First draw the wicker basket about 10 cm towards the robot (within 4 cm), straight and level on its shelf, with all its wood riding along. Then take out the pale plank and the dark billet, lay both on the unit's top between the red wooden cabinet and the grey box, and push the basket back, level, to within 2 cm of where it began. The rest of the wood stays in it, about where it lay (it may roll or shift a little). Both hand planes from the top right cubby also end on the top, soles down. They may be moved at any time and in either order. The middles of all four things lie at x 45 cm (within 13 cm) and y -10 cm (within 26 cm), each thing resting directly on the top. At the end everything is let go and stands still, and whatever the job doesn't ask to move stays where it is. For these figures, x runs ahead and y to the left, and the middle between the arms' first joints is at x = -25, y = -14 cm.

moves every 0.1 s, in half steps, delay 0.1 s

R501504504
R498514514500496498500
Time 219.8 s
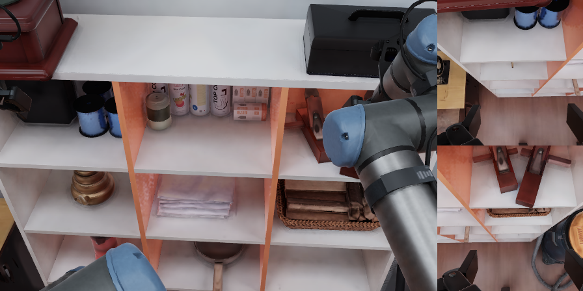C542 R581648426503588548600500494088 L395648436501588548600502494087

R499532531498490498500
R499552547495484497500
R503572558495482497500
R507590566497478496500
R514606571497474496500
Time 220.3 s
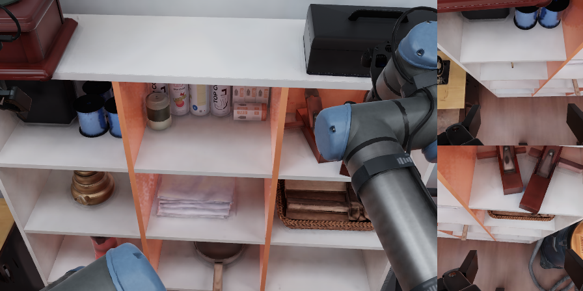C542 R581658435500588547600498504088 L395648436501588548600502494087

R521620569497470496500
R531632566497468494500
R539642554501466496500
R546650543503464495500
R551654526505464495500
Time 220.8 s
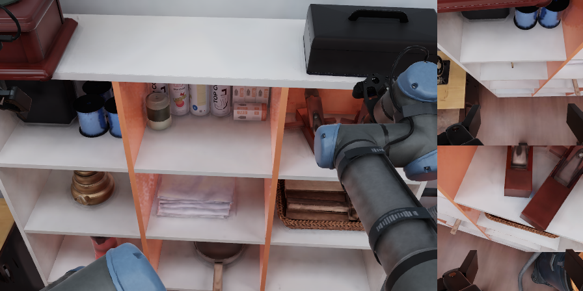C542 R587686450492589545596495528088 L395648436501588548600502494087

R555654511505464495500
R554650495507464495500
R552644481510464496500
R547634468512466496500
R542620457513470496500
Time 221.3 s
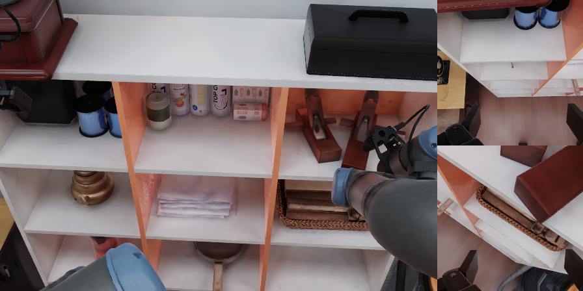C542 R599720451482587547584489554088 L395648436501588548600502494087

R534606450513472494500
R528592447513474494500
R522578448513476494500
R514562451512480496500
R509546458510486496500
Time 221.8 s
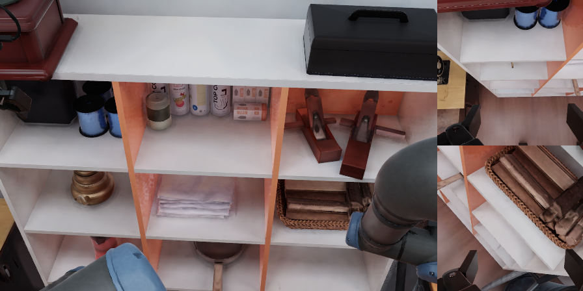C542 R606742440475582551570478568088 L395648436501588548600502494087

R505532467508490497500
R503520479506494497500
R500510490
hold
hold
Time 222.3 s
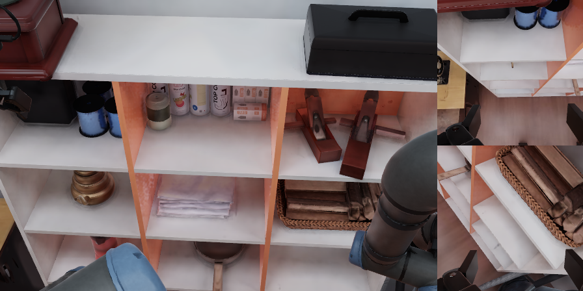C542 R607748434474580553565474572088 L395648436501588548600502494087

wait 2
R502508512501496496500
R503532544503486481500
R502566589508474462500
R494596625511464445500
R482614641514460437500
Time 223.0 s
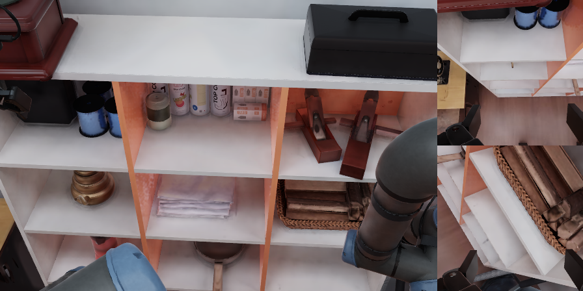C542 R607755444480582554552463577088 L395648436501588548600502494087

R468618637516458437500
R456610617517462441500
R455590586515470453500
R466558552509482468500
R483526523504492487500
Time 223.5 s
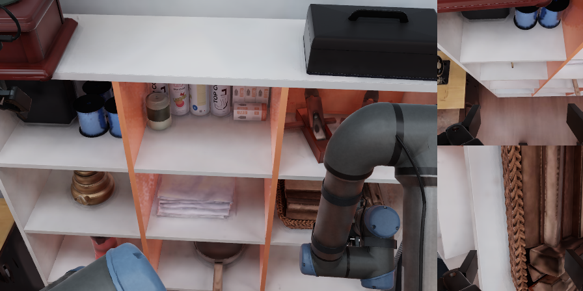C542 R600779470501580561507440579088 L395648436501588548600502494087

R495506507
hold
hold
hold
hold
R501504506500500500460
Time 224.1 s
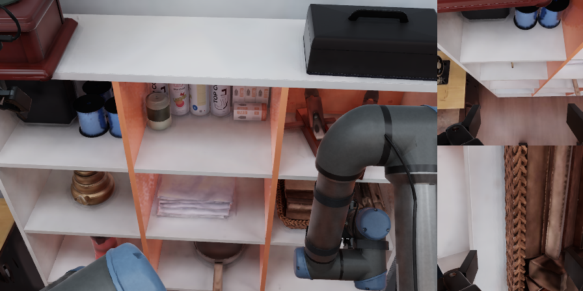C542 R598781472502579561503439579088 L395648436501588548600502494087

R500510512500500500460
R500516514500500500460
R500518514500500500469
R500518514500500500483
R501518516500500500494
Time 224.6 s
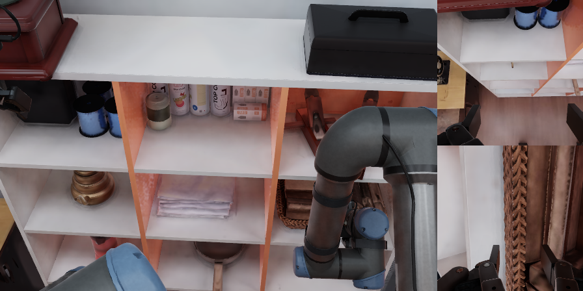C542 R598783474502579562503438579042 L395648436501588548600502494087

R501520516
R501522516
R500518512
R499514508
R499508504
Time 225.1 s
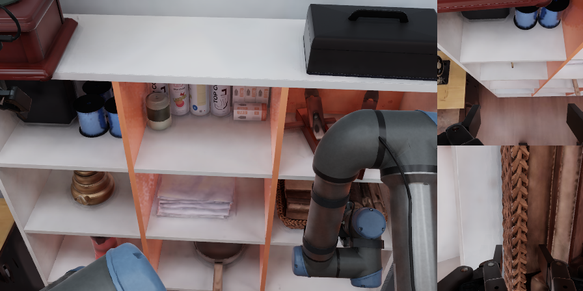C542 R599787478502579562503438579039 L395648436501588548600502494087

R498504502
R500500500500500500461
R500498500500500500461
R500494500500500500463
R500490500500500500478
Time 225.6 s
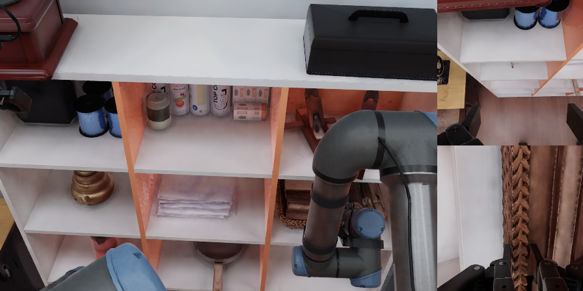C542 R599788478502579562503438579017 L395648436501588548600502494087

R499488496500500500488
R499492494500500500488
R498494486500500500488
R499494482
R498494474
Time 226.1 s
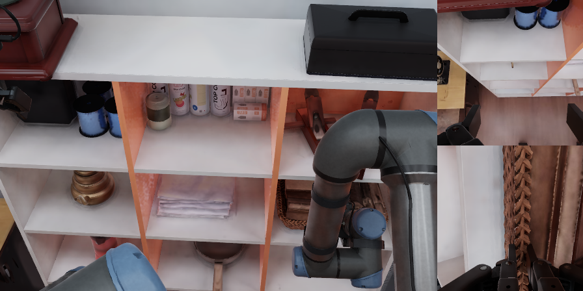C542 R599788476502579561503439579012 L395648436501588548600502494087

R497494472
R497496470
R497498468
R497498468
R497498468
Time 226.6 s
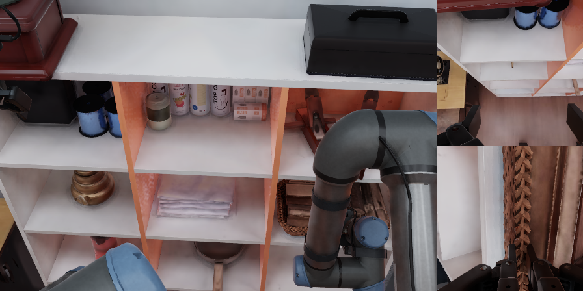C542 R598787469502579561503439579012 L395648436501588548600502494087

R497498472
R497498472
R497498470
R497498468
R497498468
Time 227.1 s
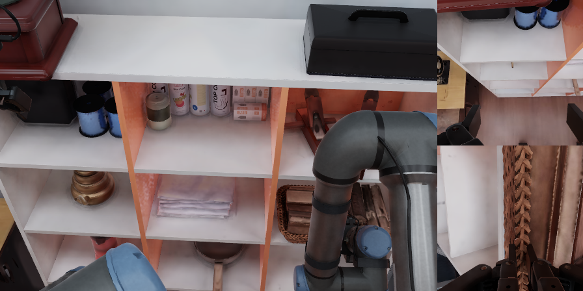C542 R598787462502579561503439579012 L395648436501588548600502494087

R497498468
R497498468
R497498470
R498498474
R498498476
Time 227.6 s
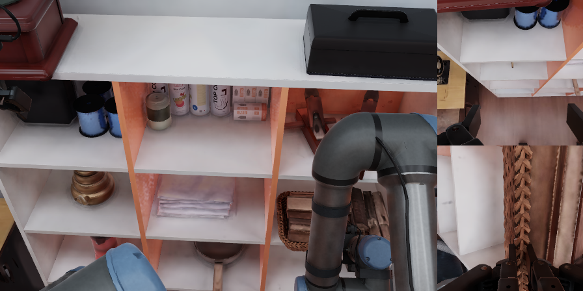C542 R597787455502579561503439579012 L395648436501588548600502494087

R499500482
R498500486
R499498492502500500518
R499496494500500500518
R499488492500500500523
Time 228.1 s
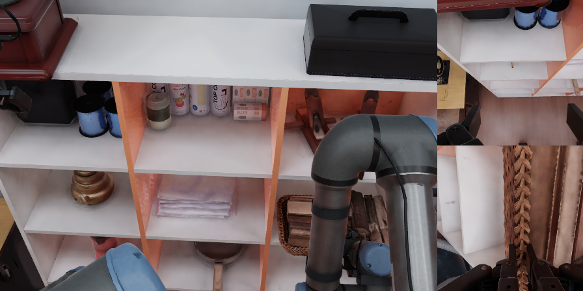C542 R597787451502579561503439579016 L395648436501588548600502494087

R498482486500500500514
R499476482500500500509
R499474482500500500505
R499472480
R498482486
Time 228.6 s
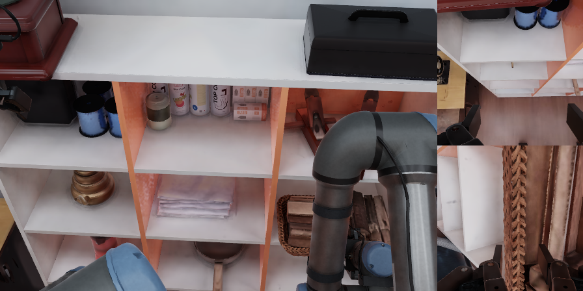C542 R597783448502579561503439579039 L395648436501588548600502494087

R498482486502500500526
R499482484502500500526
R498476476500500500524
R499476480500500500512
R500486488
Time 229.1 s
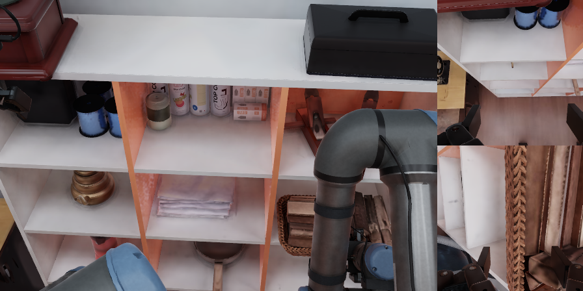C542 R597778444502579562503438579065 L395648436501588548600502494087

R499494496
hold
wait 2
R500498502501506504500
R503494506504512510500
R506492509507520515500
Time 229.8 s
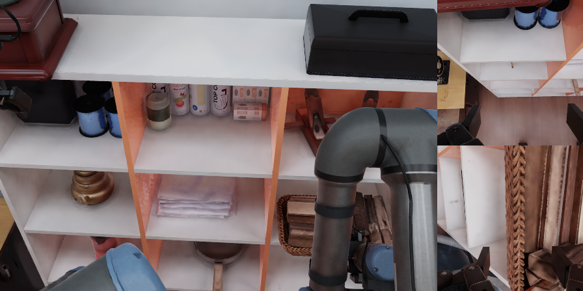C542 R597777443503579562506438578065 L395648436501588548600502494087

R508490515509526521500
R508492515510532525500
R511490516511536531500
R511488516511540533500
R515486520512542539500
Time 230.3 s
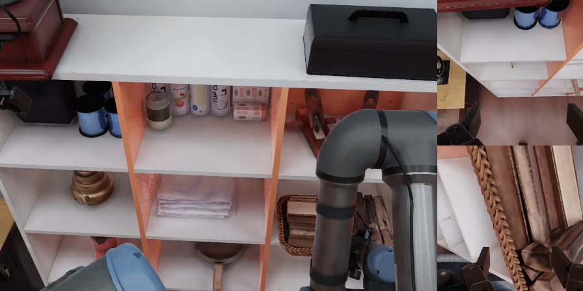C542 R599775446503574567535436569065 L395648436501588548600502494087

R515484520515544540500
R515484520517544544500
R515484518517546544500
R517484519516546546500
R517482519516544548500
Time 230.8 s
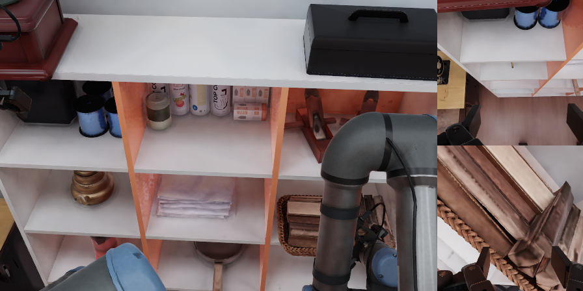C542 R602771450505567574574448542065 L395648436501588548600502494087

R517482517516544548500
R517482516518542548500
R516482514518540548500
R516484514518536546500
R514484512515532544500
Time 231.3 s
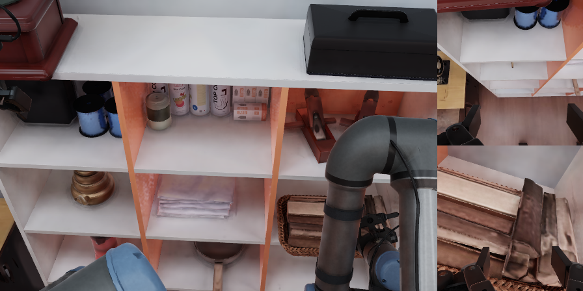C542 R606767454507558581597478508065 L395648436501588548600502494087

R512486510512528539500
R511486508512524535500
R509490507511520531500
R509492505510518525500
R507494503507512519500
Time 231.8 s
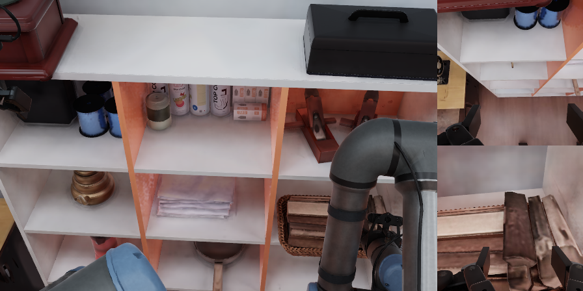C542 R608763456508552585599507487065 L395648436501588548600502494087

R504496501504508512500
hold
hold
hold
hold
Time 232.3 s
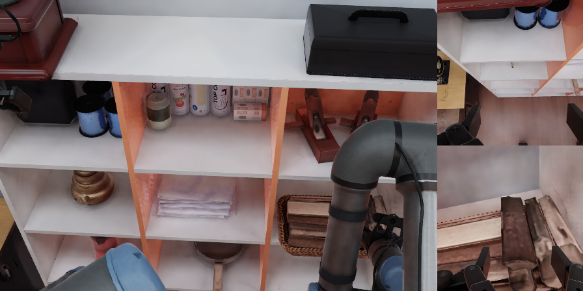C542 R609763457508550586597514483065 L395648436501588548600502494087

hold
R502506510
R504512522
R503518530
R503518530
R503518528
R502514524
R502514524
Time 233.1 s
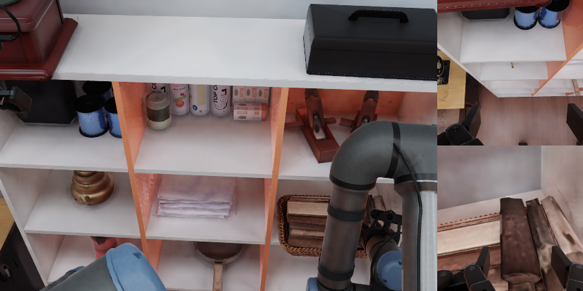C542 R610766463508550586597514483065 L395648436501588548600502494087

R502514526
R503516528
R503516528
R503518528
R502514524
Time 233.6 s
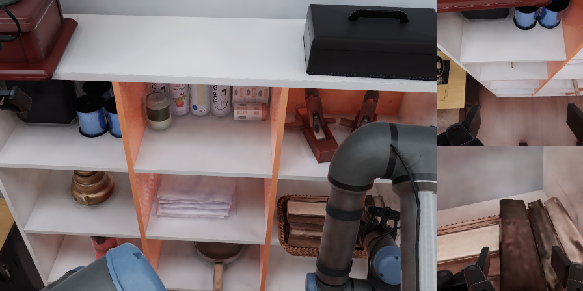C542 R610770469508550586597514483065 L395648436501588548600502494087

R502514522
R502512522
R503510516
R502506510
R501506508
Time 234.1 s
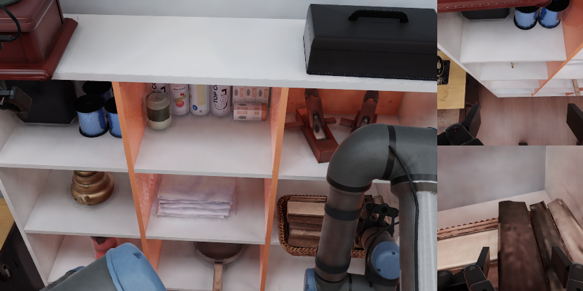C542 R610772473508550586597514483065 L395648436501588548600502494087

R501504506
hold
R500500500500500500460
R500498500500500500460
R500492500500500500460
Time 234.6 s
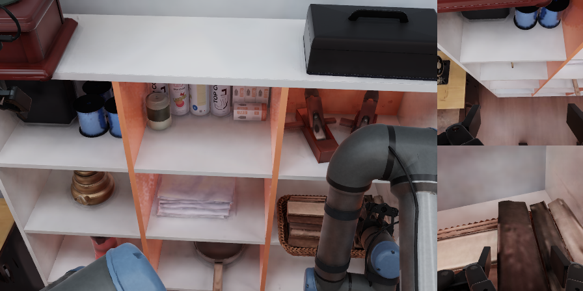C542 R610773474508550586597514483056 L395648436501588548600502494087

R500486500500500500460
R499480492500500500460
R499478482500500500460
R498478474500500500460
R498478476
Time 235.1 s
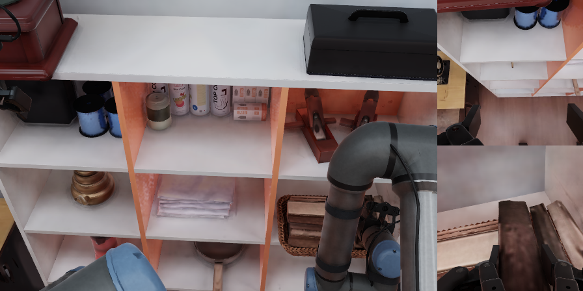C542 R610770472508550586597514483045 L395648436501588548600502494087

R498478476
R499480480
R500486488
R502494498
hold
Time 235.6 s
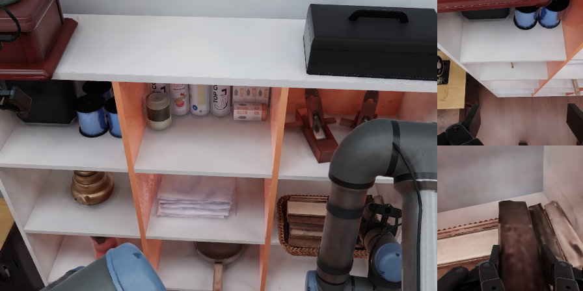C542 R610766468508550586597514483045 L395648436501588548600502494087

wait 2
R502492498500498498490
R499474494495492497490
R497448482491484493490
R493422467487476492490
R487406447486470490490
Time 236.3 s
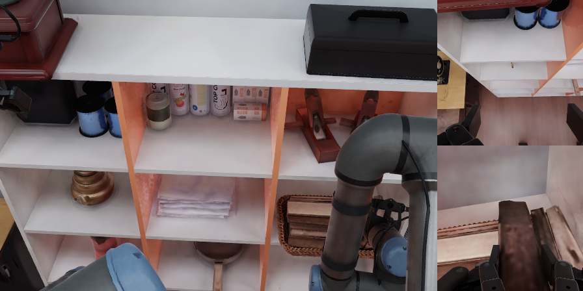C542 R609760466504553584599511489045 L395648436501588548600502494087

R480396426487466492490
R471394407489464494490
R462396391491464495490
R454406382493464497490
R451420384498466498490
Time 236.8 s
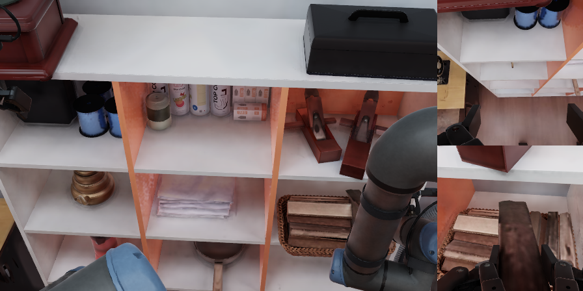C542 R603738447485561577599506515045 L395648436501588548600502494087

R453438396500472500490
R460456417502480500490
R473474446500488500490
R488490476
R497498494
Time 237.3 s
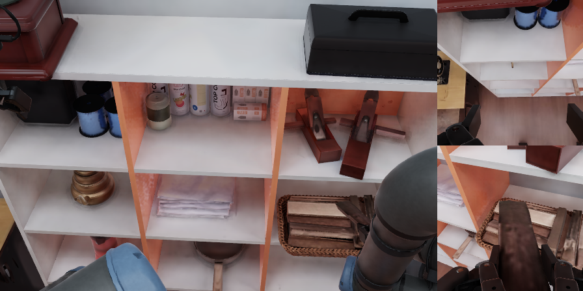C542 R594726427472562573595505532045 L395648436501588548600502494087

hold
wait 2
R497494505
R488480516501500496490
R475456534503500491490
R459428549506498489490
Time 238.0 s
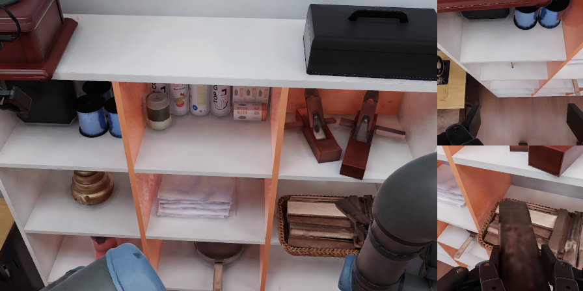C542 R593724429472562573595504532045 L395648436501588548600502494087

R445400558510500488490
R430376558514500488490
R417356550520502489490
R408338535523502494490
R407328515529504501490
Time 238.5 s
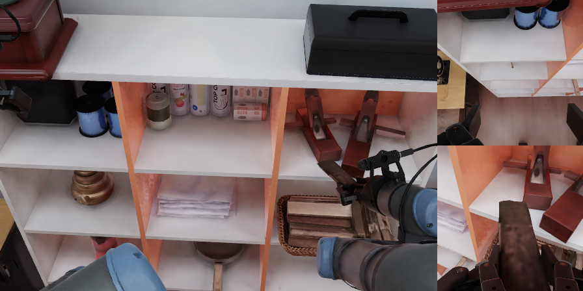C542 R579698440478556580594492532045 L395648436501588548600502494087

R412324496530504507490
R425334476529502514490
R439346463527502516490
R458366456524502520490
R473392458519502519490
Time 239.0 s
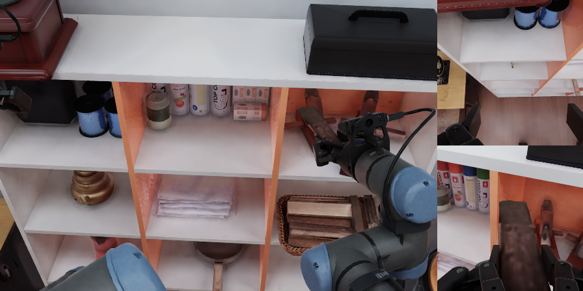C542 R561661437477536590596493528045 L395648436501588548600502494087

R488420465515500516490
R494452479510500511490
R498478490505500505490
R500494498
hold
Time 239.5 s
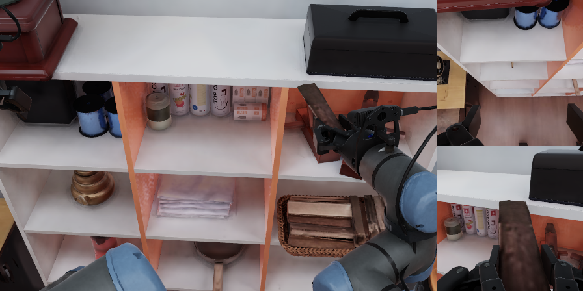C542 R559647431474525593596500527045 L395648436501588548600502494087

hold
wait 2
R495496505
R487486520496502503490
R471472543492506503490
R455460570487510506490
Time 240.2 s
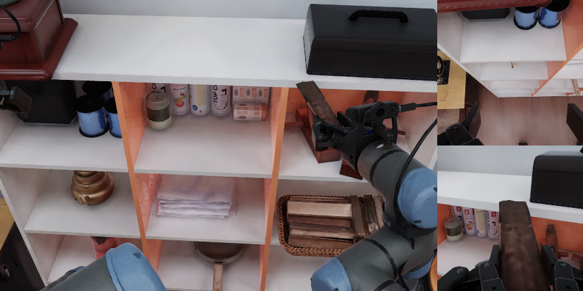C542 R558646434475526593597501526045 L395648436501588548600502494087

R434452590485512507490
R414450609485514508490
R390452623485514508490
R368462635485516508490
R348474638485518507490
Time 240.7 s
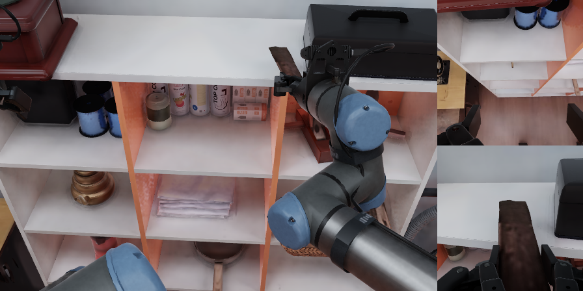C542 R539635457482535592598509516045 L395648436501588548600502494087

R329488635487520506490
R318504627491520506490
R310520616493518505490
R312536602496516503490
R321544584496514503490
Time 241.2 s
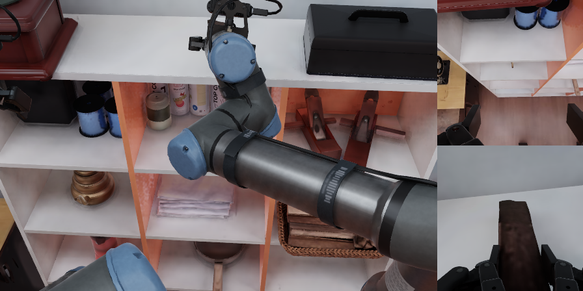C542 R500634486494542591599515500045 L395648436501588548600502494087

R338550565500514502490
R364546548500512502490
R398540531500508500490
R436526518
R473512506
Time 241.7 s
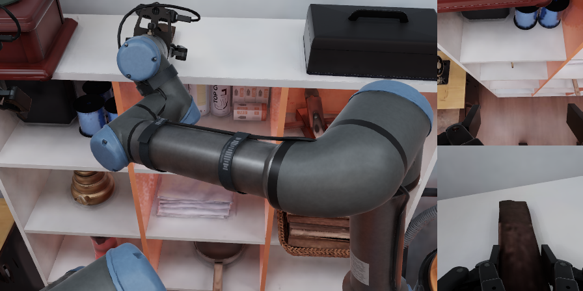C542 R468643499501542591598516491045 L395648436501588548600502494087

R492504501
hold
hold
hold
R500502500500500500521
R500504500500500500521
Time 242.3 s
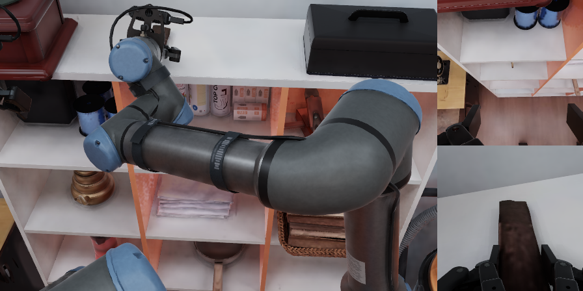C542 R466644499502543590598516491045 L395648436501588548600502494087

R500490500500500500521
R500480500500500500514
R500472500
R501472494502500500506
R500470488500500500506
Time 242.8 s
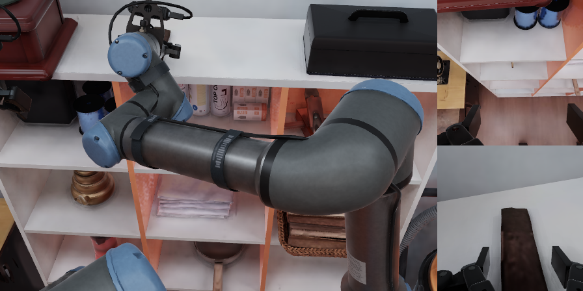C542 R466642499502543590598516491066 L395648436501588548600502494087

R499468484500500500505
R500468486
R500472488
R501482492
R501492496
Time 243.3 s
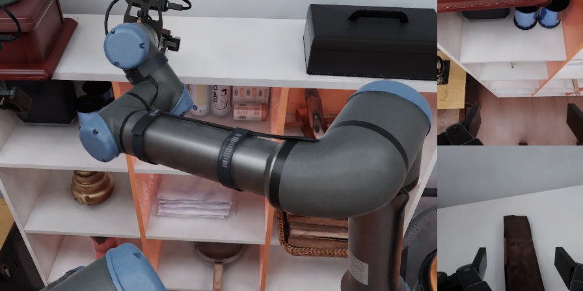C542 R466635496502543590598515491072 L395648436501588548600502494087

hold
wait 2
R510498496
R536496482500498500500
R575496463500492500500
R614498443502488498500
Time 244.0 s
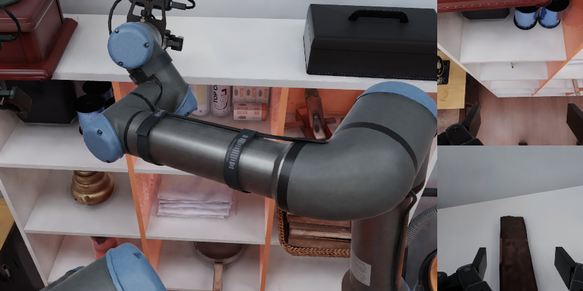C542 R470635494501542591598515492072 L395648436501588548600502494087

R642506424502486498500
R659518409504484497500
R668530398504482497500
R667544392507480495500
R654556390507482495500
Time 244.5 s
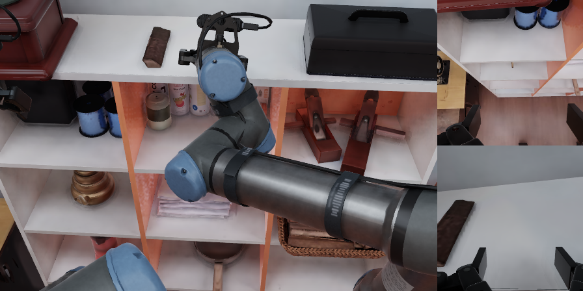C542 R503638475490540591599513504072 L395648436501588548600502494087

R635564397510484496500
R611562409508486497500
R584552430506488497500
R551534455504492497500
R521516482
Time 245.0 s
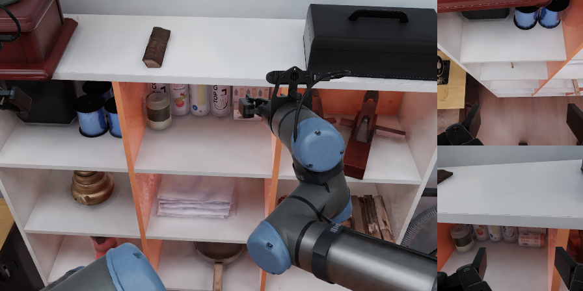C542 R529651454481536591598510517072 L395648436501588548600502494087

R506504497
R500502500
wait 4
R501506504
R504528513497500494500
R512560526494500489500
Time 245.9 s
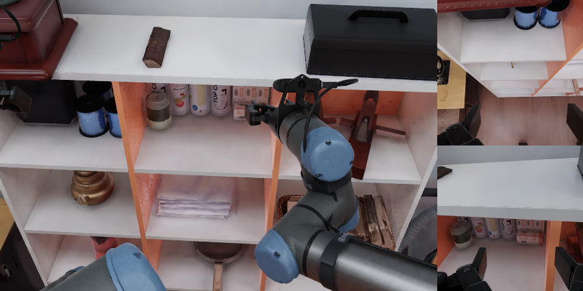C542 R531653453480535591598509518072 L395648436501588548600502494087

R523594539490498485500
R538622547487496484500
R556646548485494482500
R578666542483494481500
R596678529481494483500
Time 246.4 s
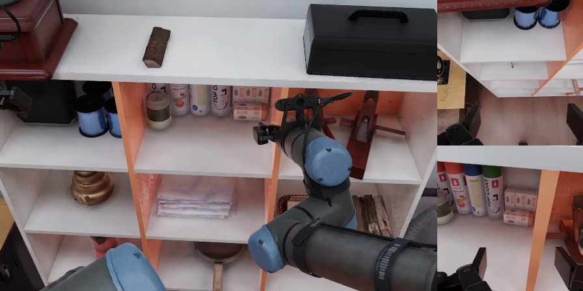C542 R539677462482545587598499520072 L395648436501588548600502494087

R609682511481494485500
R620682489482492489500
R622674466483492493500
R619660446483492497500
R606640430488492498500
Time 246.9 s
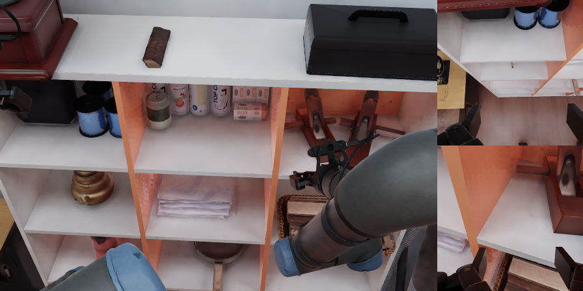C542 R564718461482559579596493526072 L395648436501588548600502494087

R591618422490492500500
R574596421494494501500
R557574430494496503500
R539552443
R522530464
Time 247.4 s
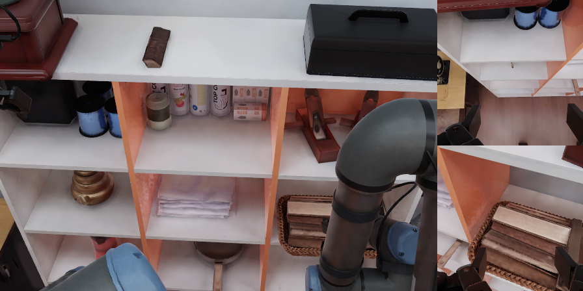C542 R582741445478563574595496531072 L395648436501588548600502494087

R510512484
R504504497
hold
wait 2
R493506509500494502500
R473522535505482503500
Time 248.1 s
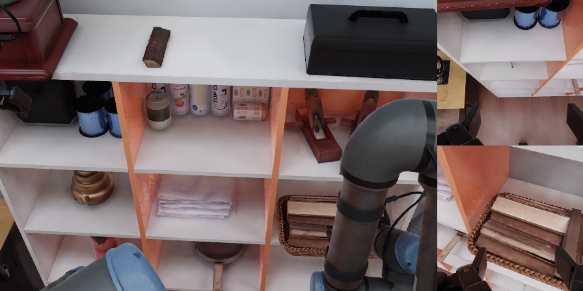C542 R584744442478564574595496532072 L395648436501588548600502494087

R448546567507466507500
R425568589513454508500
R417584590516448512500
R415592577520446511500
R426590559520450511500
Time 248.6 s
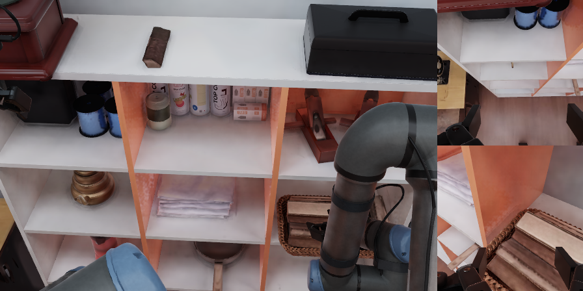C542 R571757457452555568581498559072 L395648436501588548600502494087

R441576536518460509500
R464550518511476508500
R483522507505490503500
R496506503
hold
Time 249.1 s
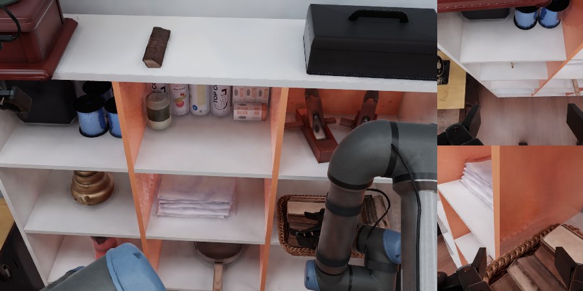C542 R561769464435546560566495575072 L395648436501588548600502494087

hold
hold
R493504509503492504500
R489510518505486505500
R486514525505480507500
R487516522505482505500
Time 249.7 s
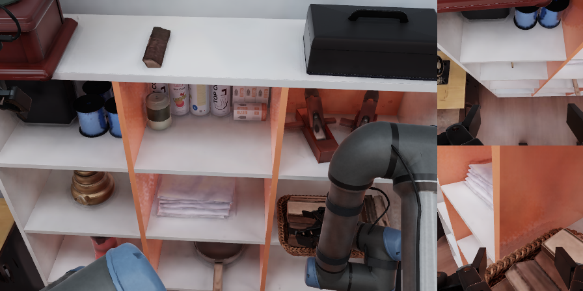C542 R559770466430543557562495579072 L395648436501588548600502494087

R490510524503480504500
R492506528502478502500
R496502525500480500500
R496498527500482500500
R498498527500482500500
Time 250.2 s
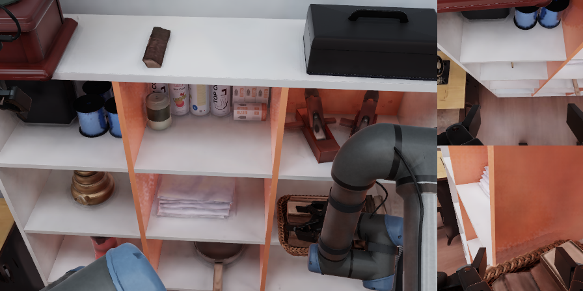C542 R557773472421541546548495587072 L395648436501588548600502494087

R498496525502484500500
R504498522502482500500
R506498521500482500500
R510496527500476500500
R510496525500476500500
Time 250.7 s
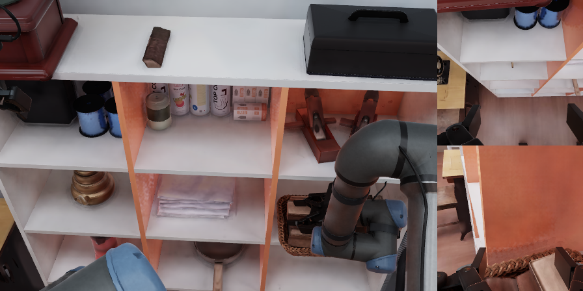C542 R557773477415541534535495594072 L395648436501588548600502494087

R511496529502478500500
R509498529502482502500
R507500533502482502500
R506500525500486500500
R505508519500488500500
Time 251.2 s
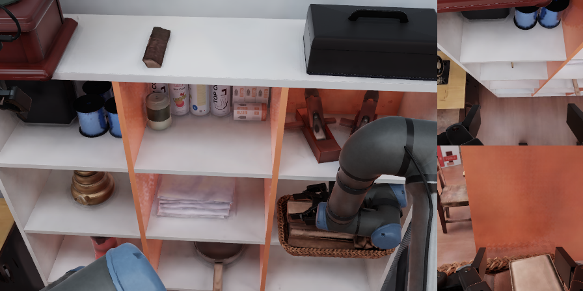C542 R559773483411540520519495598072 L395648436501588548600502494087

R504518513500492498500
R504518512502494500500
R503520506
R500522500
R500520500500498500500
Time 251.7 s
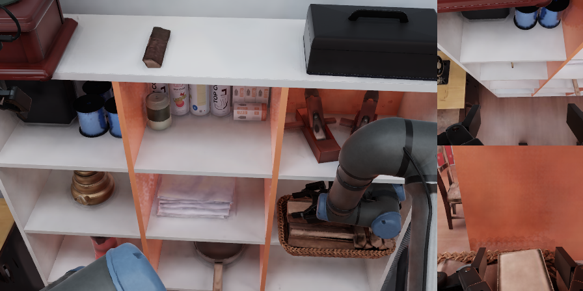C542 R559776485410541515514495599072 L395648436501588548600502494087

R502516500
R502508502
R502506500
R500500500500500500460
R500500500498500500460
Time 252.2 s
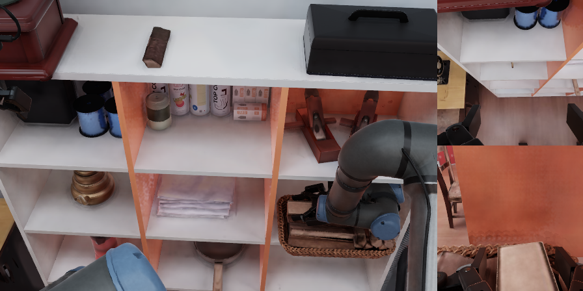C542 R559779486410541514513494599071 L395648436501588548600502494087

R498492498498502500460
R497488496498504500460
R492482487500510500460
R490476485502514500460
R486478478500518500460
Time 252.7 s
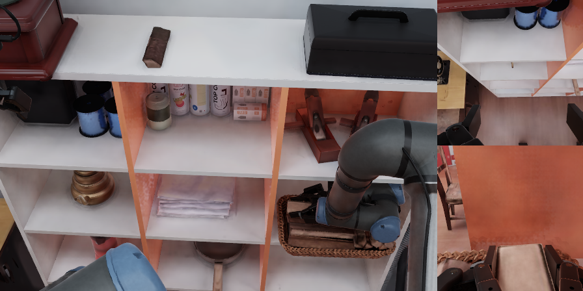C542 R559777484410541518517495598053 L395648436501588548600502494087

R486480478500518500490
R489488484500512500490
R491494481500514500490
R492496477500518500490
R493496479498516500490
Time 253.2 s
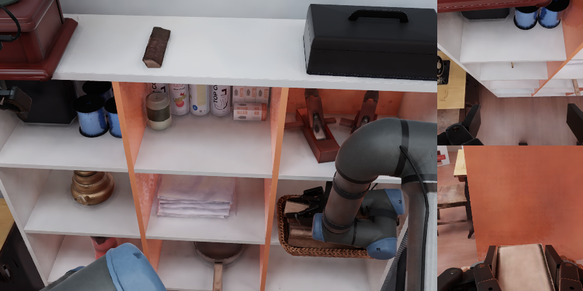C542 R556773480413541529529494596053 L395648436501588548600502494087

R495498481498516500490
R494498479500518500490
R494500479500516500490
R497500480500514500490
R501502480500514500490
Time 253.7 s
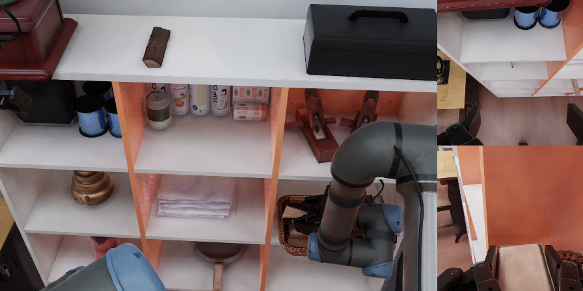C542 R555772475418541540541494591053 L395648436501588548600502494087

R500502474500516500490
R502502477500516500490
R503500481498514500490
R505500483498514500490
R504500485500512500490
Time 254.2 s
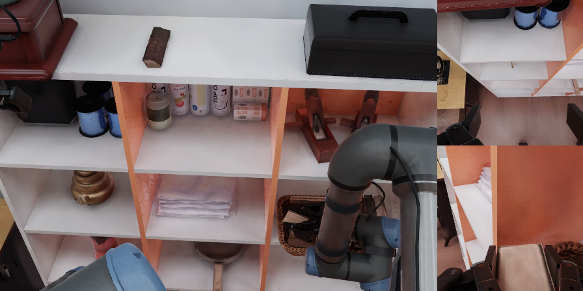C542 R556772471423541549552495585053 L395648436501588548600502494087

R504500485500510500490
R504498487500508500490
R504496489498508498490
R505494493498508498490
R503494493498506498490
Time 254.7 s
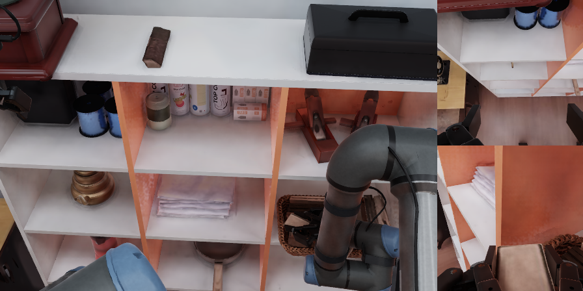C542 R557772468427541555558495581053 L395648436501588548600502494087

R503494495500504498490
R503494493500504498490
R503494495
R503494495500504498490
R504496497
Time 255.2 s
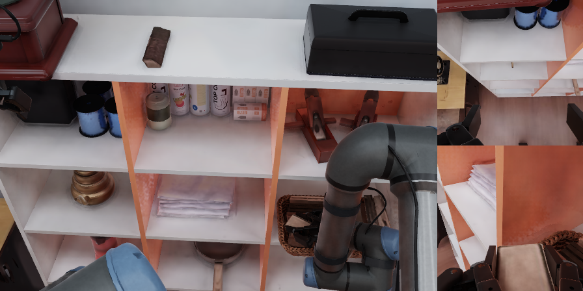C542 R557771466430543557561495579053 L395648436501588548600502494087

R503496495500504498490
R502496498498504500490
R503494495
R502494498500504498490
R503496495
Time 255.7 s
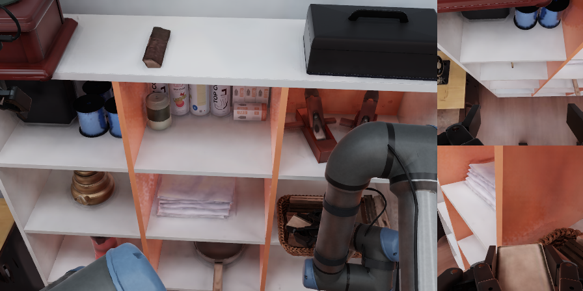C542 R558771465432544558563495577053 L395648436501588548600502494087

R504496497500504498490
R503496495
R504494497500504500490
R502496498500504498490
R502496500
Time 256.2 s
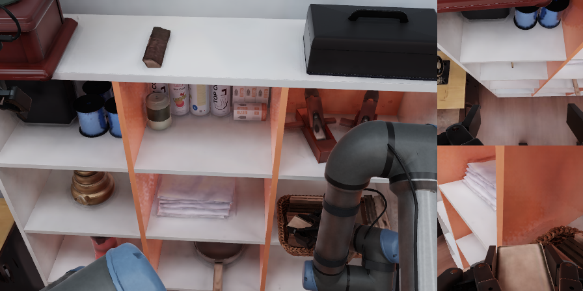C542 R559770465434545560565495576053 L395648436501588548600502494087

hold
hold
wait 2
R495486495
R479448485
R460398468
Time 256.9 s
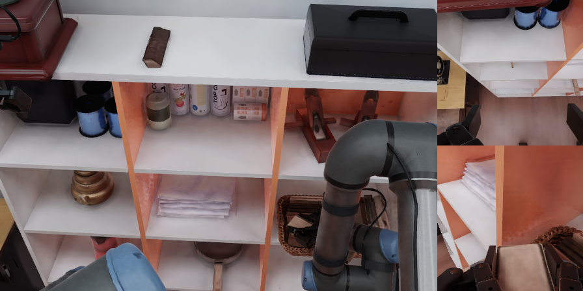C542 R558768464435546560566495575053 L395648436501588548600502494087

R445358446
R439342425
R440346406500502502490
R450366403
R463396409
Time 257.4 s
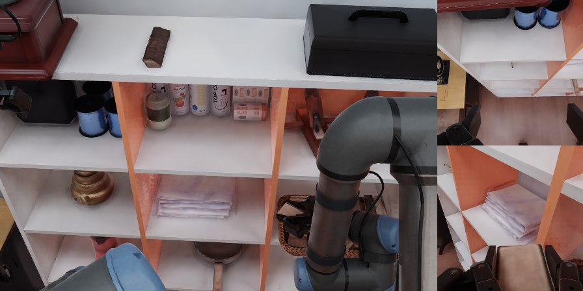C542 R546737449435545561566495575053 L395648436501588548600502494087

R480436438
R491474471
R499496494
hold
hold
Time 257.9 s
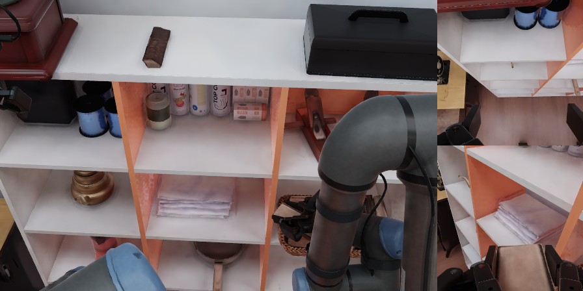C542 R542726438435545561566495575053 L395648436501588548600502494087

hold
R497496507
R491484520502502500490
R478462540502506500490
R465438556502510498490
R452412567504512497490
R442386566506512499490
R433362560506514501490
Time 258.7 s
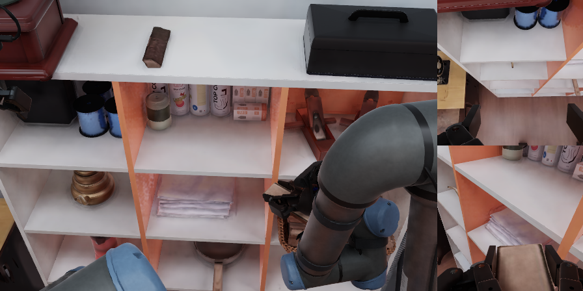C542 R536714449439545565571493570053 L395648436501588548600502494087

R428338546507516505490
R432322527509518507490
R440314508510518511490
R451314488510516513490
R467324471509516517490
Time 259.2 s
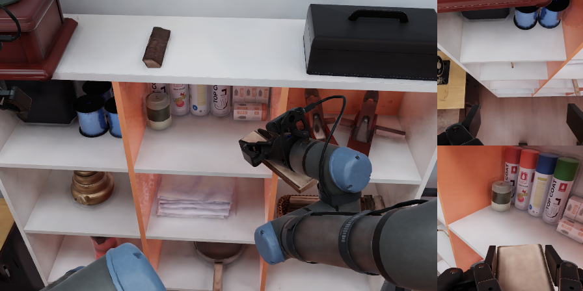C542 R521677456447538575580493560053 L395648436501588548600502494087

R482342462509514517490
R494368461507512515490
R501400467504508512490
R504438477503504508490
R502472489
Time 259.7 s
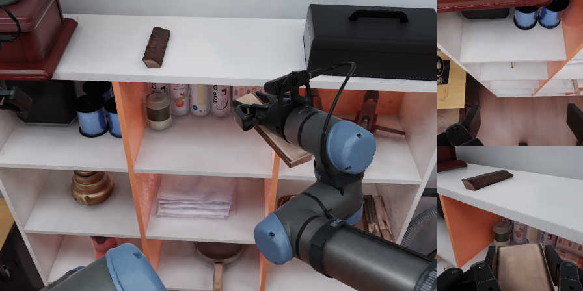C542 R518646449450528582585499552053 L395648436501588548600502494087

R499492496
hold
hold
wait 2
R497496509498502500490
R491488534496508499490
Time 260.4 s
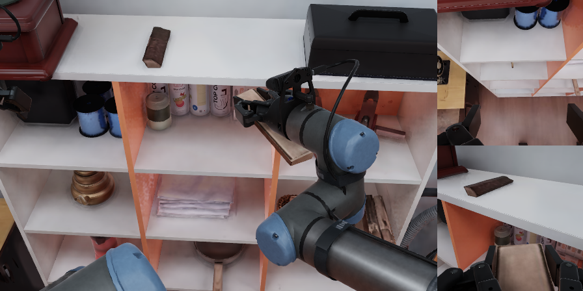C542 R518644448450527582586500552053 L395648436501588548600502494087

R479476570493514497490
R469470608493522495490
R457468637491528495490
R451472658491534493490
R443478671490536491490
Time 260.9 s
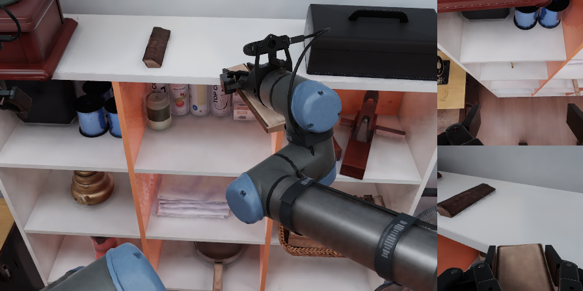C542 R512638469464533587592500538053 L395648436501588548600502494087

R440492678490538491490
R438506676492540491490
R438520666494538491490
R444530651496534490490
R451536634498530490490
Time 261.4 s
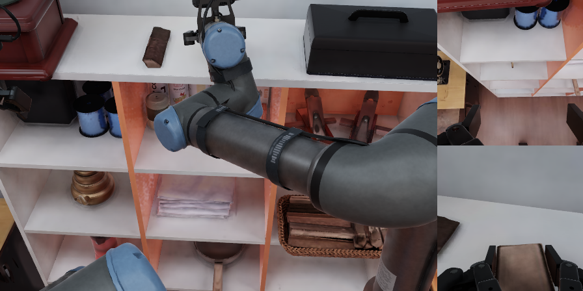C542 R498638508494540592599494509053 L395648436501588548600502494087

R459538608501526492490
R468532580501520492490
R481524548499512496490
R491510522
R499504504
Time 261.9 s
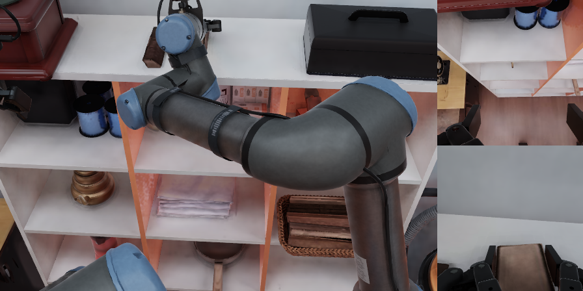C542 R491644527511540591599489493053 L395648436501588548600502494087

hold
hold
hold
R500502502500500500519
R500504500500500500519
R500492500500500500519
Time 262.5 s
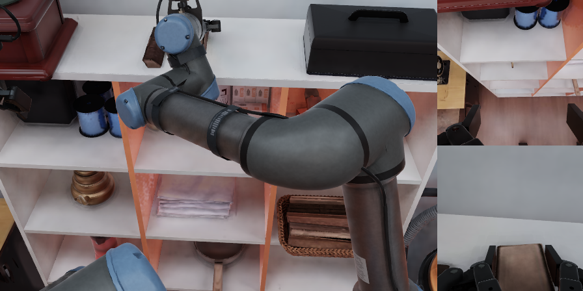C542 R491645528511540591599489493056 L395648436501588548600502494087

R500480500500500500513
R500472502
R499470496500500500507
R500470490500500500507
R499466484500500500506
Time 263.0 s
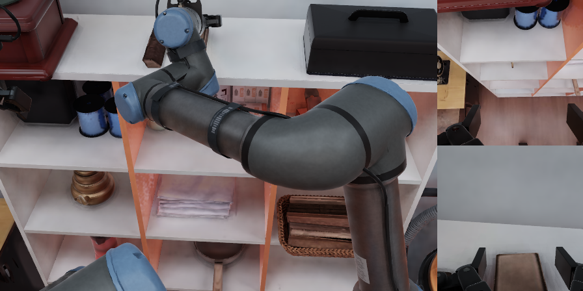C542 R491641527511540591599489493075 L395648436501588548600502494087

R497468484
R496472487
R499482492
R499492496
hold
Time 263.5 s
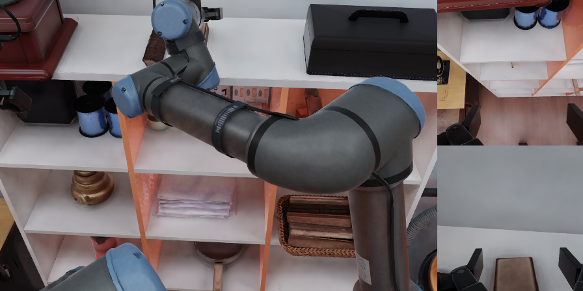C542 R490635525511540591599489493078 L395648436501588548600502494087

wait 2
R505496493
R521492478500498502500
R543484454501494504500
R567482428499492504500
R588482405499490506500
R601490386497488507500
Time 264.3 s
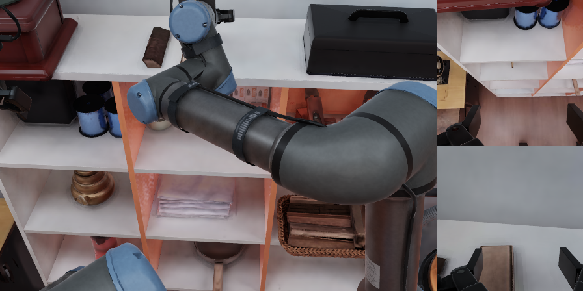C542 R499633515507541591599491496078 L395648436501588548600502494087

R611500371499486508500
R613514362499486506500
R612528356499486508500
R605540359499484506500
R596550365501486506500
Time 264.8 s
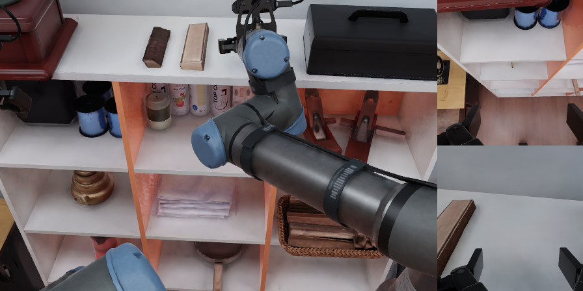C542 R523635485495542591600497507078 L395648436501588548600502494087

R580556380501486506500
R565554398501490506500
R548544423501492504500
R529528453
R513512480
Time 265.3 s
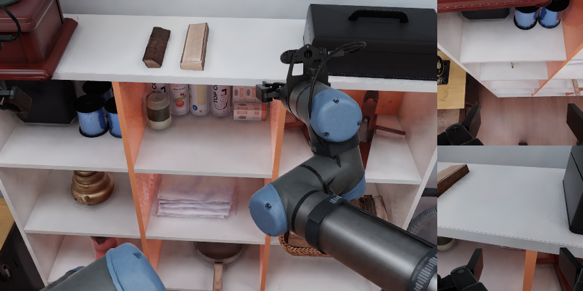C542 R539646461485541590599500516078 L395648436501588548600502494087

R503504495
hold
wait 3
R510536511496500499500
R543626527483504495500
R593736534468512491500
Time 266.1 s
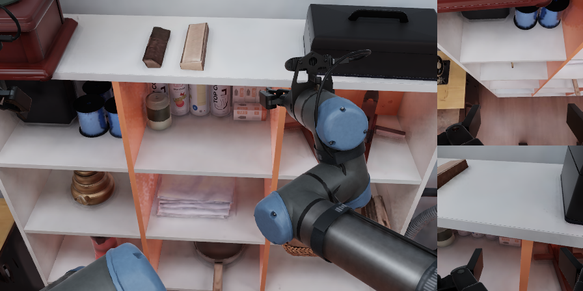C542 R541651461485542589599500516078 L395648436501588548600502494087

R577686522475510494500
R599700496473512496500
R605692473473510498500
R614704463469512499500
R553594475486506500500
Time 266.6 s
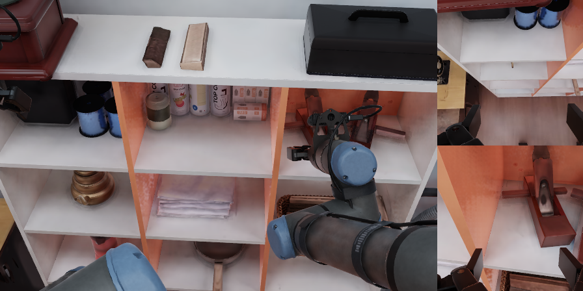C542 R564699461495562578600499507078 L395648436501588548600502494087

R513522492
hold
hold
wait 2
R498500512
R498496547498496500500
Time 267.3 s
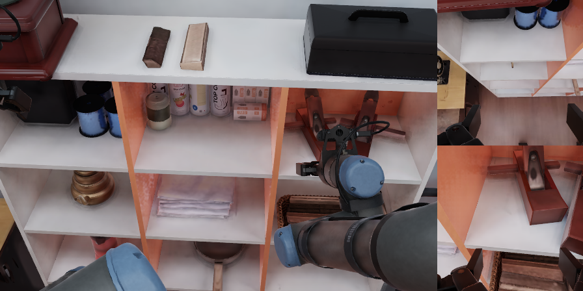C542 R568706459496565576600500505078 L395648436501588548600502494087

R499494593496492501500
R508498635496488501500
R519508657496488499500
R533520665498488498500
R543526651498488500500
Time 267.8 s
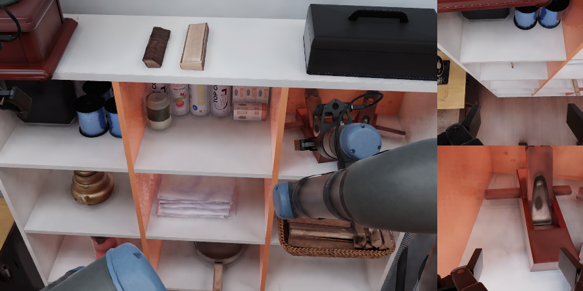C542 R569706484491567574599500513078 L395648436501588548600502494087

R544530622500490500500
R535522579500492500500
R518512536
R506504509
hold
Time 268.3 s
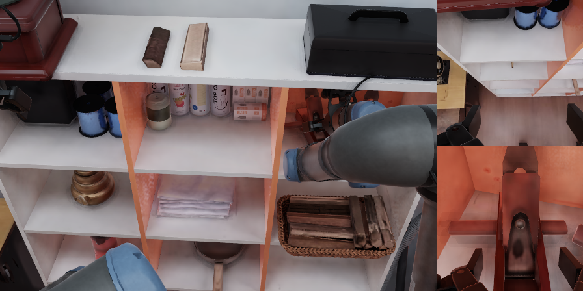C542 R576711505486567573598500519078 L395648436501588548600502494087

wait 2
R499512504
R500522510
R498530514
R498530514
R498530514
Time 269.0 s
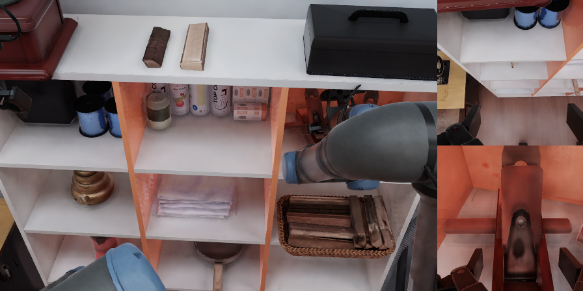C542 R576715507486567573598500519078 L395648436501588548600502494087

R496526513
R496524513
R497518509
R499514508
R501506504
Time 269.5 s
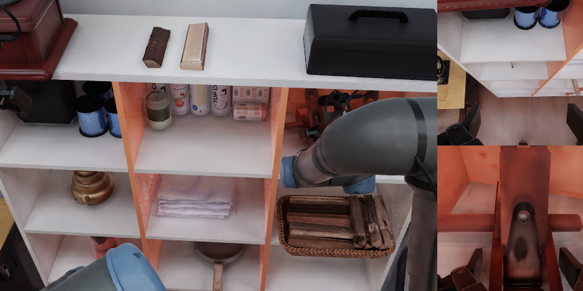C542 R575721509486567573598500519078 L395648436501588548600502494087

hold
R500498502500500500460
R500498502500500500460
R500498500500500500460
R500498500500500500460
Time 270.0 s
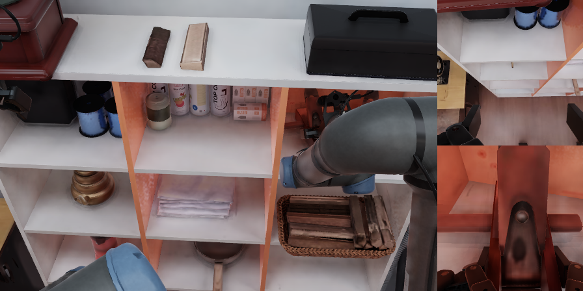C542 R575721509486567573598500519063 L395648436501588548600502494087

R500492500500500500460
R500484500500500500460
R501474496
R505466493
R507462491
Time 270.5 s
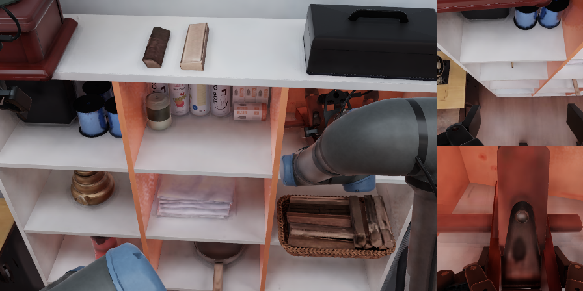C542 R575719509486567573598500519063 L395648436501588548600502494087

R508464489
R506464489
R505476491
R505476493
R505474491
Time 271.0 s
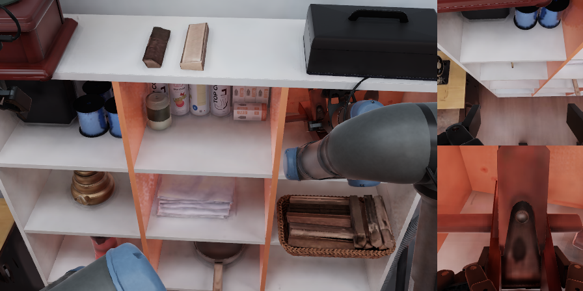C542 R577712507486567573598500519063 L395648436501588548600502494087

R506466489
R506466489
R508466489
R505476493
R503486495
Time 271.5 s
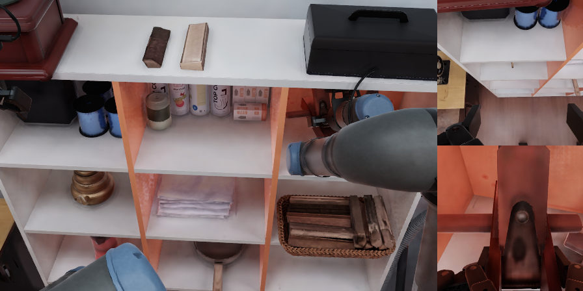C542 R578706505486567573598500519063 L395648436501588548600502494087

R502496500
hold
R500496500
R500496500
R500496500
R500496500
R500496500
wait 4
R500498488
R501496455504500501490
R501496409507502503490
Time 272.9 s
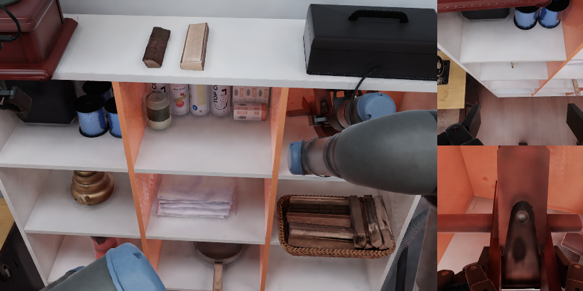C542 R578705503486567573598500519063 L395648436501588548600502494087

R502496364511502504490
R503498331513502504490
R502500315515500504490
R502506313513500504490
R503508329511500504490
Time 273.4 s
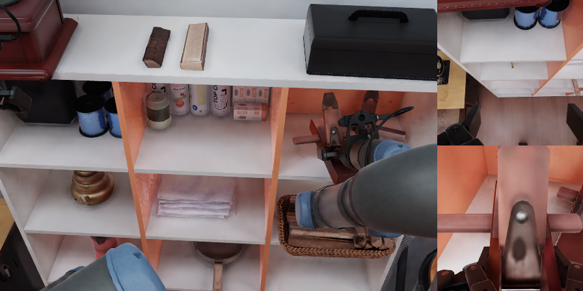C542 R579705469485559579598501518063 L395648436501588548600502494087

R504510362509500503490
R502506411507500503490
R502504461
R501502492
hold
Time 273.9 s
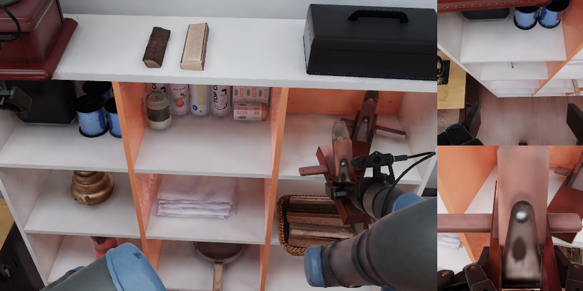C542 R579706446484555582598502518063 L395648436501588548600502494087

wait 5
R496498501
R486494502498500500490
R474490502496500501490
R460484502494502501490
R447480500492502501490
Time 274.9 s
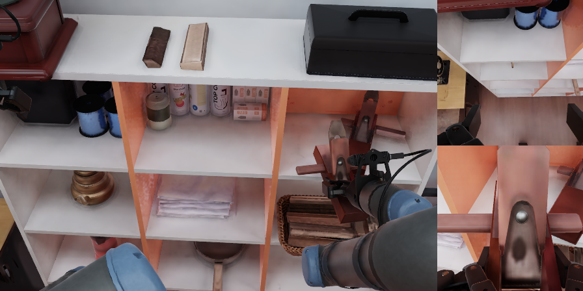C542 R576705446484556581598503518063 L395648436501588548600502494087

R437474496492504499490
R434470491494504499490
R431464485496504499490
R432462479496504499490
R433458472
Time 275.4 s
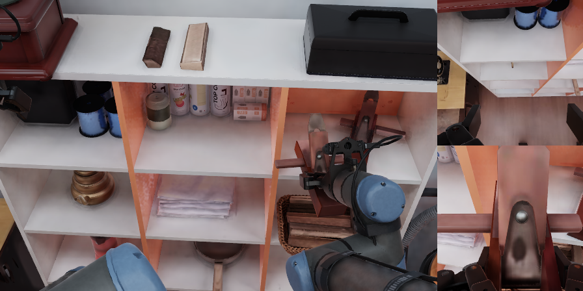C542 R562699444487560579599503515063 L395648436501588548600502494087

R438454470502504498490
R448454466
R454454467508504499490
R463454470510502500490
R467456473512500500490
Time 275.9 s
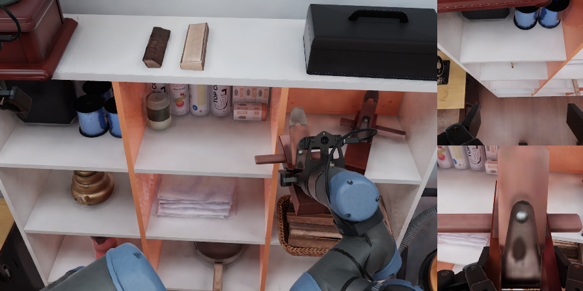C542 R550688437489559580599502512063 L395648436501588548600502494087

R476460476511500502490
R480460479512500502490
R485466484513500504490
R488472488511498502490
R493480493509498503490
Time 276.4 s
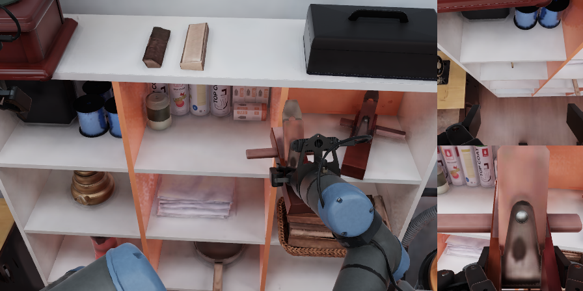C542 R545680432488551585599502512063 L395648436501588548600502494087

R495486497
R498494498
hold
hold
hold
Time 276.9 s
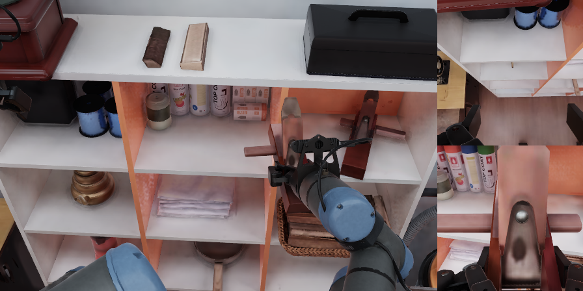C542 R543678431487548587599503513063 L395648436501588548600502494087

hold
R500494502
R494482503
R485462508
R476442512498502500490
R464422518496504499490
R453408524494504499490
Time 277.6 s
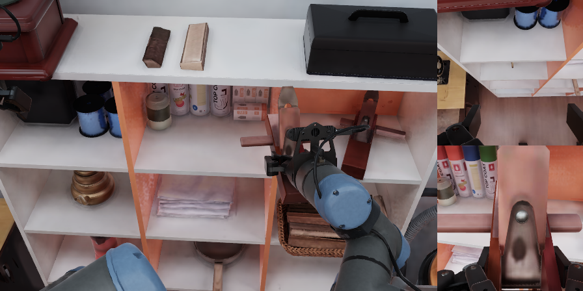C542 R541670433488548587599503513063 L395648436501588548600502494087

R440398532493504497490
R428394540496504499490
R415390548496504499490
R400390559494504499490
R388394569491504497490
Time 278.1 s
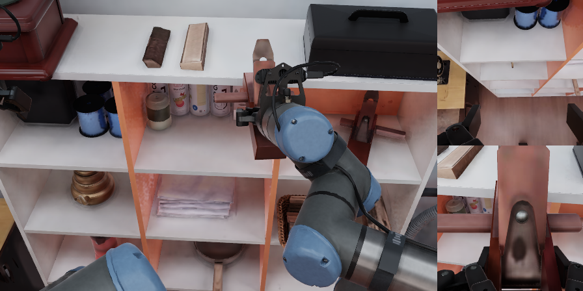C542 R525646442491552585600502509063 L395648436501588548600502494087

R375404579491506497490
R368418588491506497490
R360434600491506497490
R357450606492506499490
R354468613492506499490
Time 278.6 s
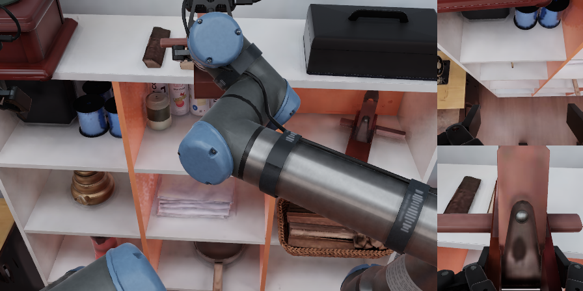C542 R495625461495557582600501505063 L395648436501588548600502494087

R357486617492506499490
R362506622491506497490
R372522620494506499490
R381536617494506499490
R392548611494506499490
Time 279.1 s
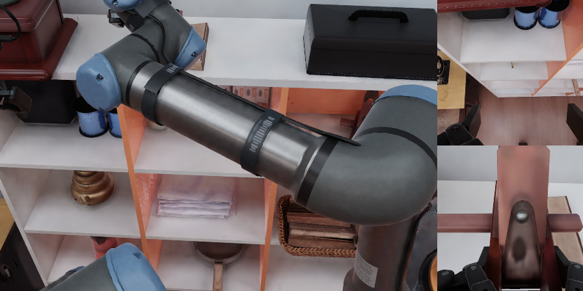C542 R464624488499562578600501500063 L395648436501588548600502494087

R405558603492506499490
R418562594494506499490
R432562582494504499490
R444558570
R459550557496502501490
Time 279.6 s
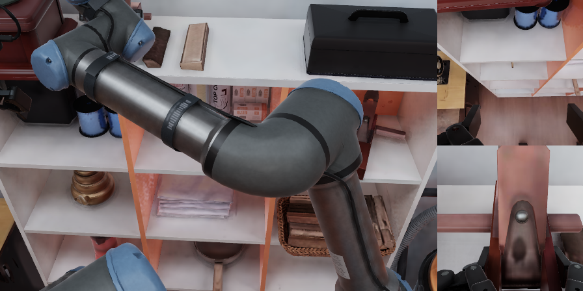C542 R444636509503566575600500496063 L395648436501588548600502494087

R470538541
R484524525
R494514511
R499504504
hold
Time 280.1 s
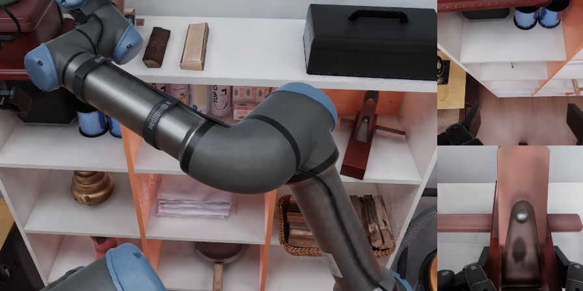C542 R438643516503567575600500495063 L395648436501588548600502494087

hold
hold
R500502502498502500516
R502504502498502498516
R501494494500500498516
R501486484500500498510
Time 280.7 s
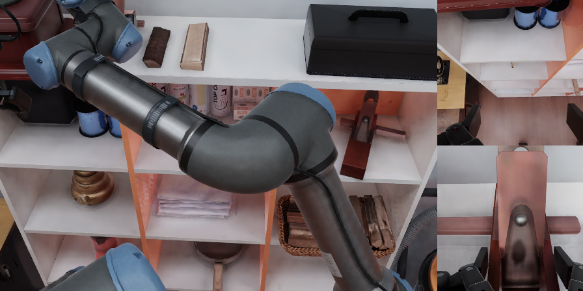C542 R439643517504567574600500495074 L395648436501588548600502494087

R498478476
R499482480
R499478482
R499476482
R498472478
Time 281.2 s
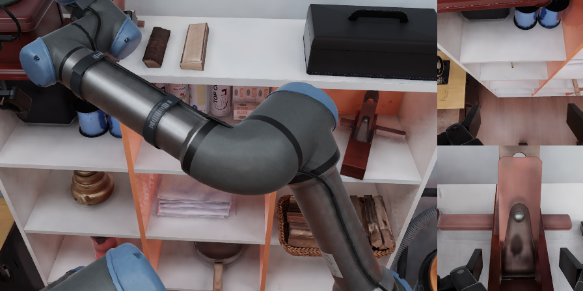C542 R439639513504567574600500495079 L395648436501588548600502494087

R498474478
R498474478
R499478482
R498488490
R499496496
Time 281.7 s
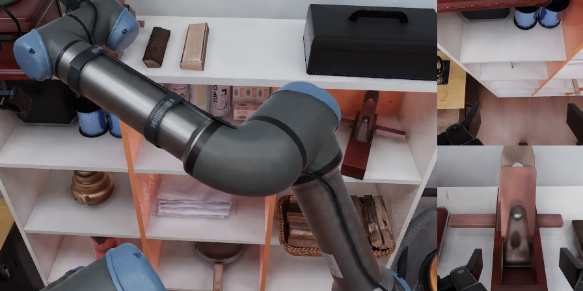C542 R438634509504567574600500495079 L395648436501588548600502494087

hold
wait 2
R504500497
R517496491
R534492482502498502500
R554488473
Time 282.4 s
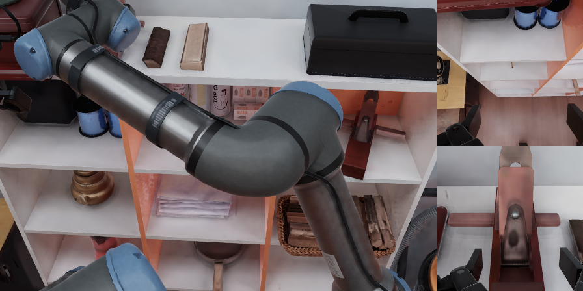C542 R440633508504567574600500495079 L395648436501588548600502494087

R573486464
R590486453
R604492445
R617502436502500502500
R628510428
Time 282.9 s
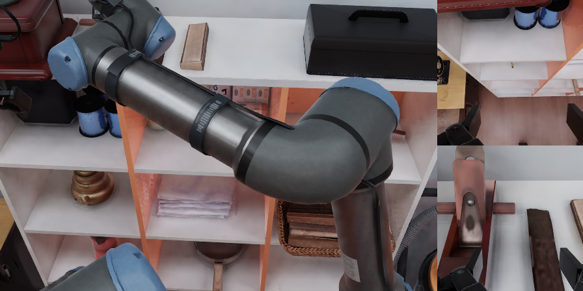C542 R458631498503566575600500496079 L395648436501588548600502494087

R637522421504500501500
R643530418
R644544414504500501500
R642554414
R638566415504498501500
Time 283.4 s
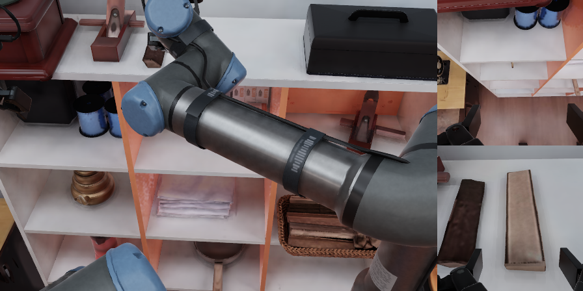C542 R489637479502564577600502496079 L395648436501588548600502494087

R632572418
R621576422
R606574430
R590570441502500502500
R573560452
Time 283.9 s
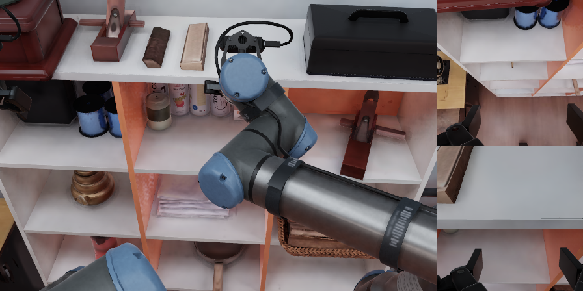C542 R517653461501563578600502496079 L395648436501588548600502494087

R555548463
R535528478
R515514490
R504504497
R502502500
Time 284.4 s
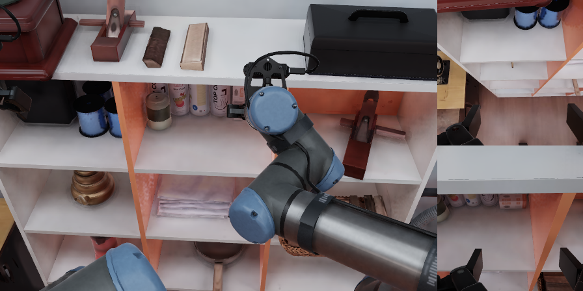C542 R526661455501562578600503496079 L395648436501588548600502494087

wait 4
R517522507500504498500
R562574522497516496500
R627640532494532491500
R684686525492544489500
R711694500490546487500
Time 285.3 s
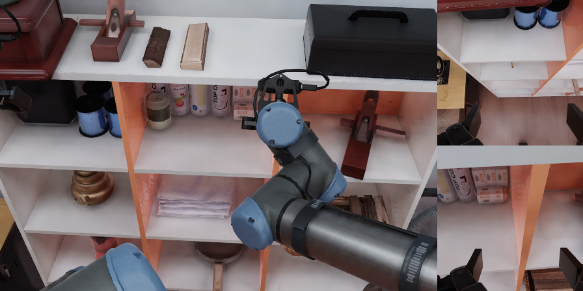C542 R541677459513564576599499484079 L395648436501588548600502494087

R699668476490542491500
R639612469493528493500
R566550481497514496500
R515512495
hold
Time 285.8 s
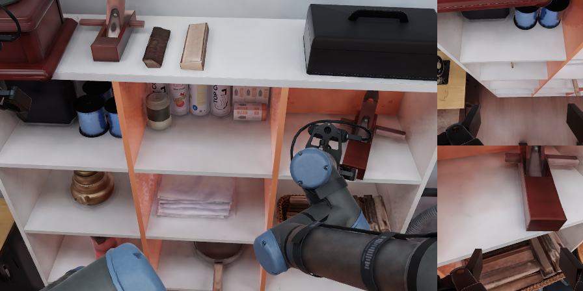C542 R573705455534566567592492461079 L395648436501588548600502494087

hold
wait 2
R502498512500500502500
R511498541499500504500
R530498582499500508500
R554504623501498508500
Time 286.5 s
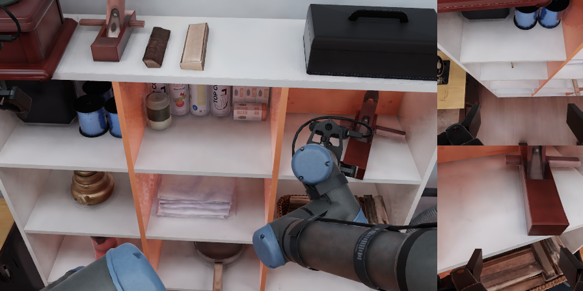C542 R574705460533567567592494461079 L395648436501588548600502494087

R585512646505496507500
R612522652509496505500
R630530637512496502500
R625532607512496498500
R590524566508496497500
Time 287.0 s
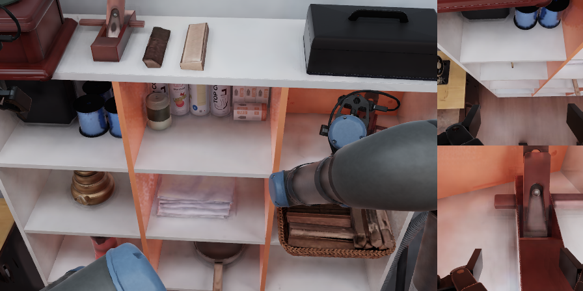C542 R596709491528564572593500464079 L395648436501588548600502494087

R543512527
R511502506
hold
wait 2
R503512504
R504522510
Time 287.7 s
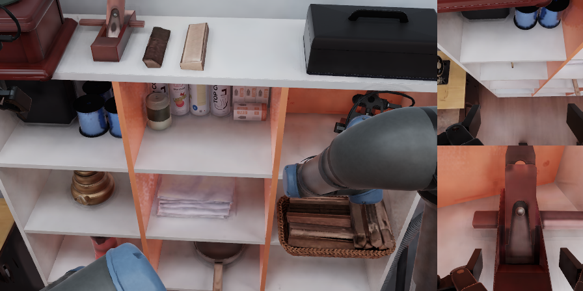C542 R604711497528562574594500465079 L395648436501588548600502494087

R504530513
R504528513
R506526511
R504520510
R503518508
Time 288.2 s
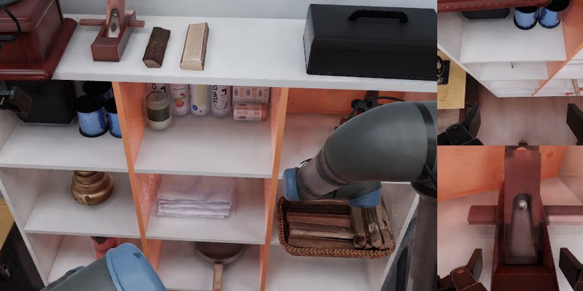C542 R605717499528562573594500465079 L395648436501588548600502494087

R503518508
R503516508
R503512508
R501510506
R501506504
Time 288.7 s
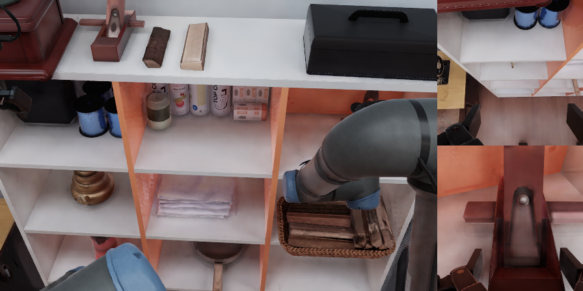C542 R606720501528562573594500465079 L395648436501588548600502494087

hold
R500498500502500500460
R500498500500500500460
R500500500500500500460
R500500500500500500460
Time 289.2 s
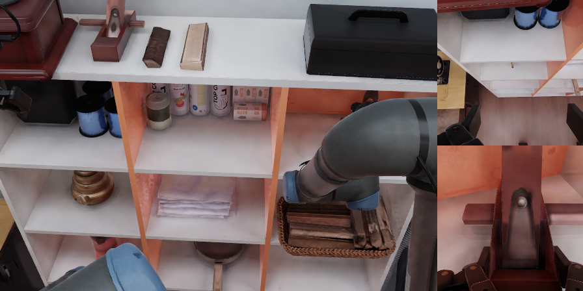C542 R606720501528561574594500465064 L395648436501588548600502494087

R500500500500500500460
R500500500500500500460
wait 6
R500492500
R500484500
R492476501
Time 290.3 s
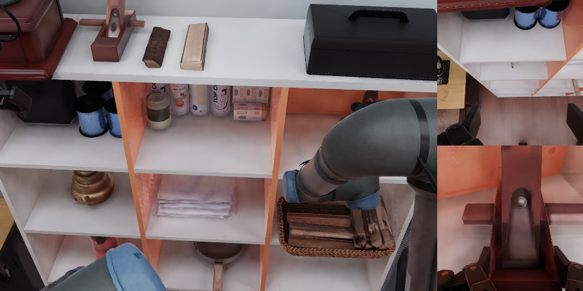C542 R606720501528561574594500465064 L395648436501588548600502494087

R486468502
R480466503
R484472503
R490484504
R496492503
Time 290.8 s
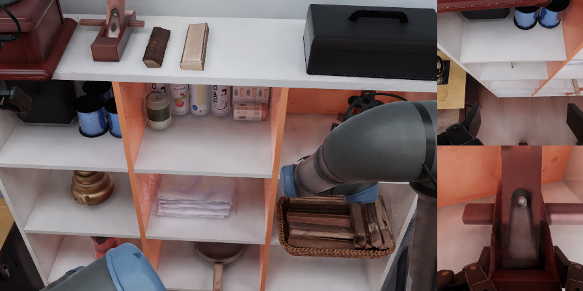C542 R603715501528562574594500465064 L395648436501588548600502494087

R500494502
R500494502
R500494502
R500494502
R500494502
R500494502
R500496500
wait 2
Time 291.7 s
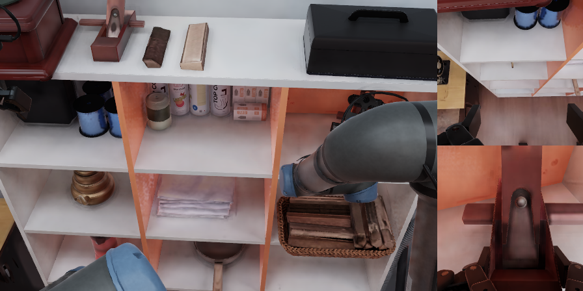C542 R603714501528561574594500465064 L395648436501588548600502494087

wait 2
R492496491500496500490
R474480468498486500490
R446462432494470501490
R420448393492456503490
R400446358494444503490
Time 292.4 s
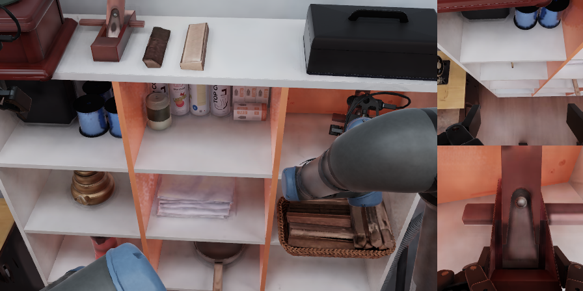C542 R597709493519563576597500476064 L395648436501588548600502494087

R387450330496436503490
R382462310500432502490
R385474302502434502490
R396490310505440503490
R412500330505446503490
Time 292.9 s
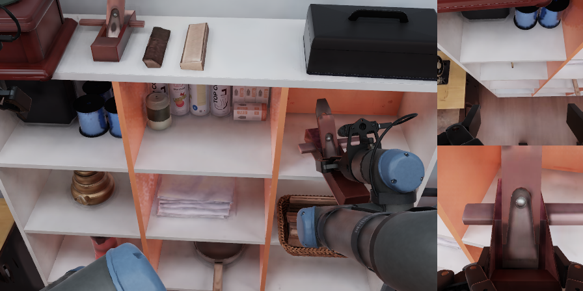C542 R572700453480563575597501525064 L395648436501588548600502494087

R432508367505458503490
R458508416504474501490
R482506462502488500490
R494504491
hold
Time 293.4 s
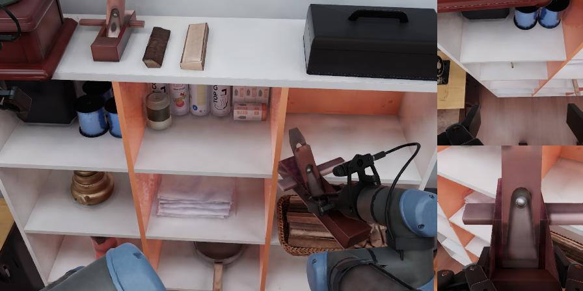C542 R561701431461560570588501548064 L395648436501588548600502494087

hold
hold
R489486508502498502490
R461444523506494501490
R423386535511488502490
R388330532517484503490
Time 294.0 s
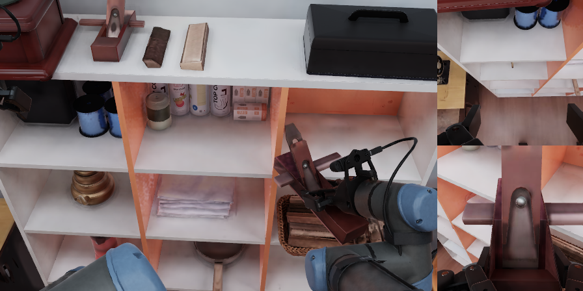C542 R557695433459559570587501550064 L395648436501588548600502494087

R370296511520480509490
R372280482520478511490
R394290457516480514490
R423324448514484512490
R456386456510490509490
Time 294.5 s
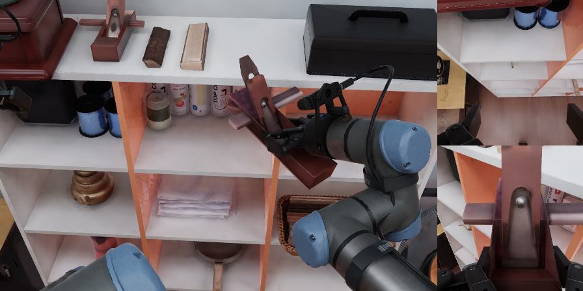C542 R531650431445546570578499563064 L395648436501588548600502494087

R482448479505494503490
R497488494
hold
hold
hold
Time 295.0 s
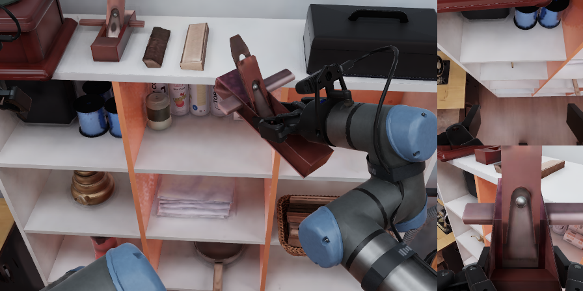C542 R527640427441542569576499565064 L395648436501588548600502494087

R499496508498504500490
R497488533496510501490
R495478568490518500490
R493472605486526498490
R492468635483534497490
R488474660483540495490
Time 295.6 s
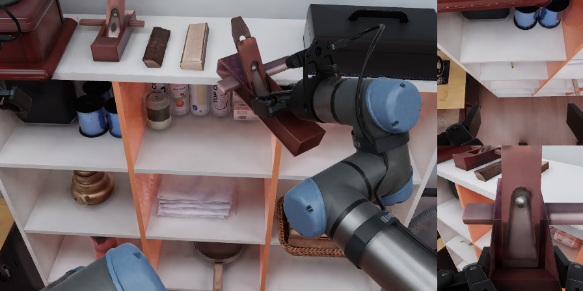C542 R526635441450547573583502556064 L395648436501588548600502494087

R485480679483544495490
R482494689483546495490
R483508691485546496490
R484522687489546494490
R488532676491544493490
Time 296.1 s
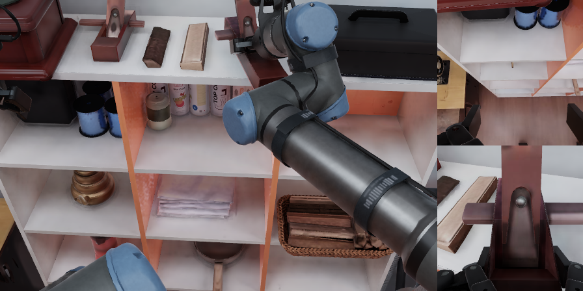C542 R522633482479558579597504523064 L395648436501588548600502494087

R489538656493540493490
R491542629495532495490
R493536596497524496490
R497526559497514496490
R500512524500508498490
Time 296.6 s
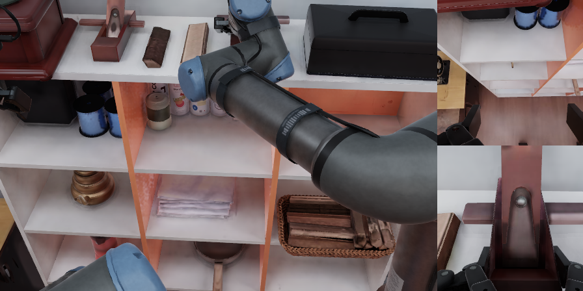C542 R519641513502561579600500497064 L395648436501588548600502494087

R503504506
hold
hold
hold
R500502500500500500516
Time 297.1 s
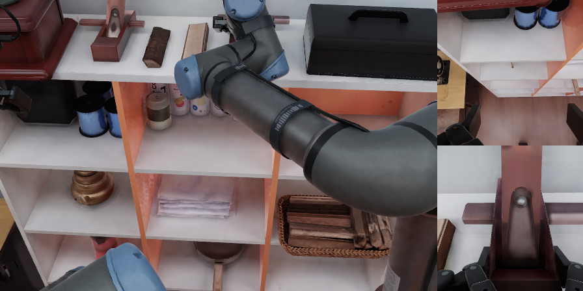C542 R519642515504561579600500495064 L395648436501588548600502494087

R500502500500500500516
R501494492500500500516
R499486482498500500510
R498480476
R497484482
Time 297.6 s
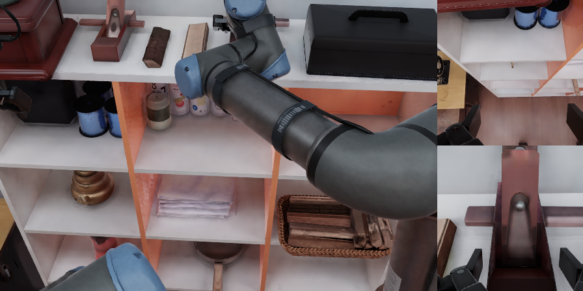C542 R519640513504561579600500495079 L395648436501588548600502494087

R499482482
R499482482
R498476478
R496478478
R496476478
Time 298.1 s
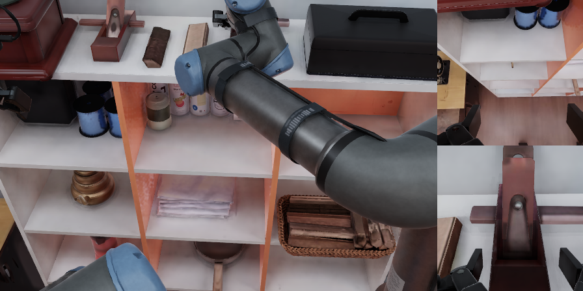C542 R519635509504562579600500495079 L395648436501588548600502494087

R497484484
R499492492
hold
hold
hold
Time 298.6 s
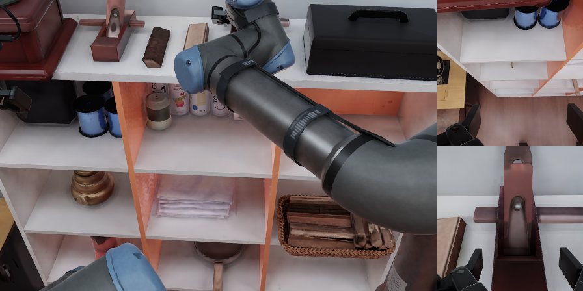C542 R519632506504562579600500495079 L395648436501588548600502494087

R496500490502496498500
R489498467505488493500
R479496433510476488500
R474496401513466482500
R474500377519458477500
R479510361522454472500
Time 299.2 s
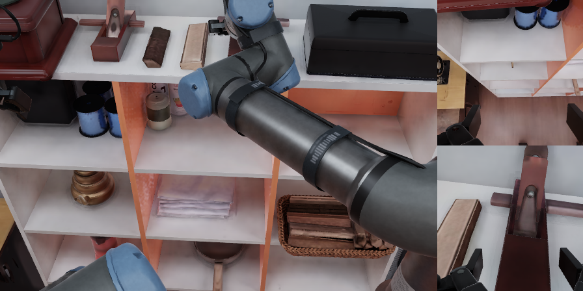C542 R515631493496556583599492510079 L395648436501588548600502494087

R487522356526452471500
R498530361526454473500
R504538374526460475500
R511540393523466478500
R511536419519474483500
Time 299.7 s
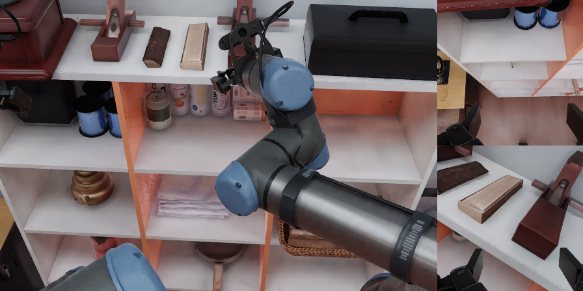C542 R514637462476542588586467539079 L395648436501588548600502494087

R508524450513484490500
R502512477505492495500
R501504496
hold
hold
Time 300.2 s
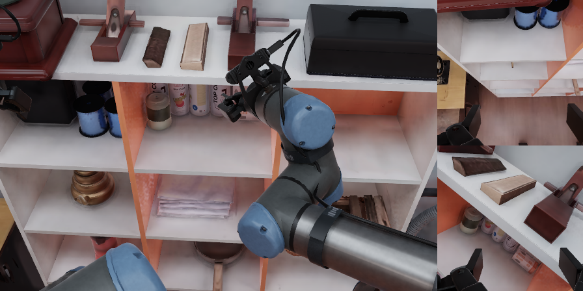C542 R515641453470537588579459545079 L395648436501588548600502494087

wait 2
R506542509497500492500
R527644526489498471500
R573776535477492447500
R562720522481494458500
R603750495475490457500
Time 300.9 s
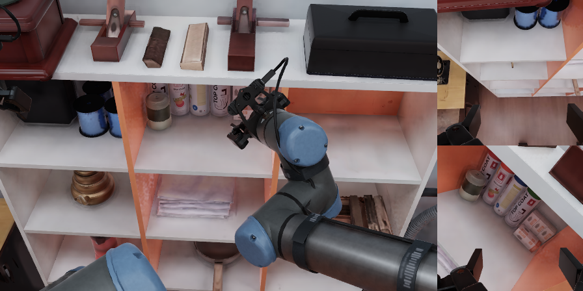C542 R522670458477550584569448550079 L395648436501588548600502494087

R633766458469488456500
R623736460471490460500
R602672439475490474500
R571608448483492484500
R561594454486494486500
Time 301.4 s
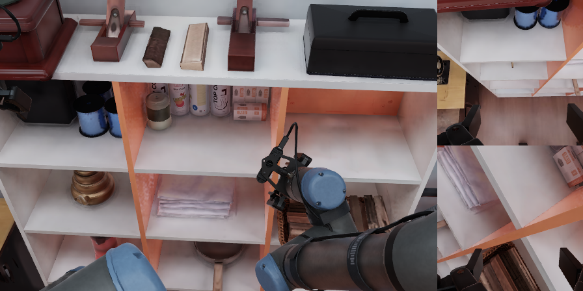C542 R545716450487570571550443565079 L395648436501588548600502494087

R514522488
hold
hold
hold
hold
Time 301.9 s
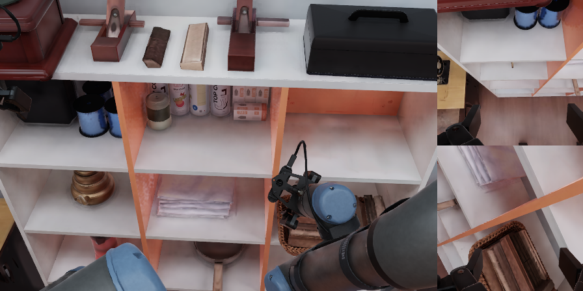C542 R550724447488573568546444568079 L395648436501588548600502494087

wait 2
R502504502
R512514510499498496500
R525530518498496490500
R541546530497492484500
R554564534497490482500
R569582535497488480500
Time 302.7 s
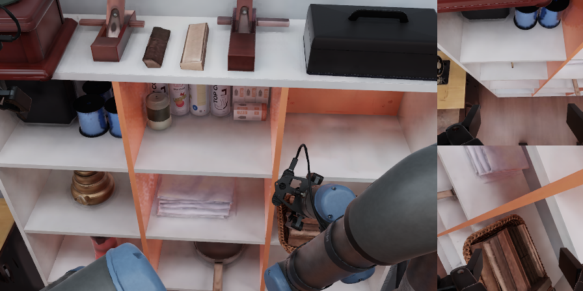C542 R555730450491574567540441570079 L395648436501588548600502494087

R582596529496488478500
R593608521496488476500
R599616508496486476500
R603622495496486476500
R600620482496486478500
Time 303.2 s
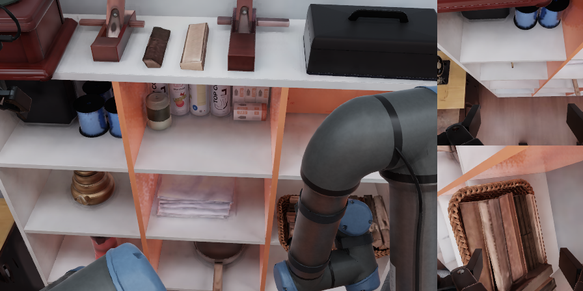C542 R575753455498577564522438575079 L395648436501588548600502494087

R594614470495486481500
R583604462495488485500
R569586460496490487500
R551566465498492490500
R531540479499494494500
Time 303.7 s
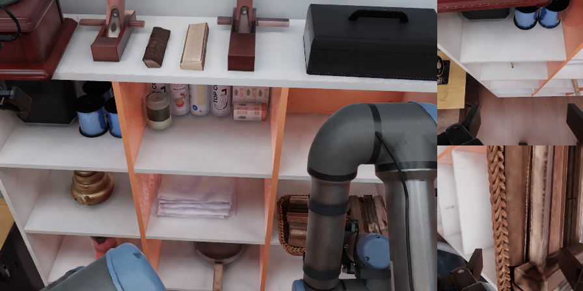C542 R594777448502579561506438579079 L395648436501588548600502494087

R515518492
R504504499
hold
hold
hold
R501506504500500500461
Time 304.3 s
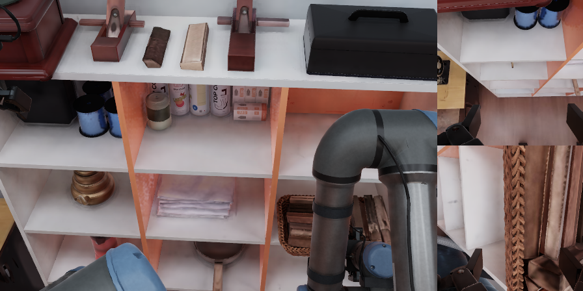C542 R597780446503579561504439579079 L395648436501588548600502494087

R499510508500500500461
R500516512500500500463
R500516514500500500478
R500520514500500500492
R500520514
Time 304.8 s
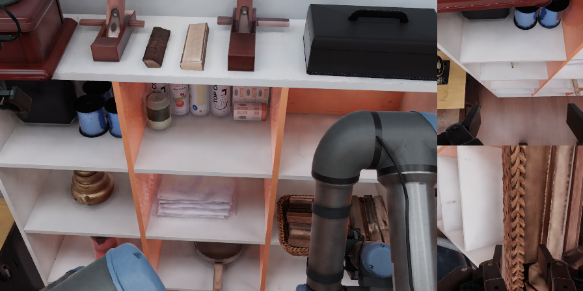C542 R597783448503579562504438579040 L395648436501588548600502494087

R500522514
R501522516
R500518512
R501514508
R501506504
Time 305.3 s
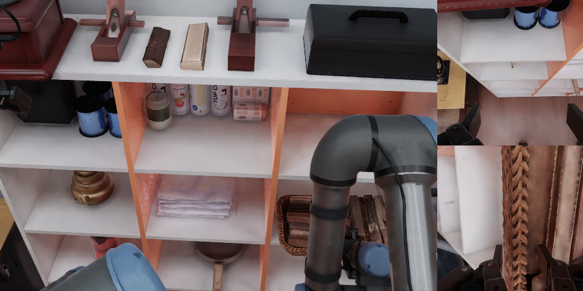C542 R597787451503579562504438579039 L395648436501588548600502494087

R500504502
R500500500500500500461
R500498500500500500461
R500494500500500500463
R500490500500500500478
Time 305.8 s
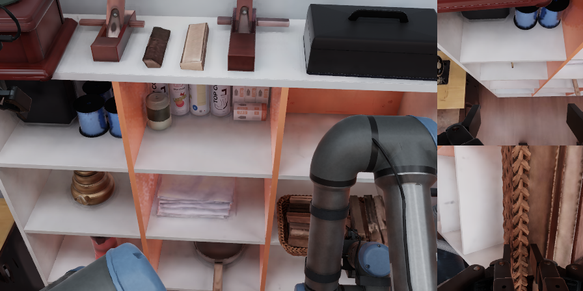C542 R597788451503579562504438579017 L395648436501588548600502494087

R499488506500500500488
R500492510500500500488
R501496518500500500488
R502496524
R501496532
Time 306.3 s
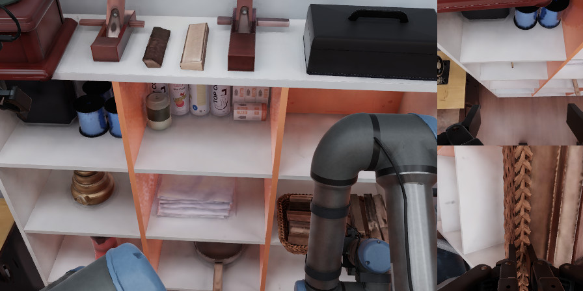C542 R597787453503579561504439579012 L395648436501588548600502494087

R502494534
R502496536
R502496536
R502496536
R502494536
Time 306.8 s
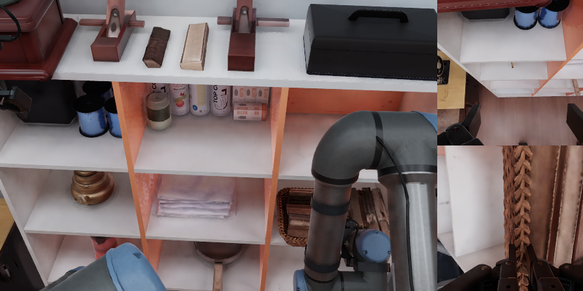C542 R597787460503579561504439579012 L395648436501588548600502494087

R501494532
R503496532
R501496532
R502496536
R502494536
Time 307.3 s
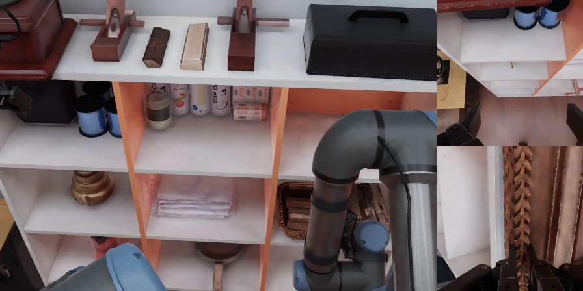C542 R598787467503579561504439579012 L395648436501588548600502494087

R502494536
R502494536
R501496532
R501496530
R502496526
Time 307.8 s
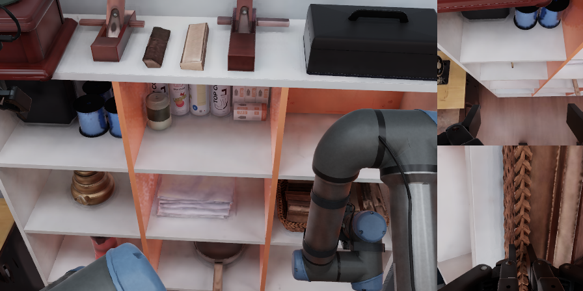C542 R598787474503579561504439579012 L395648436501588548600502494087

R502500522
R501504518
R500504510
R501502504
R500498500502500500518
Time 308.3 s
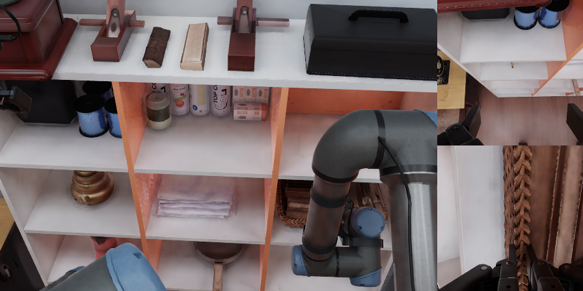C542 R598788478503579561504439579012 L395648436501588548600502494087

R500496498502500500518
R499488492502500500523
R500482486498500500514
R499474484500500500509
R499472482500500500505
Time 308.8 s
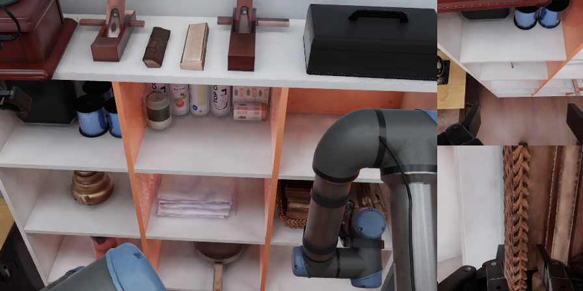C542 R598786476503579561504439579035 L395648436501588548600502494087

R499474480
R498472478500500500505
R498476478500500500505
R498474476
R499478480
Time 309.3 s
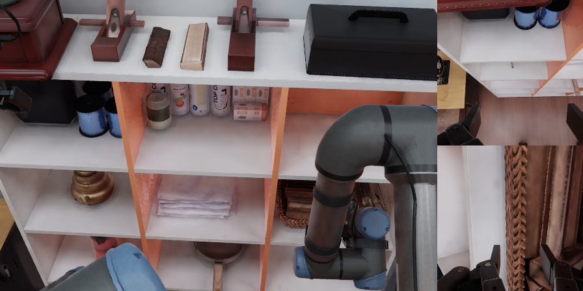C542 R598780471503579561504439579044 L395648436501588548600502494087

R500484488
R499494496
hold
hold
hold
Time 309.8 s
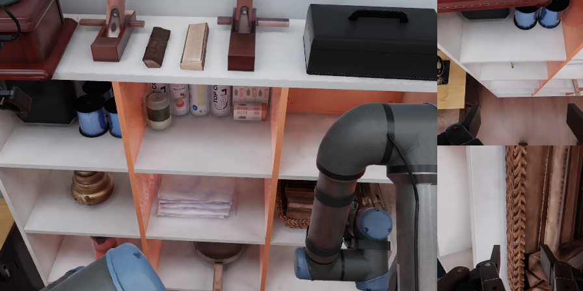C542 R598778469503579561504438579044 L395648436501588548600502494087

hold
hold
hold
hold
hold
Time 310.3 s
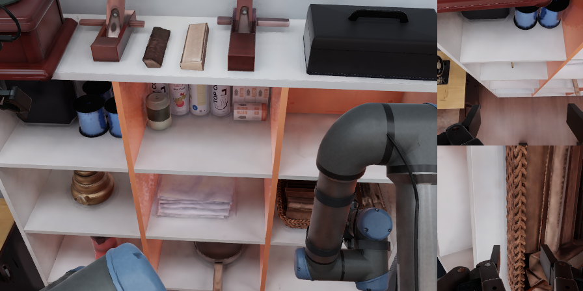C542 R598778469503579561504439579044 L395648436501588548600502494087

hold
hold
hold
hold
hold
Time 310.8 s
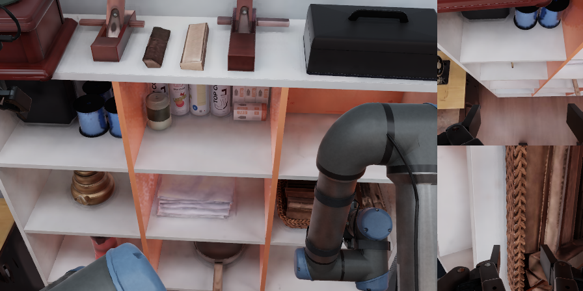C542 R598778469503579561504439579044 L395648436501588548600502494087

done
